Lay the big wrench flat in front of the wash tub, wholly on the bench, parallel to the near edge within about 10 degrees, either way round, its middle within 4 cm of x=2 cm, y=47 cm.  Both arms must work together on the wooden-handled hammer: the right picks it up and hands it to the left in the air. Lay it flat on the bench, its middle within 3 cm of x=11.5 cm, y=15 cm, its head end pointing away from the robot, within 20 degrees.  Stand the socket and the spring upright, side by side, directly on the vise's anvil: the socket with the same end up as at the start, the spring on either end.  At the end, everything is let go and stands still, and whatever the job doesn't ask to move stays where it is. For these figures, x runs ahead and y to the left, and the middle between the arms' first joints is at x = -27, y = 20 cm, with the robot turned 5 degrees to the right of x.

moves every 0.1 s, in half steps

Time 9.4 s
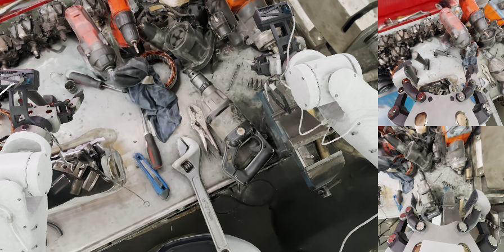C576 R547711341480580556595501531121e614686256 L428713320498560580600498504120e419724209

R500512502498494493460 L498512508500500500460
R501526504495488486460 L496522516500498500460
R501542506491480479460 L494540523496494501460
R501550506490474475460e484474517 L495548528494492501460e492492508
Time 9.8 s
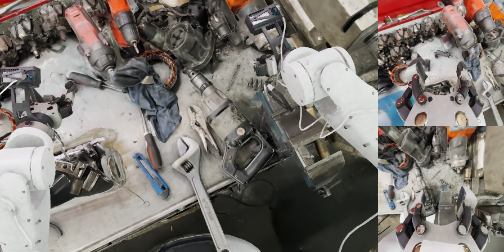C576 R547718342483585551591493542071e612685258 L427718323496560580600498507071e420724209

R501552506488474474468e483470519 L494550532494492501466e489488512
R506550510488474472482 L488548532493490504480
R502550509488472474495 L490548533493490502493
R502552509487472476500 L494546534494490501500
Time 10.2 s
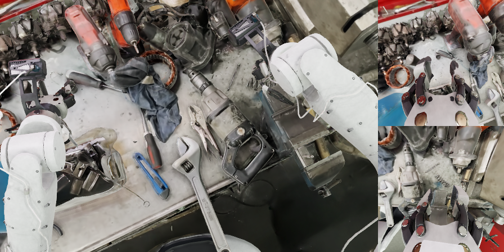C576 R548728343490591540578482560046e607682262 L425727329489564576599500514043e420723212

R502552509487472478500e468480521 L492546533494490501500
R502552509487472478500e466476523 L491544535494492501500
R504550509487472478500 L489544536494492499500
R502550509484470480500 L485542535496492499500
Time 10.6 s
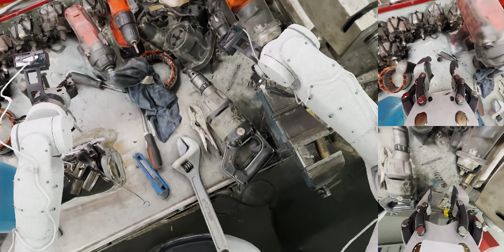C576 R548739345497595530560478577046e600679266 L422736336485566573598500520043e423722217

R502552507482470481500 L488544532496494499500e507488522
R502554507484472482500e448488520 L489548530494494499500e507488522
R501534502490484489500e468482513 L494530517
R505526503492486490500 L497526512
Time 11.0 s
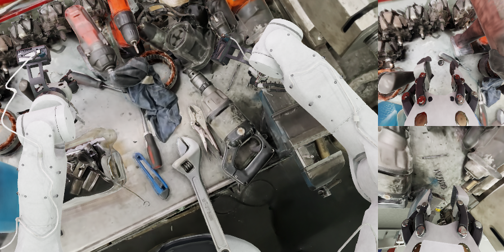C576 R549748345502598520544481588046e592678269 L420744341483568571597500523043e425720220

R505526505490482489500 L495530513500498500500
R500534502488480491500 L495536511496498499500
R500522502493490494500 L501520506
R502518500495492495500e478488505 L503514505
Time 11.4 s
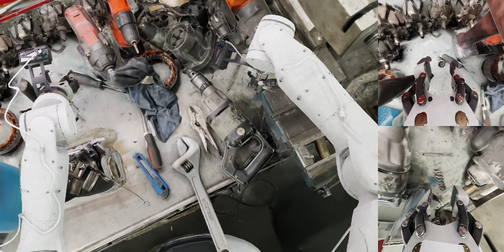C576 R549753345505599514533485593046e585679271 L419749343482569570597500525043e426720221

R500516500495490495500e476486504 L501516504
R505512503495490495500 L501520502500498500500
R501512502495492497500 L502518500
R500514500495492497500 L502518500
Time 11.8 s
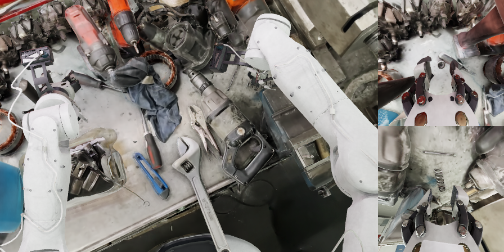C576 R550755346507599511526487596046e581678272 L419751343481569570597500526043e427720222

R498516500495492497500 L500518500
R500516500495492497500 L502518500498500501500
R500510500497496497500e483492502 L502514500
R500506500e491490502 L503506503
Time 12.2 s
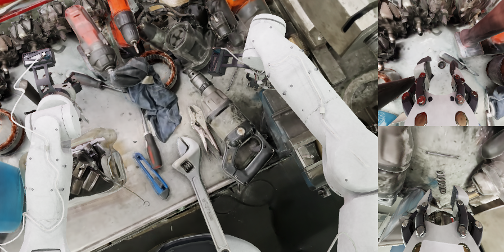C576 R549758345508599508522490597046e577678272 L419754343481570569597501526043e428720222

R503498503 L501500502
hold
hold
hold
R496524501501494502500 L508506485
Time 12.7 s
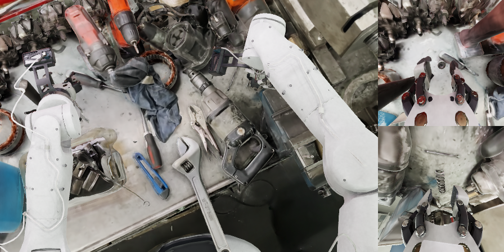C576 R549758346508599509522489597046e577678272 L419754343481569570597501526043e428721221

R493550502501490504500 L515512471502498500500
R499572498499490504500 L510534478500494500500
R500572498500494502500 L501544494
R501562496 L499542504500496500500
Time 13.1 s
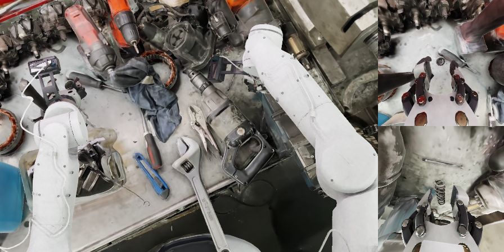C576 R548770347505599511517488598046e574683271 L421759341479568570596501528043e429723219

R501550496498496500500 L499536504
R500528498 L500522500
R503512497 L498520501
L499522506
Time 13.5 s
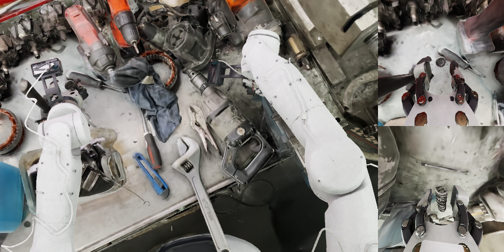C576 R548775347505599510515489598046e571686271 L420764342478568570596501529043e430723219

L499524506
L499518506
L499516504
L499514504
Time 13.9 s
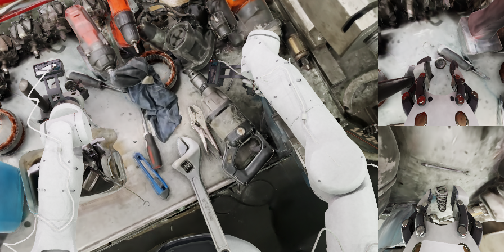C576 R548775347505599510515489598046e571686271 L420768343478568570596501529043e431723220

L499514506
L499512506
L499510504
L500504502
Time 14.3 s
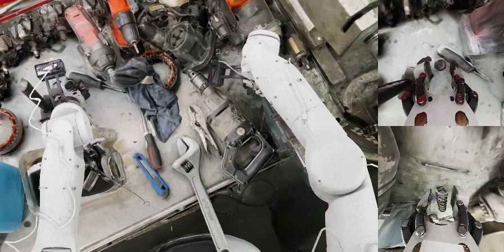C576 R548775346505599510515489598046e571686271 L420770344478569569596501529043e432723221

hold
hold
hold
hold
R500500500500500500460 L500500500500500498460
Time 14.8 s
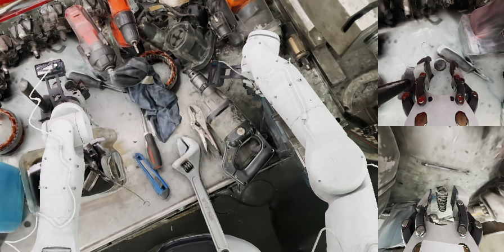C576 R548775346505599510515489598040e571686271 L420770344478569570596501529037e432722221

R500500500500500500460 L500500500500500498460
R500500500500500500466 L498502500500500500469
R500500500500500500472 L499502498500500500470
R500500500500500500472 L499502498500500500470
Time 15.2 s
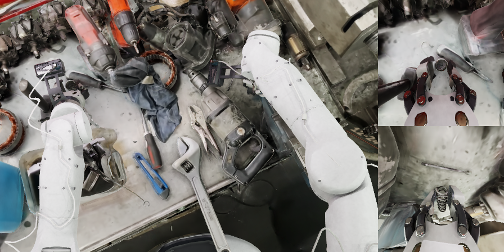C576 R548775346505599510515489598028e572686271 L420770344479568570596500529031e432723221

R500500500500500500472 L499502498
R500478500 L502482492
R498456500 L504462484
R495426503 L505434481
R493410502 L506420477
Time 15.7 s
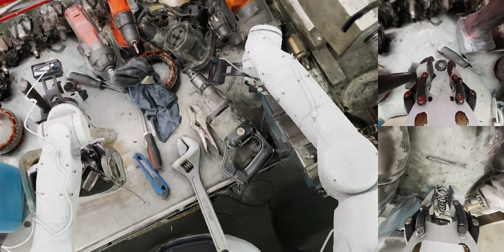C576 R549766345506599509515490598028e576681272 L421762340479569569596500529031e430723219

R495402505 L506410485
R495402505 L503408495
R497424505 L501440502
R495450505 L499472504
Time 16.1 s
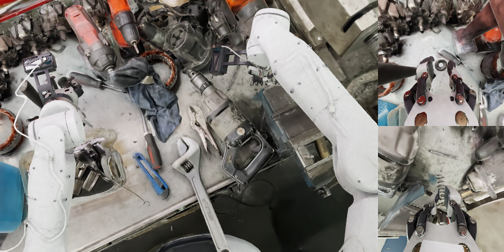C576 R548750346506599510515489598005e581673272 L422749339479569570596500529031e427723218

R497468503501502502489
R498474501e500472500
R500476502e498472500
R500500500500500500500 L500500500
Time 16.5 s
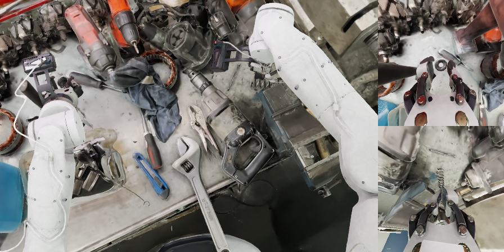C576 R548746346504599510516490598000e582669272 L422749339479569570596500529031e427723218

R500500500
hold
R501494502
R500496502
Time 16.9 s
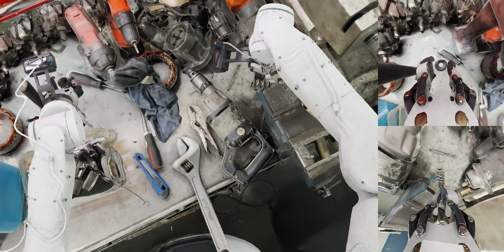C576 R548747345504599509516490598000e581670272 L422749338479569570596500529031e427723218

R500496502
hold
R504522507503502495540
R509548513504504491540
R506572508500504490534
R505576503499504494514
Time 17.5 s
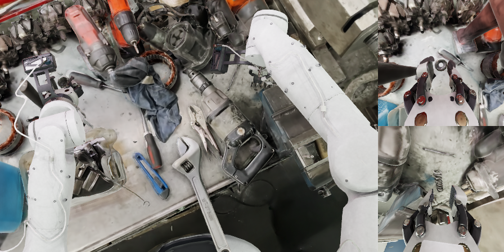C576 R550756348509599511517487598040e577674272 L422749339479569570596500529031e427723218

R506572501501502496500
R506546499
R502536499
R498534500
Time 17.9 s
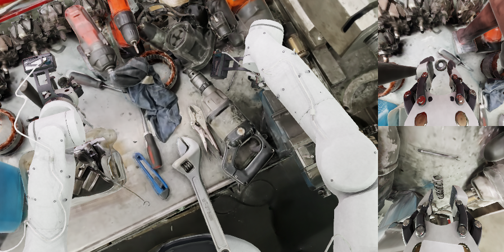C576 R551765348511599512518487598042e574679272 L422749339479569570596500529031e427723218

R499538498
R500532498
R500524498
R500520498
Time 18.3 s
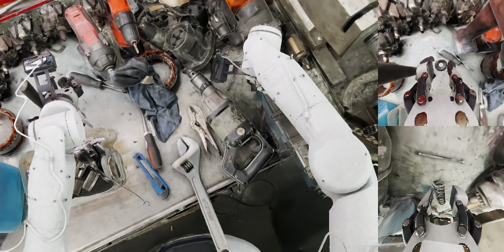C576 R552770348511599512518487597042e572683272 L422749339479569570596500529031e427723218

R499518498
R499516498
R498516500
R498516500
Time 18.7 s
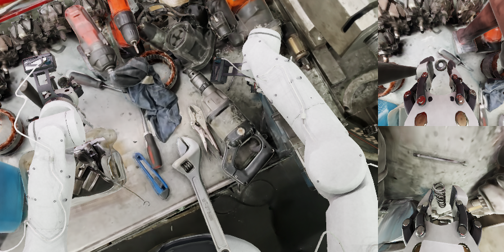C576 R552773348511599512518487597042e571684271 L422749339479569570596500529031e427723218

R497512497
R497506497
hold
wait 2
R496504499
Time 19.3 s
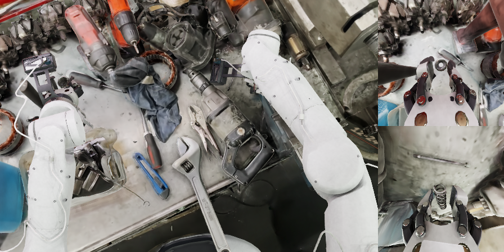C576 R552774347511599511518487598042e570685271 L422749339479569570596500529031e427723218

R497504497
R499504498
Re492502500
R504500501
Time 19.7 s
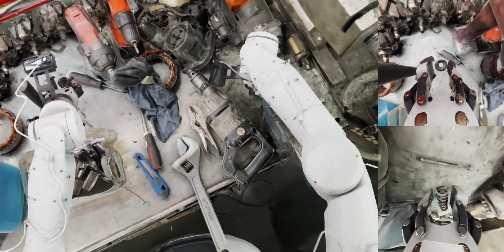C576 R551775347511599511517487598042e570685271 L422749339479569570596500529031e427723218

R503496503
R500496502e492504498
Re492504498
Re492504498
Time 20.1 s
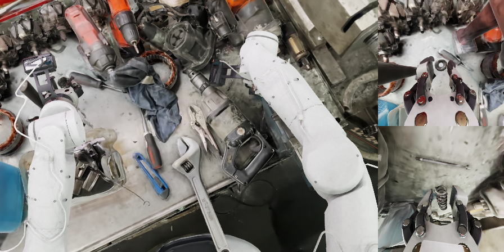C576 R551775347511599512518487598042e571685271 L422749339479569570596500529031e427723218

Re492504498
Re492504500
Re490504500
Re490504500
Re490504500
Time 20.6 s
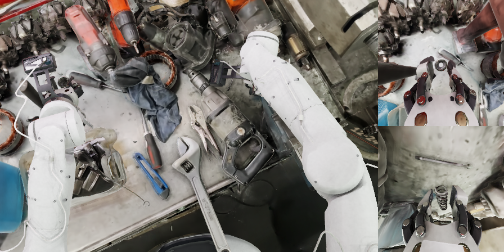C576 R551775347511599511518487598042e570685271 L422749339479569570596500529031e427723218

Re490506500
R500500502498500500460e490504500
R500502500498500500460e490504500
R499502498498498500470
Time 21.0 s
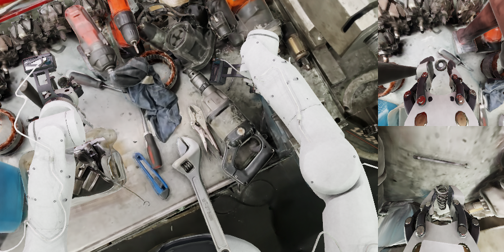C576 R551774347511599511518487598028e569685271 L422749339479569570596500529031e427723218

R499502498500498500473
R499502498500500500473
R499502498498500500473
R499492506504498501490
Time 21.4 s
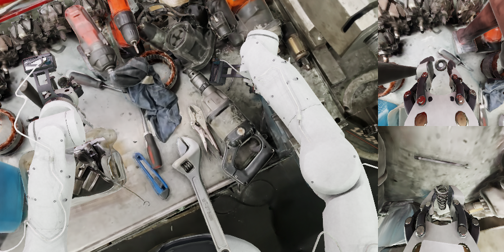C576 R551774347511599511517487598028e571684271 L422749339479569570596500529031e427723218

R499484512510496500490
R499448522516494504490
R499416531518492509490
R499392529517494514490
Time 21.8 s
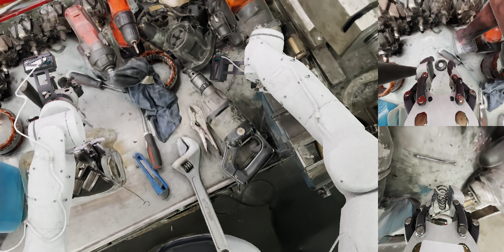C576 R550764350506598521514479597028e580677272 L422749339479569570596500529031e427723218

R500388518510496517490
R499384512507496520490
R498384508507494522490
R501426504505496514490
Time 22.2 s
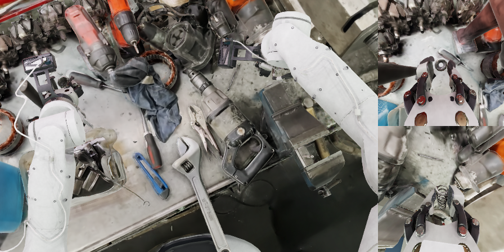C576 R550745352492596525514476596028e591667270 L422749339479569570596500529031e427723218

R501468504
R500494500
R501496502
R501496502
R501496502
R501496502
R500496502
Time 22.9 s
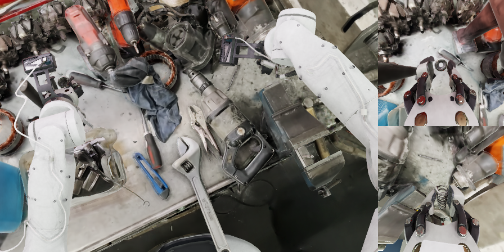C576 R550743352491596526513476596028e593666269 L422749339479569570596500529031e427723218

hold
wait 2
R500492500501500504490 L510488494500504502490
R500486498502500509490 L519476488499510504490
R505480497503502513490 L539478477501516506490
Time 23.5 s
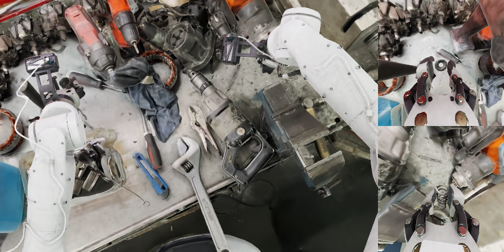C576 R550741352487596526514475596028e595665268 L424746337481568571597502525031e426723217

R505478497504502517490 L553488468502518507490
R507476498504502519490 L563500462501518506490
R509476496504502517490 L563504462500518508490
R508476494504500517490 L562506464500520508490
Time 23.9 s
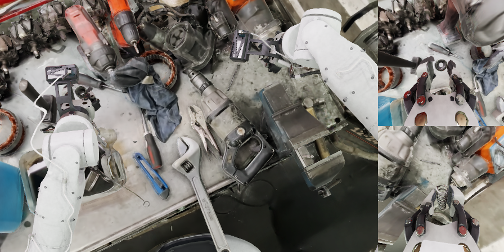C576 R551736351476593529518475595028e603665265 L436745330486566573599507512031e425726211

R508476492504500519490 L563510462501520506490
R513478491504502519490 L561510461501518506490
R513480489504500517490 L563510462498518508490
R513480489504500517490 L566510467498520508490
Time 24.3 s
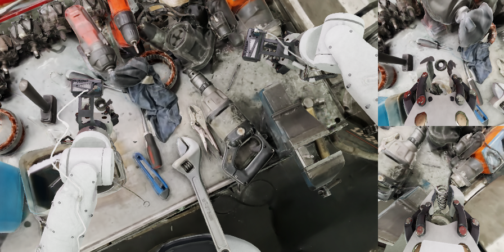C576 R553732350464588531522475594028e611665260 L449747323492566575599512500031e425728206

R513480489504500519490 L567508469501520506490
R515480489502500519490 L568506473501518506490
R515482487502500519490 L569504478499518506490
R514484487502500519490 L572502483499518504490
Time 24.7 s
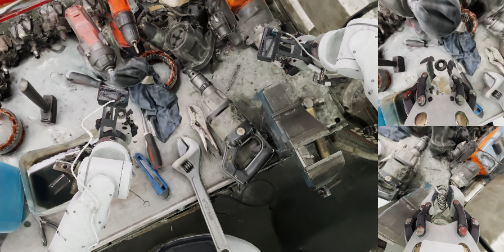C576 R556727348452581533525477594028e617666256 L462748318499566575598516487031e426729205

R514486485502500517490 L575498487499518504490
R514488485502500517490 L576496492499518504490
R514488485502500519490 L576492494500518502490
R516488483502500519490 L575492498498516501490
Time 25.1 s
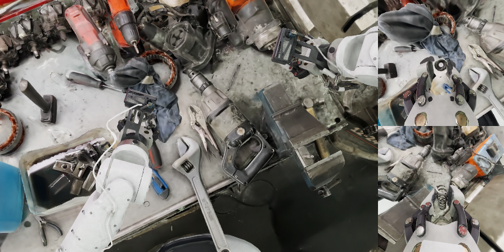C576 R558724345442574534528479594028e623668251 L476748316507567574595518475031e430729208

R516488483502500519490 L574494500498516501490
R514490483502500519490 L573492503498516501490
R515490481502500519490 L571492505498516501490
R517492481500498518490 L574488510498516500490
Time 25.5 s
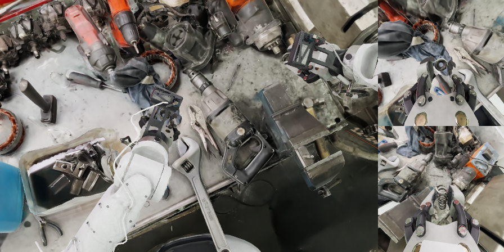C576 R561721342432565535530481594028e628670245 L490746317514568572592518465031e435728213

R517492481500498516490e518500478 L574488510496516499490e523484539
R516492483500500516490 L571488511496516499490e523482541
R517492480500500516490 L569486513498516500490
R517492480502500519490 L570486515497516497490
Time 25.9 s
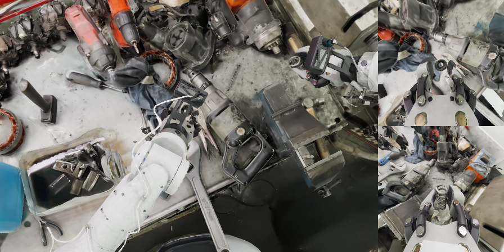C576 R564718338424555535532484594028e631671241 L504744319523570568588516454031e441725220

R517494480502500519490 L572486518497516497490
R515494479500498518490 L569484519497514497490
R513494479500498518490 L570486517497514495490
R517496481500498518490 L572486518497514495490
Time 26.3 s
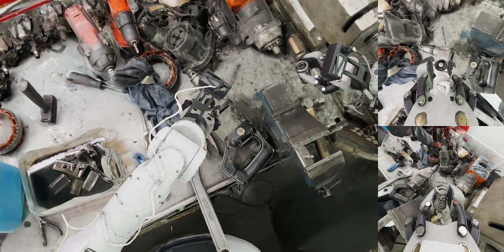C576 R566716334417544534532488594028e633673237 L518742322532570564583512445031e448721226

R519496480500498518490 L569488519497514495490
R517498480500500518490 L571486519498514493490
R517498480500500516490 L569488519496514493490
R516502477498498516490 L568488519496514493490
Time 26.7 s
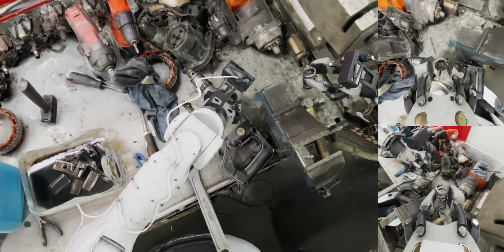C576 R569714330411533533532492594028e635674234 L533740325541570558577507437031e457716232

R515500479500498518490 L567488520498512491490
R517506480500498518490 L568490519498512491490e531458532
R517508480498498516490 L568492517496512493490e529452532
R509506488498498508490 L538496513499508498490
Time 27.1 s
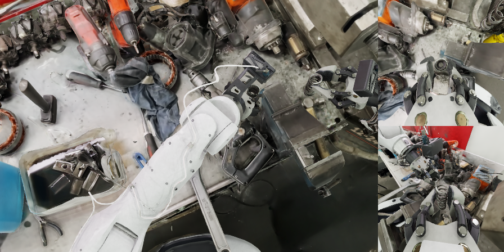C576 R572715327408522532532496595028e636673233 L545738329550569553572501431031e463709237

R501510494498498508490 L536498511
R497510495500498510490 L538504511500502500490
R500520492500498510490 L545500509500504498490
R499516494499498506490 L527500507e511472515
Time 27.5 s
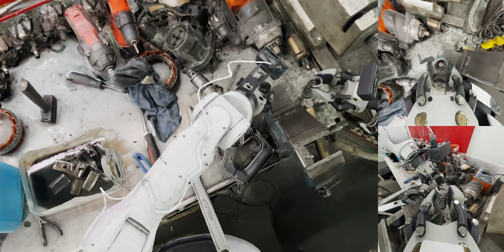C576 R572716325406515530530498595028e635673234 L553739330552568552571500429031e469704239

R500514498499500504490 L517508504e505476514
R499510498501498506490 L513510507
R499512498 L514514503
R500510500499500504490e493492511 L516508502
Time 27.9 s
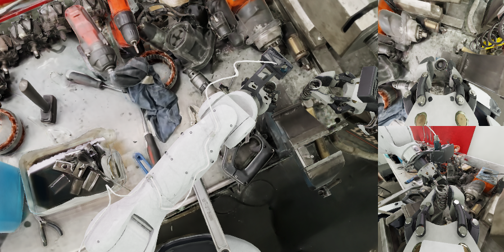C576 R572718325405512529529499596028e634674236 L555741331552568552571500429031e470701240

R500506500e493490511 L514508503
R500508498500500502490 L512506503e506482508
R498504500501500504490 L514506501e504480509
R498506500 L507506506
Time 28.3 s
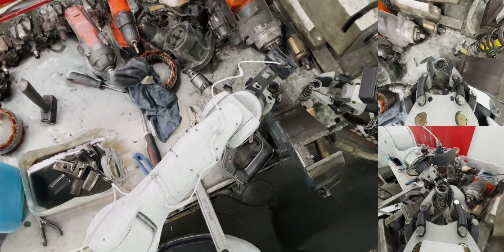C576 R572718325405509529529500596028e633673237 L558742332552568552571500429031e472699241

R499508498 L503506503
R500504500 L504500499
hold
R500504500
R500504500
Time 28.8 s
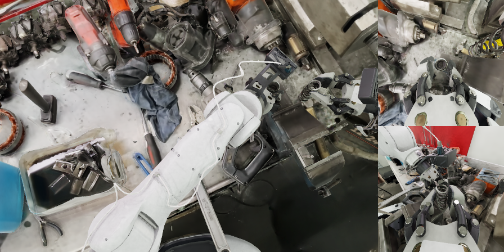C576 R572718325405509529529500596028e633673237 L558743332551568552571501429031e472698241

hold
hold
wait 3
L500506500
L500512498
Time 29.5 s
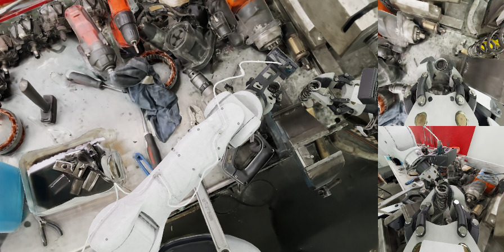C576 R572719325405509529529500596028e633673237 L558743332552568552571501429031e473698241

L500516498
L500518498
L500518498
L500514498
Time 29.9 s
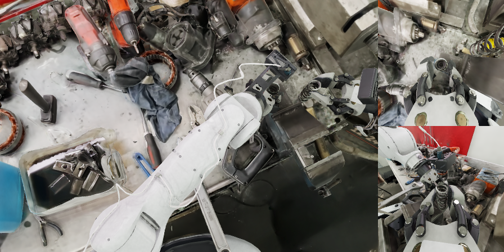C576 R572719325405509529529500596028e633673237 L558746332552568552571501429031e473698241

L500508498e497492505
Le494490507
L493502504
L493502504
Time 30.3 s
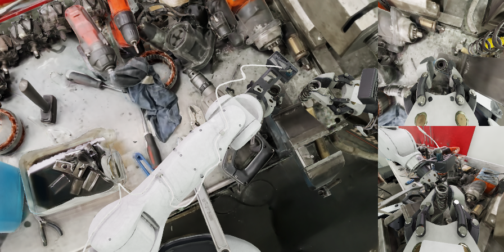C576 R572719325405509529529500596028e633673237 L559746331552568552570501429031e473697242

L495502503
L496502501
hold
hold
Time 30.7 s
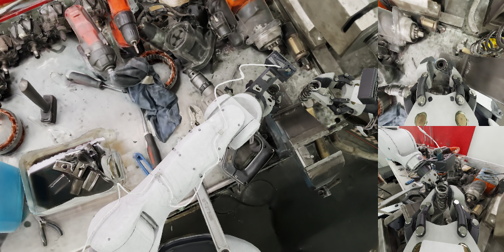C576 R572719325405509529529500596028e633673237 L559746332552568552571500429031e472698242

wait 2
L500502500500500500520
L500502500500500500520
L500502500500500500517
hold
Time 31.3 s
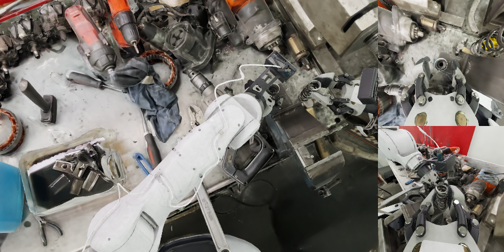C576 R572719325405509529529500596028e633673237 L559747332552568552571501429049e472698242

hold
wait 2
L494486492
L485472484
L476460472498500501500
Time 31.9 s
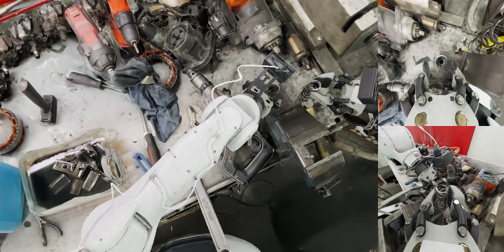C576 R572719325405509529529500596028e633673237 L556744330551569552571501429049e468699242

L470456462
L467456457489500512500
L466464455478498523500e487460521
R498502500e493488511 L471458458477496527500e502444527
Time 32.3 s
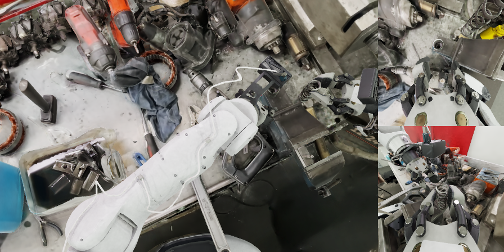C576 R572719325405509529530500596028e633673238 L549737320542580543572500431049e462697244

R496502501e493486513 L467462459478496530500
R493502502 L468468453477496527500
R491502502 L466470453477494525500
R491504502 L463474450477490525500e504442517
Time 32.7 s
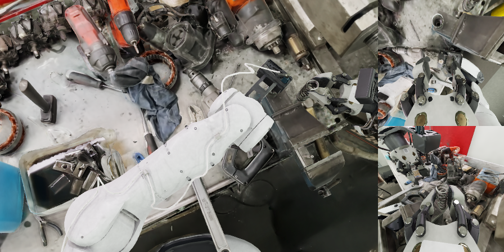C576 R571719325405509529530499596028e632672239 L542732309524593528575501434049e464687248

R489508502 L463476448477488525500e497424520
R489508502 L454482452481486526500
R492508500 L452486453484484525500
R492508500e490488516 L452494451488484526500
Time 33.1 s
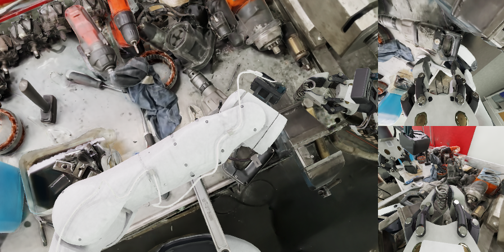C576 R569721326405509530530500595028e631672240 L535730297507599513581502442049e462672251

R490508500e487488518 L452496451490482524500
R489506502 L455506448491480520500
R493504502 L459512449494480517500
R493506502 L464520446497478514500
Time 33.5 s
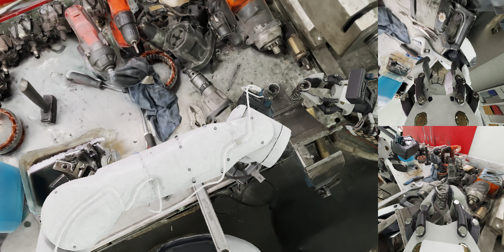C576 R567722326405510529529500596028e630670243 L527732286493600506589509455049e460662251

R495508503 L466524444499476512500
R493508502 L471532441500476508500e479486501
R495508503e487492518 L475536442501474504500e501416488
R495508503e486490517 L473540450507472504500
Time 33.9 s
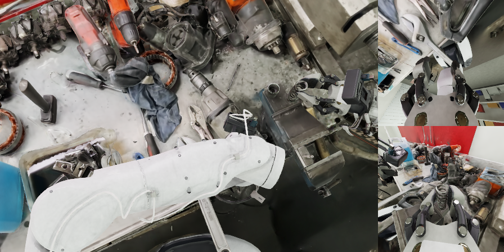C576 R566724326405509529529500596028e628670244 L524738274490599502595510469049e457656251

R496508501 L463544458513464507500e547362460
R495506503 L456556452517454506500e552378455
R493506502 L446564450519446505500e545404459
R493508502 L442570451522440503500e525442475
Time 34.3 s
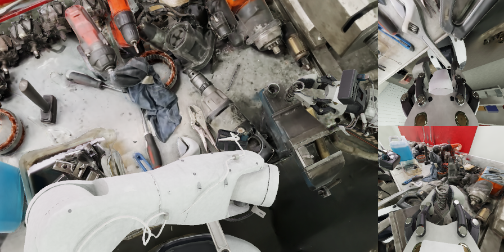C576 R565726326405510529529500596028e627670246 L524745267492600504599508485049e462643247

R495506503500500502490 L440574452524438504500e516466483
R498502501 L445556464517452504500e520472484
R498502501 L450552467516458504500
R498502501e488490514 L464542479514468501500
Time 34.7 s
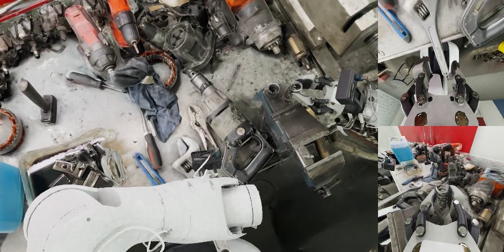C576 R564726327405509529529500596028e626670247 L517755261491599512598507517049e465639245

R496504501e486488515 L482534479509480498500e517498496
L493520486502490499500e515498496
R501500502 L494516492504492499500
R501498504 L499516498505490497500
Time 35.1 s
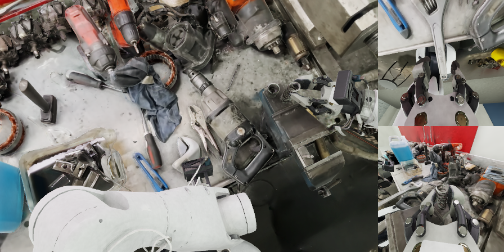C576 R563727327405509529529500596028e625669249 L516759259491598515596504527049e466639245

R500500502 L498518493502490499500
R500502500 L498516493502492499500
R500502502 L498516493503492497500e485524513
Re489492512 L498516493503492497500e478530515
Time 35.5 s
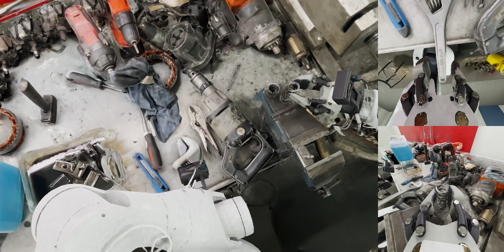C576 R562728327405509529529501596028e624669249 L515762259492598518594502533049e466641246

Re489490512 L502514490501490496500
L504508493
L503502497
R501498502 L501502496e490510506
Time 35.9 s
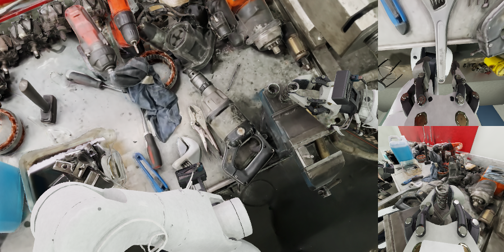C576 R562728327405509529529500596028e623668250 L515764258492598518593501537049e465644247

Le490510506
L503500495
hold
hold
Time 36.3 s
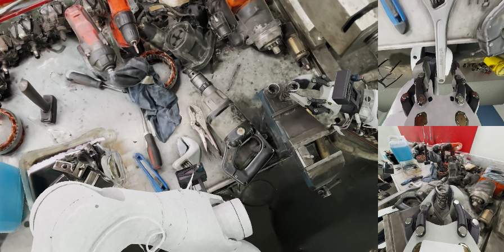C576 R563728327405509529529500596028e623668251 L515764258492598517593501536049e464645248

hold
hold
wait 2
R500512500 L500526498506500501500
R502524500 L501548496509500504500
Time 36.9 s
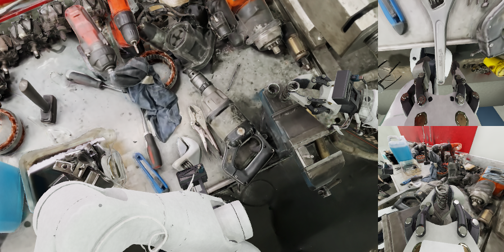C576 R563729327405508529529500596028e623668251 L516767258492598520593500536049e465647248

R500524498 L498542491505502505500e503552511
R499514498 L499534496503500503500e486556515
R499504498 L503536497
L503536495502500500500
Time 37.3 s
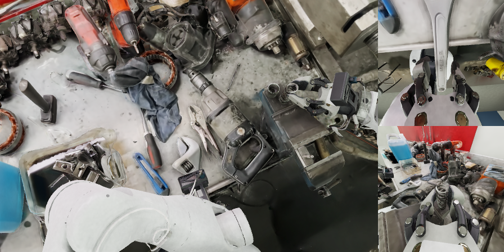C576 R563731327405509529529500596028e622670252 L516774257490597523593501536049e465657250

L500530500
L500524498e482546508
L498520500e473548508
L501518494
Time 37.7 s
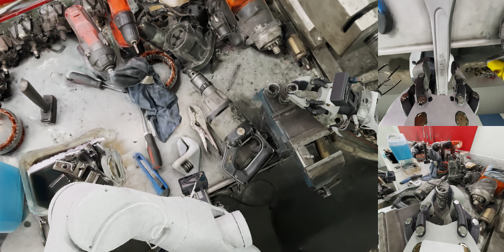C576 R563731327405509529529500596028e622670252 L515778256490597524594501535049e464664251

L502516499500498498500
L500514502
L498516500502500500500e489532502
L500510502e487532501
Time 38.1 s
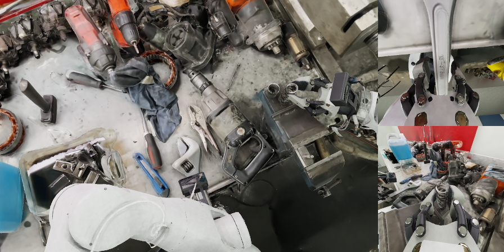C576 R563731327405509529529500596028e622670252 L515781256490596525594501535049e463667251

L500506498
hold
hold
hold
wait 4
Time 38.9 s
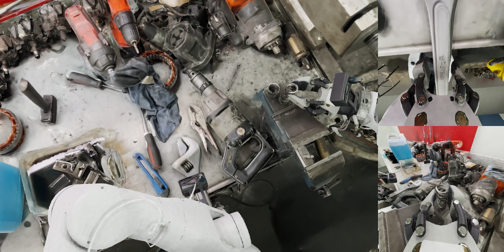C576 R563731327405509529529500596028e622670252 L516781256490596525593500536049e462669251

L500500500500500500460
L500500500500500500460
L500500500500500500463
L500500500500500502469
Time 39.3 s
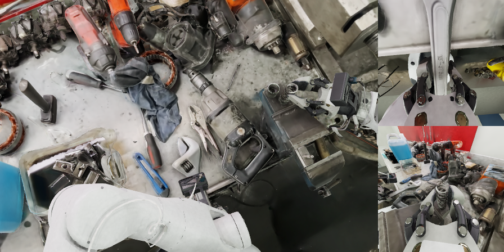C576 R563731327405509529529500596028e622670252 L516781256490596525593500536032e462669251

L500500500500500502469
L500500500500500500469
R500502500 L498496491498500500490
R500504500 L497490485494500499490
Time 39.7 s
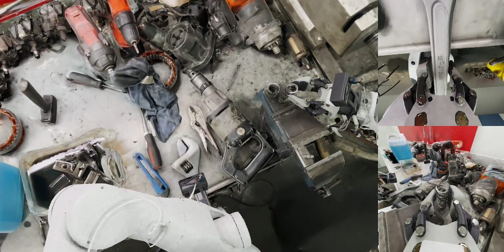C576 R563731327405509529529500596028e622670252 L515781256490597524593501536032e461669251

L499492487
L500494490
L499498487
L499498485e492512500
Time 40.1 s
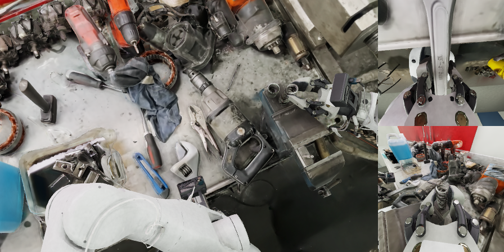C576 R563732327405509529529500596028e622670252 L515781253490597522593501536032e460669251

L499500485e489514502
L501500486
L501500486502502499490
L502498490
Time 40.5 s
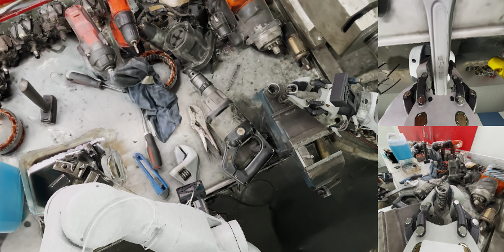C576 R563732327405509529529500596028e622670252 L514781251490597523593501536032e459670252

L501498496
hold
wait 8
R500500500502500500521 L501498502500500500514
R500500500502500500521 L501498502500500500513
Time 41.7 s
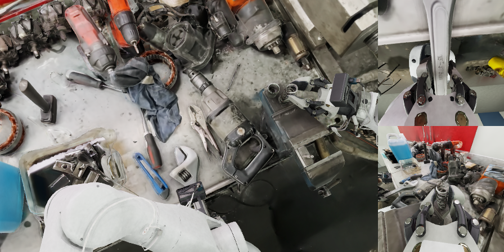C576 R563731327405508529529500596036e622670252 L514780251491597524594500535037e459670252

R500500500500500500518 L502500500500500500511
L498504493
L498504493
L498504493
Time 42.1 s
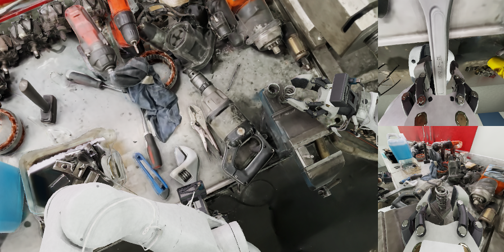C576 R563732327405508529529500596047e622670252 L515780251491597524594500535043e459670252

L497504495
R518498494495500497500 L495504505
R531496491491500494500 L493502511
R537494491491502494500 L492502515
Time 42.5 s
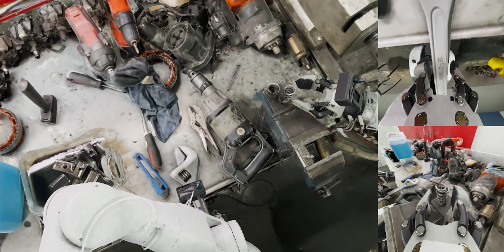C576 R566731326405512529529502596047e623669250 L514781251491597523594501535043e459670252

R527496492495502497500 L493500513502498500500
R520496493493502496500 L492500515
R518496494489502493500 L492500517
R517492496491502494500e501474496 L492502517504500501500
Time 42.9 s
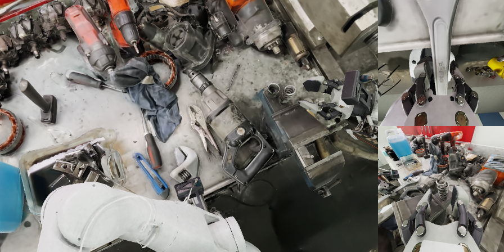C576 R570731325406518529531507595047e625666248 L513781253490597524594501535043e458670252

R515492496493502494500e498474500 L492502515
R512496495491502494500 L494500515
R512496495491502494500 L495500513
R512494495491502496500 L492500515
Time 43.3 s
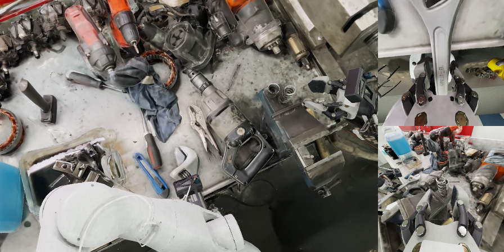C576 R573730324407524529532510594047e625662247 L512781256490596525594500535043e457670252

R509496498 L496500509
R504498499e495492505 L496500507
Re494494507 L499500504
hold
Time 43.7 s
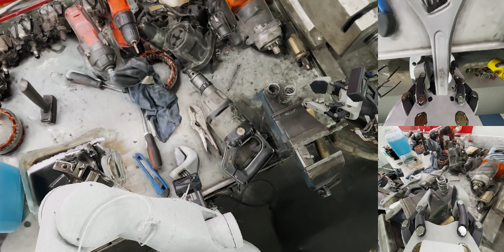C576 R574729324408525529533512594047e625660247 L512782256490596525594500535043e457670252

hold
hold
hold
L498498501500500502460
L498498501500500502460
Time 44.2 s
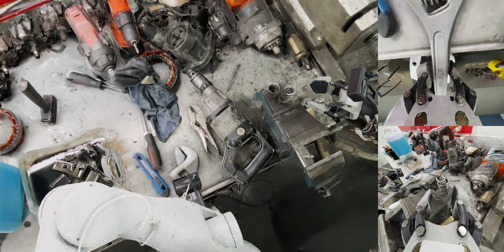C576 R574729324408525529533512594047e625660247 L511781256490596525594501535031e457670252

L500500500502500500469
L502500500502500500470
L500500500500500500470
L500500500500500500470
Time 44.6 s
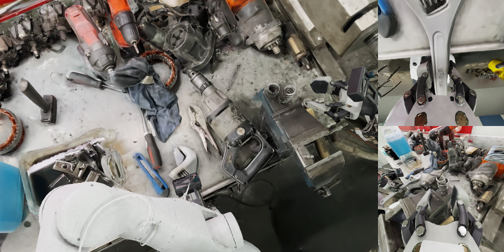C576 R574729324408525529533512594047e625660247 L511782257489596525594501535031e457670252

L500488500
L502476500
L502452507504500501490
L504434515508502500490
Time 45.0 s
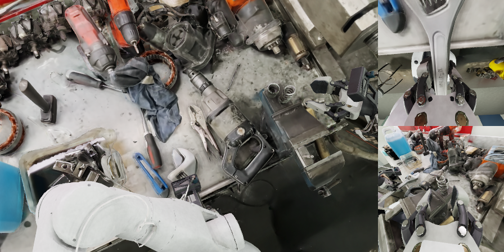C576 R574729324408525529533512594047e625660247 L511777255488596524593503536031e456666252

L496416524507502498490
L488406526
L482400533
L484400531503500497490e470404480
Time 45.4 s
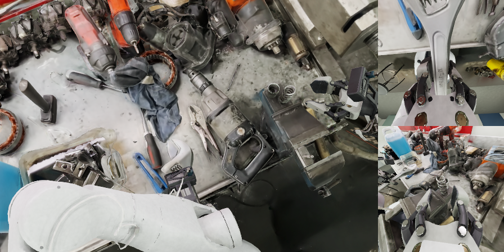C576 R574729324408525529533512594047e625660247 L507760258489597523593502536031e450654251

L494436523e487432485
L499470520
L503492511
L504494507
L504492509
L504492509
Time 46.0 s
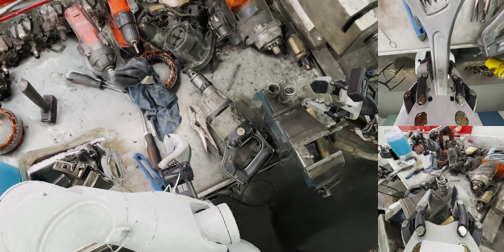C576 R574729324408525529533512594047e625660247 L506755259489596524593501535031e449647249

L504494509
L502496507
L501496504
hold
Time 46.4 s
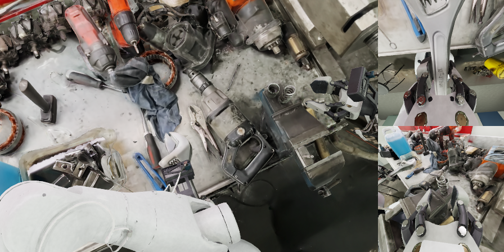C576 R574729324408525529533512594047e625660247 L507755260490596525594501535031e449647249

hold
hold
hold
R511494498497500497490 L486490497498510501490
R524488496492502492490 L475478494495518503490
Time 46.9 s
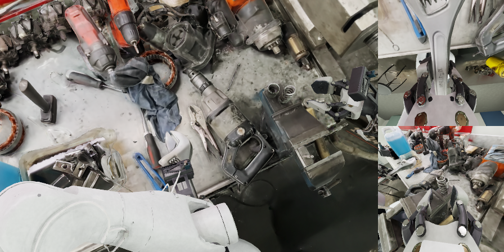C576 R575729324408527529533513593041e625659247 L505753260490596525595502531031e446645248

R532500497484508488493 L455476489493524502490e457456481
R535516500481512485500 L442478486493530502490e445450474
R529530499478512482500e473462516 L423482485493532504490
R522532501478514482500e463460524 L421486485493532502490
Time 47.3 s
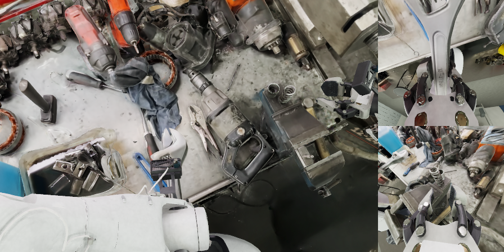C576 R581732325414540533544521588038e622653248 L494749259494597523600504508031e434638244

R516538500476514482500 L425490478491532502490e438458460
R513540499478514482500 L426492476491532504490e462436452
R511538498478514482500 L422488483495532505490
R510536500478514480500 L421490485495530503490
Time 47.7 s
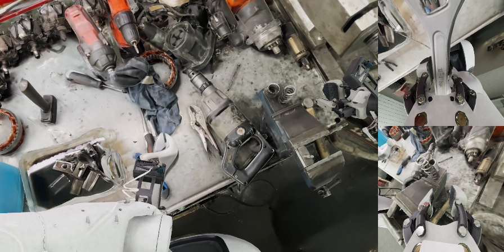C576 R584739326424555535556528578038e614647253 L480746255499598520598504483031e424630235

R510532500478514480500 L423494477493530502490e474444444
R511532498478514482500e470484513 L423496477495532503490e477450443
R514532495476514482500e480488507 L419494478495532503490
R511524498477514484500 L421496477495530503490
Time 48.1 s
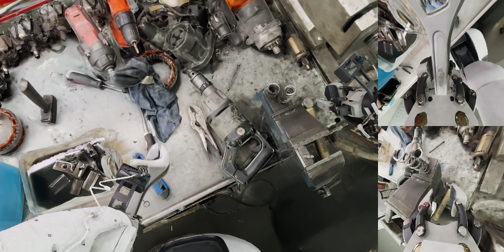C576 R587745326436569533568532566038e607643256 L466745251503598517591504459031e418621224

R510520500480512483500 L422498473495530503490
R514524495478512480500e482490506 L425500471495530503490
R518522492478512480500e497492497 L423502469494530501490e458490443
R513512497479514485500 L423504469494530501490e457496442
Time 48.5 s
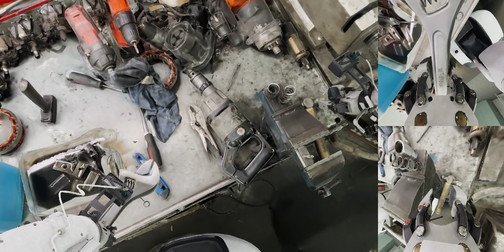C576 R590749325449582527578532553038e603641258 L452745247507599514578503437031e412617213

R515512496480514483500 L426506467496528499490
R516512494480512481500e496496499 L428506466496528499490
R515518491480512481500e502500500 L430512464496528499490
R502514499481512483500 L430518466498530500490
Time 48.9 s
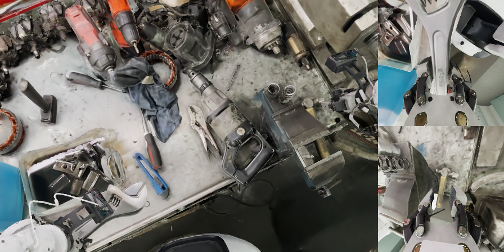C576 R594752324463591518587527540038e600640259 L438747241511599511560502420031e406616204

R501518496480512481500 L433528471498528500490
R499520494480510479500 L437538472496526499490
R499522494482508481500 L452548476496514499490e469534507
R497518497483508484500 L468552478e470540513
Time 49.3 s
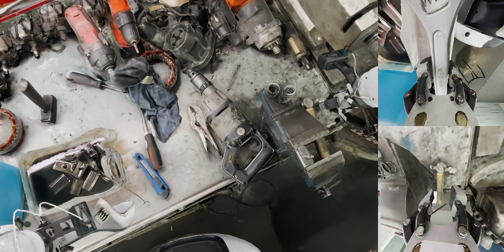C576 R594756323478597508594519530038e593641262 L428754238513599509546502411031e402620203

R497516497487506486500 L481546483
R496510499493502494500e497510505 L489526487
R497510497495502495500e501510504 L495522488
R499510498493504494500 L498524493
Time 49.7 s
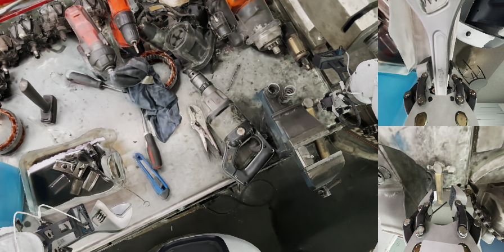C576 R594758323484599503595515526038e591643264 L426759237513599509546502411031e399624205

R497510497493502494500 L500526492
R498508500495502495500 L499522494
R499506498495502495500 L499518494
R499506498495502495500 L499518494
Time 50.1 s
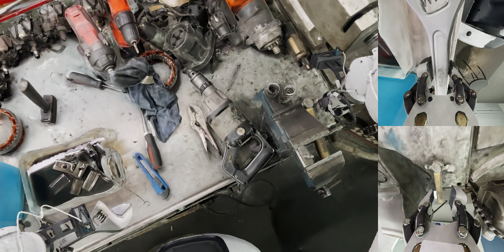C576 R594759323488599500597512523038e590645265 L426763237513599509546502411031e398628208

R496506499 L501516494
R496506499497502497500 L500516492
R499506498 L499512494
R498504500 L499508494
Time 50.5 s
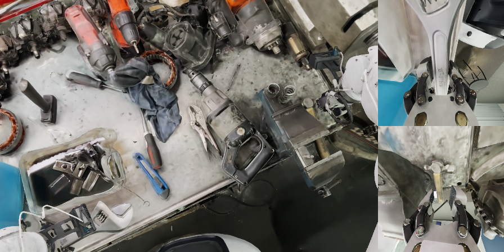C576 R594760323490599499597510522038e588645265 L425765237513599508546501411031e397630209

L501504494
L501502494
L501502494
L502502492
L501502494
L501502496
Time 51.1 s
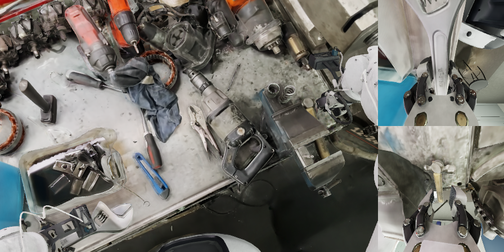C576 R594760323490599499597510522038e588646266 L426766237513599508547501412031e397630210

hold
hold
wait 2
R498514489495494503500 L507510504497498503490
R495528480492490506500 L514522510496498507490
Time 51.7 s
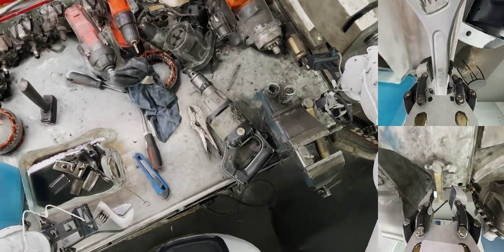C576 R593761322489599497596512524038e588647266 L426767237511599507548500412031e398631212

R494542482495492505500 L517528514496498509490
R493542488 L514528510494498509490
R491536494 L510524509496498509490
R493528494500500502500 L508520508496498507490
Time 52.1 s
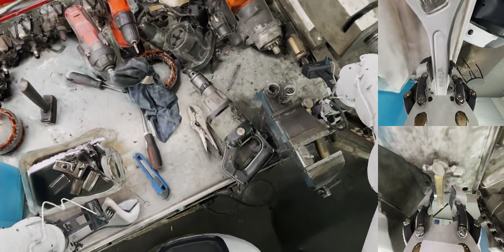C576 R592769319487599495595514526038e589652268 L429772239505600503550501413031e400636219

R497516497 L505512505
R498514500 L501504502
R498514500
R497516497500500498500
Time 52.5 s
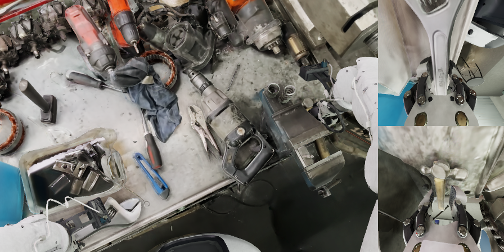C576 R591772319487599495596514526038e588654268 L430773239504600503550500413031e401637221

R498514500
R496516499e504508501
R498516500
R499512498
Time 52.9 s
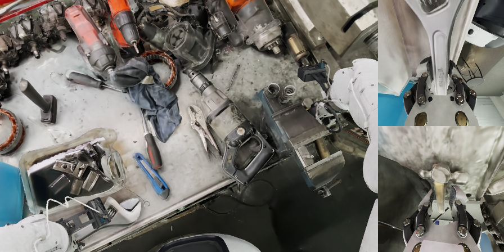C576 R591774320487599495596513526038e589655268 L430773239504600503550500413031e401637221

R499508494
R499506494
R499506494
R500506492
R500506492
R500506492
R500506492
R500506492
R500506492
R500506492
R500506492
R500506492
R500506492
R502506492499500498494 L500500500500500500514
R505506495499500498494 L500500500500500500511
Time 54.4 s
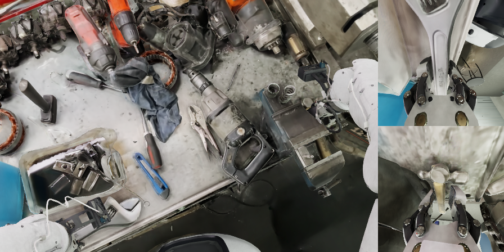C576 R591774320488599496596513526034e589655268 L430773240504600503550501413036e401637221

R504506493 L500500500500500500509
R502506492 L498504491
R502506492 L498504491
R502506492 L498504491
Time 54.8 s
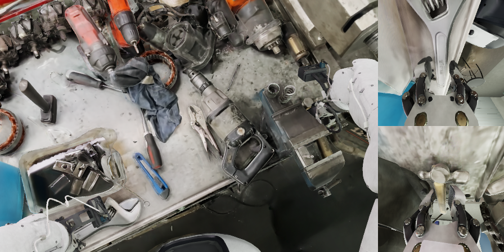C576 R591774320488599496596513526032e589655269 L430773240504600503550501413040e401637221

R502506492 L499502496
R502506492 L499502496
R502506492
R502506492
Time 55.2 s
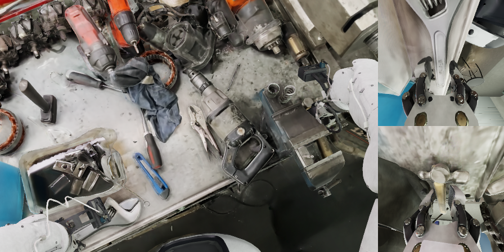C576 R591774320488599496596513526032e589655269 L430773239504600503550501413040e401637221

R502506492
R502506492
R502506492
R502506492
R502506492
R503502495498496500500 L500476500
R505500495498492500500 L500452500
R509500496499490498500 L501432506
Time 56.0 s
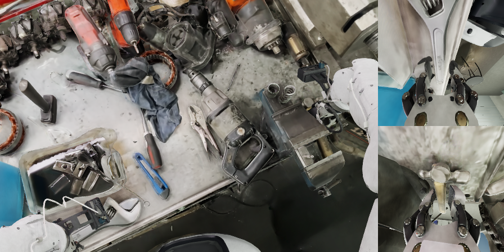C576 R592774319488599495595513529032e588656269 L430767239504600502550500413040e401632217

R511500498500490498500 L502426509502498499500
R510500500500492498500 L502432509
R508502500501494496500 L512438519508492494500e487470437
R508502500501494496500 L518442527511488488500e481480436
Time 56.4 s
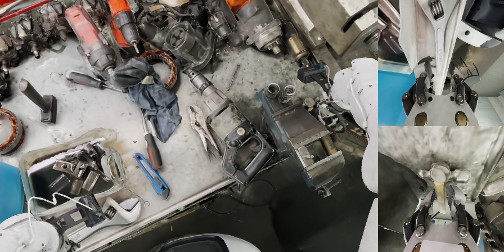C576 R593774320490599495594511533032e588656269 L431754241507600505553501415040e400624207

R507502498500494498500 L520448529512488486500
R505502497 L512468519506494491500
R503502497 L511476515506494493500
R505502497 L513476515506492493500
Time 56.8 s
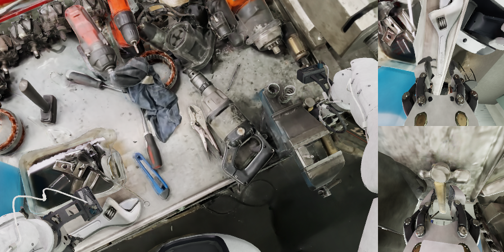C576 R593774320491599495593511535032e588656269 L434748244513599510558501418040e399622200

R505504497 L513474515506494493500
R503504497 L509478513504496493500
R503504497 L508484510503496495500
L505486512503496497500
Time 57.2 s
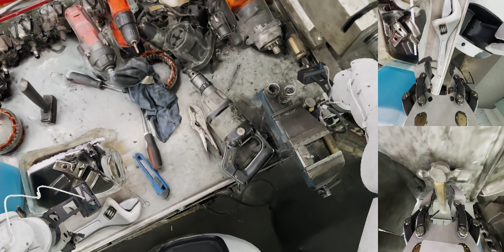C576 R594774319491599495593510535032e588656269 L435744246516598513560501420040e398621196

L506486510503496497500
L508486510503496497500
L506486508503496497500
L505490505
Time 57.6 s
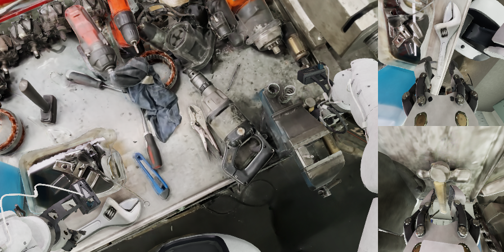C576 R594775319491599495593510535032e588656269 L437742248517597515562501422040e398621195

L503494505
hold
hold
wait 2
R498504500500496498500
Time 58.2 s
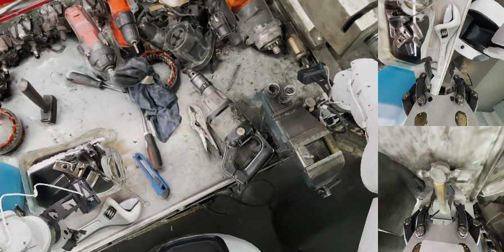C576 R594775320491599495593510536032e588656269 L437742248518597515563501422040e398621195

R500508500501492496500
R499506498501494496500
R496502499
R497502497
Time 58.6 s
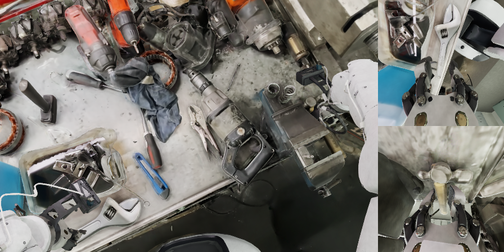C576 R595775320493600496592508539032e587656269 L437742248518597515563501422040e398621195

R495502497
R495502497
R495502497
R495502497
R495502497
R495502497
R495502497
R495502497
R495502497
R495502497
R495502497500500500468
R495502497500500500468
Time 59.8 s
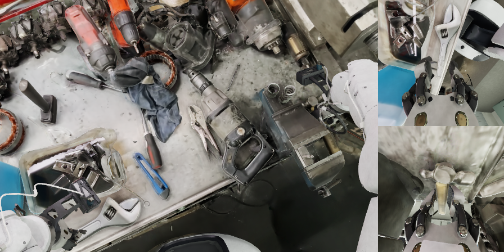C576 R595775320493600496592508539028e587656269 L437742248518597515563501422040e398621195

R495502497498500500473
R495502497498500500473
R495502497498500500473
R496476499500500502490
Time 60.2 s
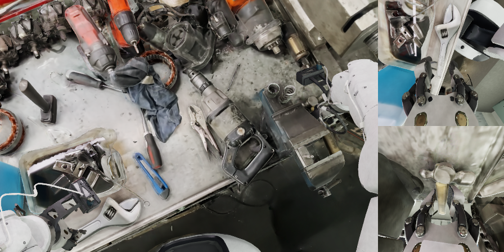C576 R595775320493600496592508539028e587655269 L437742248518597515563501422040e398621195

R500448502499500504490
R497410512502500509490
R498388524505502512490
R498378526505502514490
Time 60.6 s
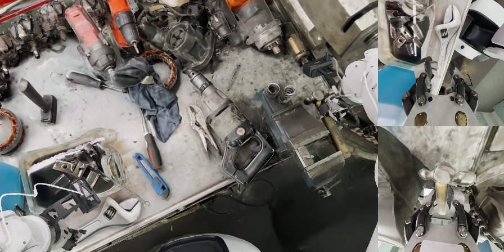C576 R594759320487599495591514539028e590646265 L437742248518597515563501422040e398621195

R496378524505502512490e544446461
R499378520504502507490e539446460
R495376519505502505490
R496422516
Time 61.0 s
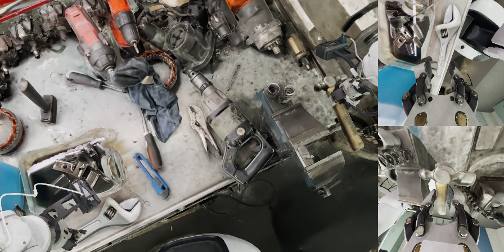C576 R594738322483598495591518538028e596637259 L437742248518597515563501422040e398621195

R497466512
R497492503
R499492506
R501490506
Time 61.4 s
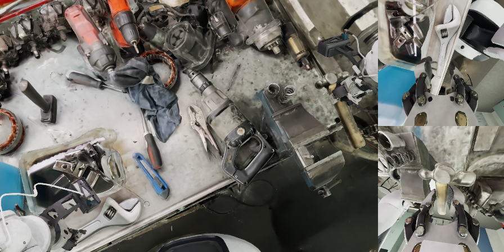C576 R594737322483598496591518538028e596636258 L437742248518597515563501422040e398621195

R501490506
R499492506
R499496504
hold
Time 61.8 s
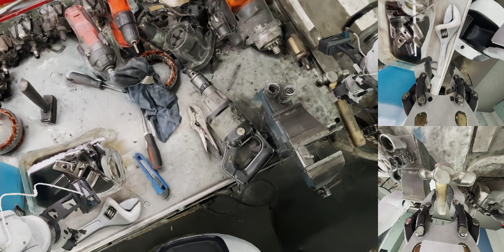C576 R594736323483598497591517538028e596635258 L437742248518597515563501422040e398621195

hold
hold
R498482500 L505492503500500498511
R498466500 L508484508500500498511
R489446502 L516480518504500499508
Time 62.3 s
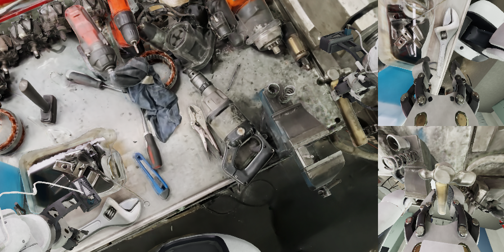C576 R593731323483598496591518538028e595633256 L438740249519597516563500422050e399620194

R484438500 L523480524506500501500
R468436503500508500490 L528484527508498500500
R461442501500516500490 L531488526508498500500
R447454497500516500490 L531492526511498498500
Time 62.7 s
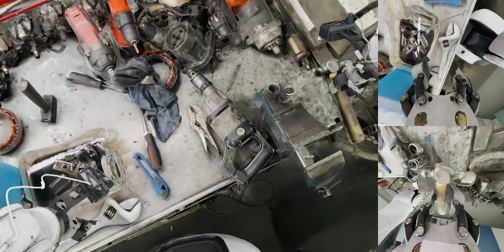C576 R587719323482598498594517531028e593628253 L443736255519596522565505424052e400620196

R441464498500516500490e490476483 L533494526515498497500
R433476496500516500490e488482489 L533496525515496496500
R429482495500516502490 L535496525515496496500
R429490497500516502490 L535496525514496495500
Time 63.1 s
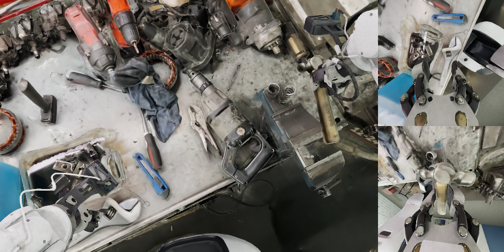C576 R573715323482598500597518519028e590624251 L450735261520592534567512427052e400621199

R429496497500516500490 L534496523513496497500
R429500495500516500490 L533494525515496497500e493516519
R429502495500516500490 L536494523515496496500e493518519
R431504497500518500490e485498503 L536494523515496496500
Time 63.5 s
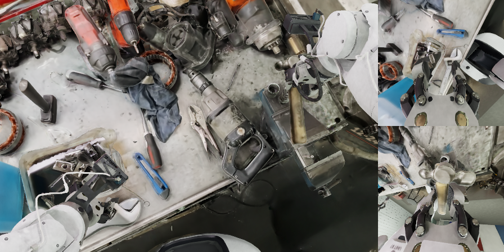C576 R559714322482598502598518506028e584621251 L456733267520587545571519432052e399623203

R429506497498518501490e486502505 L534494523514498495500
R427508495497516503490 L534492521513498497500
R429512495500516502490 L534490523515496497500
R431514496500516500490 L536488521515498496500
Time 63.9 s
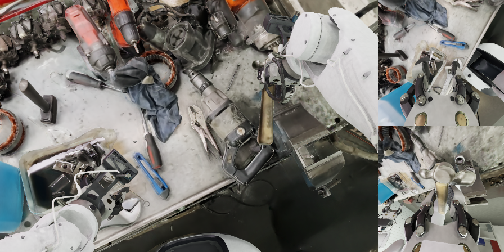C576 R545715322481598505598520493028e579622252 L462730273521581555573524436052e400624208

R432516494498516501490 L534488521514498495500
R431518496498516501490 L534488521514498495500
R431520496500516502490 L534486521515498497500e503520530
R431520496500516500490e486516517 L535486519515498497500e503520530
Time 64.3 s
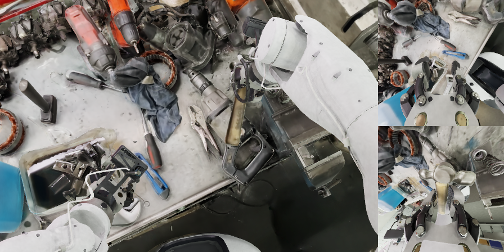C576 R531718322481598507596520480028e573623253 L468727278521573565576530442052e401627213

R434522494498516501490e487520519 L536486519514498495500
R429522495497516503490 L536486519514498495500
R433524496500518502490 L535484519515498496500
R434526494500516502490 L536486519515498496500
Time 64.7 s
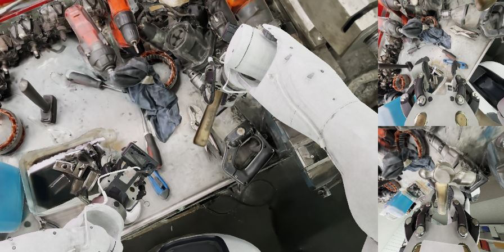C576 R517722321480598508592522468028e569626256 L474723283522565573578533447052e403630218

R436528493498516501490 L537490517514498495500
R462520495498510500490 L525496508507500498500
R466520494500508502490 L521498507506500499500
R467520498500512502490 L522496510506498499500
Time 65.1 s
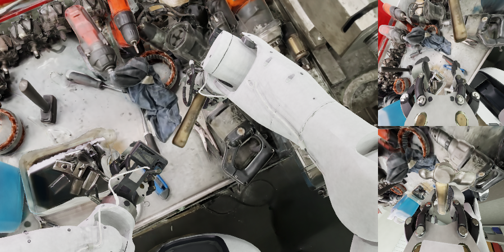C576 R508726320479597510589523460028e564629258 L479721286522560577579535451052e406632223

R463522493498510501490 L527496509507500498500
R479514495 L517498504
R484512496500504500490e474502496 L514500503e519496515
R484514496500506500490e472500495 L514500503502498499500e523492516
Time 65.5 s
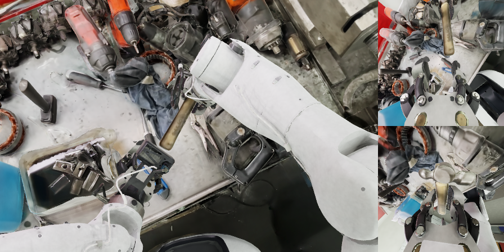C576 R503729319478597509586523455028e560630258 L482721287522558579580535452052e408633227

R485514501 L515496506
R489510502500504498490 L512500503504500501500
R490510500500504500490 L509500504
R490510498500504500490 L510502502
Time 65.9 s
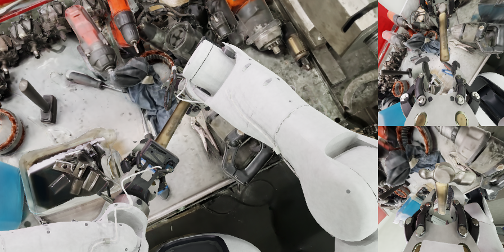C576 R500730319479597510585524453028e557631258 L484720288521556580580536453052e411633229

R490510498 L510500502502500499500
R490510498500504500490e479500495 L510500502
R494508499e479498493 L508502500e521484505
R501504502 L504500499e522480503
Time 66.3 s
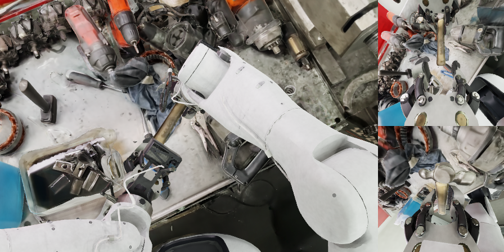C576 R498732318479597511584524451028e554631258 L486720288522555581581536454052e413633230

R503500503
hold
hold
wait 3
L506514518500502500500
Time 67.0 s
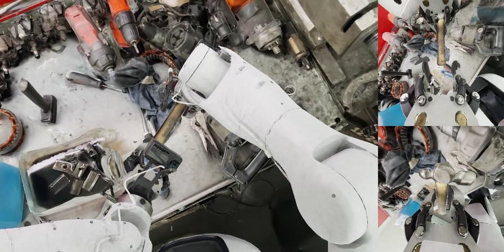C576 R498732318479597511584524451028e554631257 L486721289522555581581536453052e414632231

L510526535500504500500
L510538552
L511538554
L513536548e536516529
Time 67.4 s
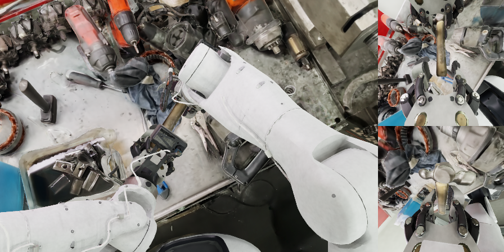C576 R498732318479597511584524451028e554631257 L489727298523555580580536452052e419636236

L507520529e529502517
L504516524
L504516526
L504518524
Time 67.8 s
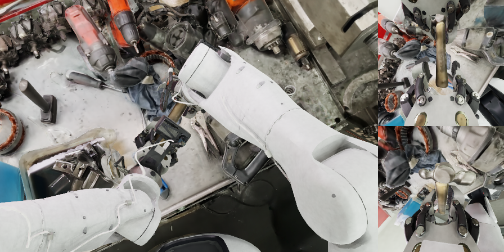C576 R498732318479597511584524451028e554631257 L490730303523555580580536452052e423637239

L504514519
L504512517e520498509
L503510515e523494508
L503508515
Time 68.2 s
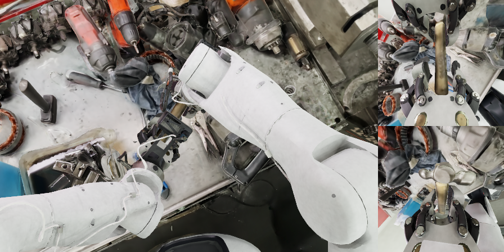C576 R498732318479597511584524451028e554631257 L491733306523555580580536452052e427637241

L503506515
L503508513
L502506509
L499504504e512494501
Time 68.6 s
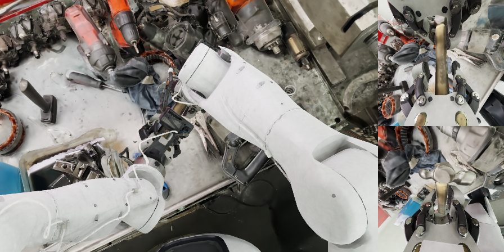C576 R498732318479597511584524451028e554631257 L492734308523555580580536452052e428638242

Le510492500
hold
hold
hold
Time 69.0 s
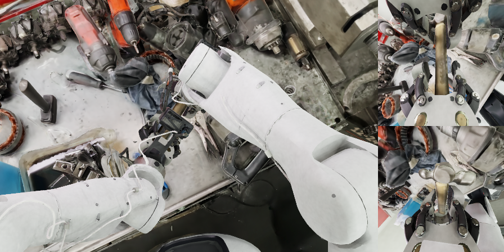C576 R498732318479597511584524451028e554631257 L492734308523555580580536452052e429637242

L500500502500500500460
L500500502500500500460
L500500500500500500460
L498500500500500500469
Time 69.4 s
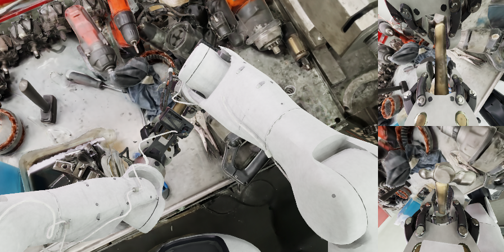C576 R498732318479597511584524451028e554631257 L492734308524555580580536452032e429637242

L498500500500500500469
L500500500500500500469
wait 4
R500502500500500500519
R500502500500500500519
R500500500500500500516
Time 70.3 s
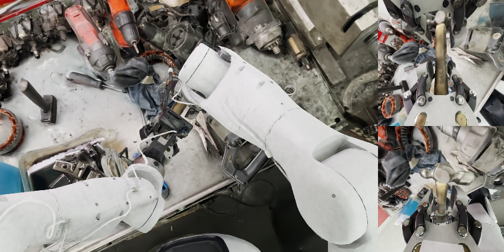C576 R498732318479597511584524451043e554631257 L491734308523555580580536452031e429637242

L504498501
L504498501
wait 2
R504484499
R507468496
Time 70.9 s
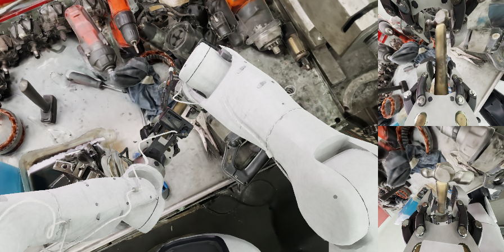C576 R499730318479597511584524451045e555630257 L491734308523555580580536452031e429637242

R512446495 L499496487497492497490
R513434491 L496494474491486496490
R531440499500492500500 L504508458485478492490e503504503
R546454505500484500500 L509520453484472490490e509520513
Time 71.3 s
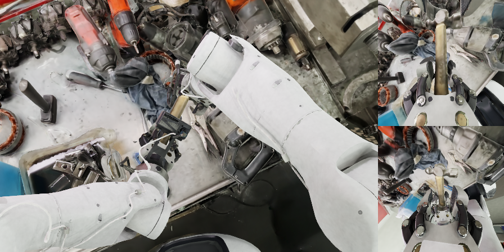C576 R504719318479597510586523455045e559624253 L491735302515560579587530461031e429638242

R559470512500480502500 L520534451484472488490
R563476513500476502500e530490495 L522542454484470488490
R567480514500476500500e530494497 L523546456482468487490e556522524
R568478517500476500500 L524542463486470490490e567512522
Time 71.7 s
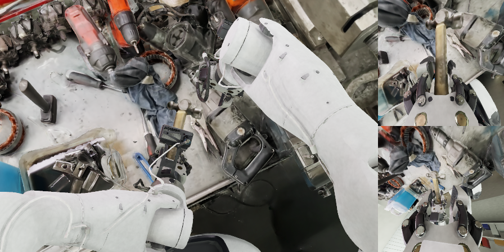C576 R517714320478597506593523471045e566623253 L494743293502569573596518480031e435645247

R566478518500476502500 L523538466489470493490
R568480519500476500500 L521540464489468493490
R540488512502486500500 L522544460490466491490e552538517
R513494505 L522544462490466491490e563526511
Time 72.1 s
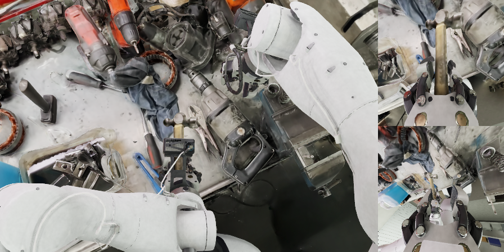C576 R527711323477597503596523483045e571623253 L497752286488574566599512504031e445652250

L520546468491468494490
L517548473493466494490
L513552479495468495490e564524501
L510548484497476497490e558518500
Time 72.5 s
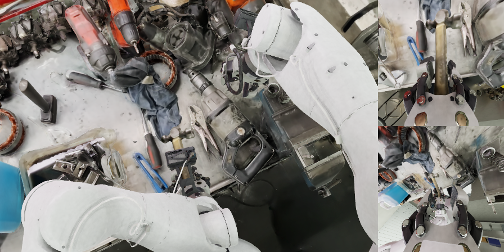C576 R527711323477597503596524483045e571623253 L501761280477578558596508526031e456658251

L502536492498482500490
L499530498498490500490
L499528498
L499524498
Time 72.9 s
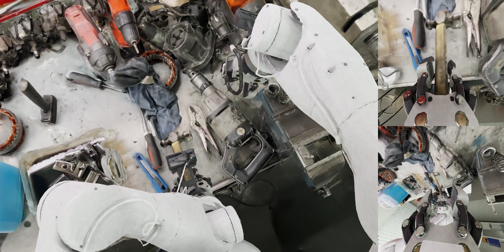C576 R527711323476597503596524483045e571622253 L501767280474579556594508532031e460661251

L499520496
L499518498
L497518497
L497518497
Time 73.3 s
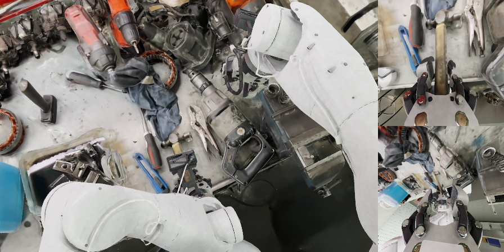C576 R527711323476597503596524483045e571622253 L501770280474579556594508532031e461664251

L497518497
L499512498
L497508495
L498506493
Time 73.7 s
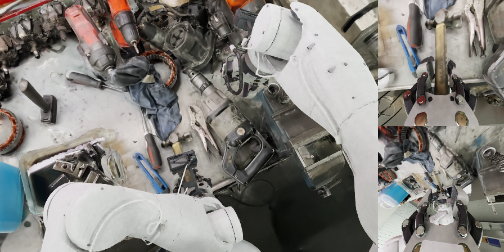C576 R527711322476597503596524483045e571622253 L501771280474578557594508532031e462665251

L498506493
L496506493
L495506495
L497506495
L497504495
L497504495
L499502498
hold
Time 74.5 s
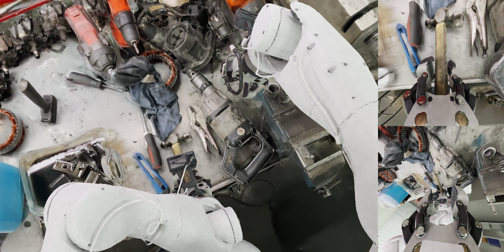C576 R527711322476597503596524483045e571622253 L501771279474579556594508532031e462665251

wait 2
L500500498500500500514
L500500498500500500512
L500500500500500500510
L501498504
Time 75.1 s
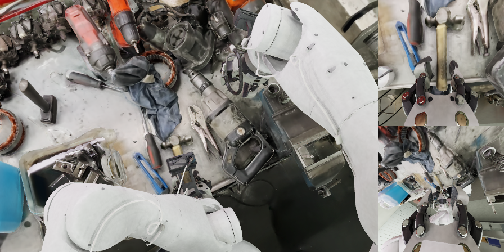C576 R527711322476597503596524483045e571622253 L501772279474579555594509532041e462665251

L501498504
L501498504
hold
L503476497
L504454491
L505426489499502498500
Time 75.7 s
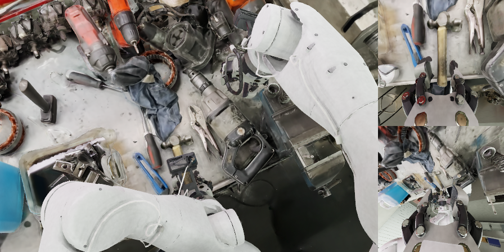C576 R527711322476597503596524483045e571622253 L501766277474579555594509532041e460660251

L501412486497502497500
L488404491489500495500
L477406494481500493500e444398478
L467406498477500492500e436396468
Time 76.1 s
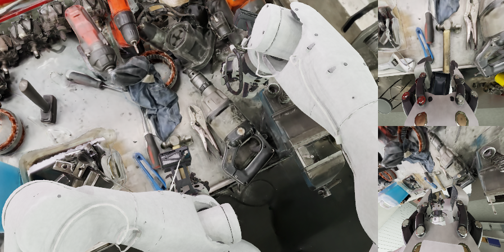C576 R527711322476597503596524483045e571622253 L498749274477586545595510531041e452645249

L467402500479500493500
L481440504489498495500
L497478503e488480489
Le505490495
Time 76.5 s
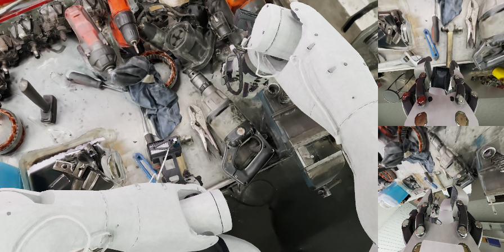C576 R527711322476597503596524483045e571622253 L495739274479590539595510531041e444636245

hold
hold
hold
hold
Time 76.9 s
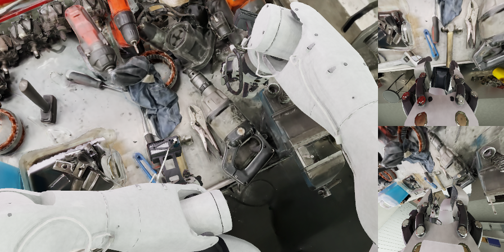C576 R527711322476597503596524483045e571622253 L495739274479590539595510530041e444635244

hold
hold
hold
hold
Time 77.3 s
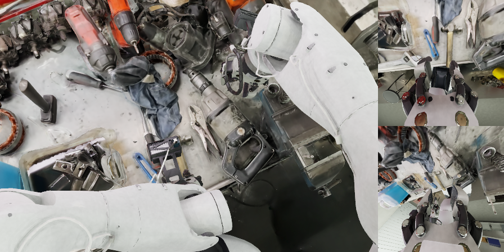C576 R527711322476597503596524483045e571622253 L495739274479590539595510530041e444635244

hold
hold
hold
hold
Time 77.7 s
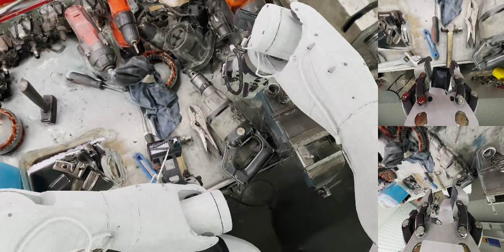C576 R527711322476597503596524483045e571622253 L495739274479590539595510530041e444635244

done
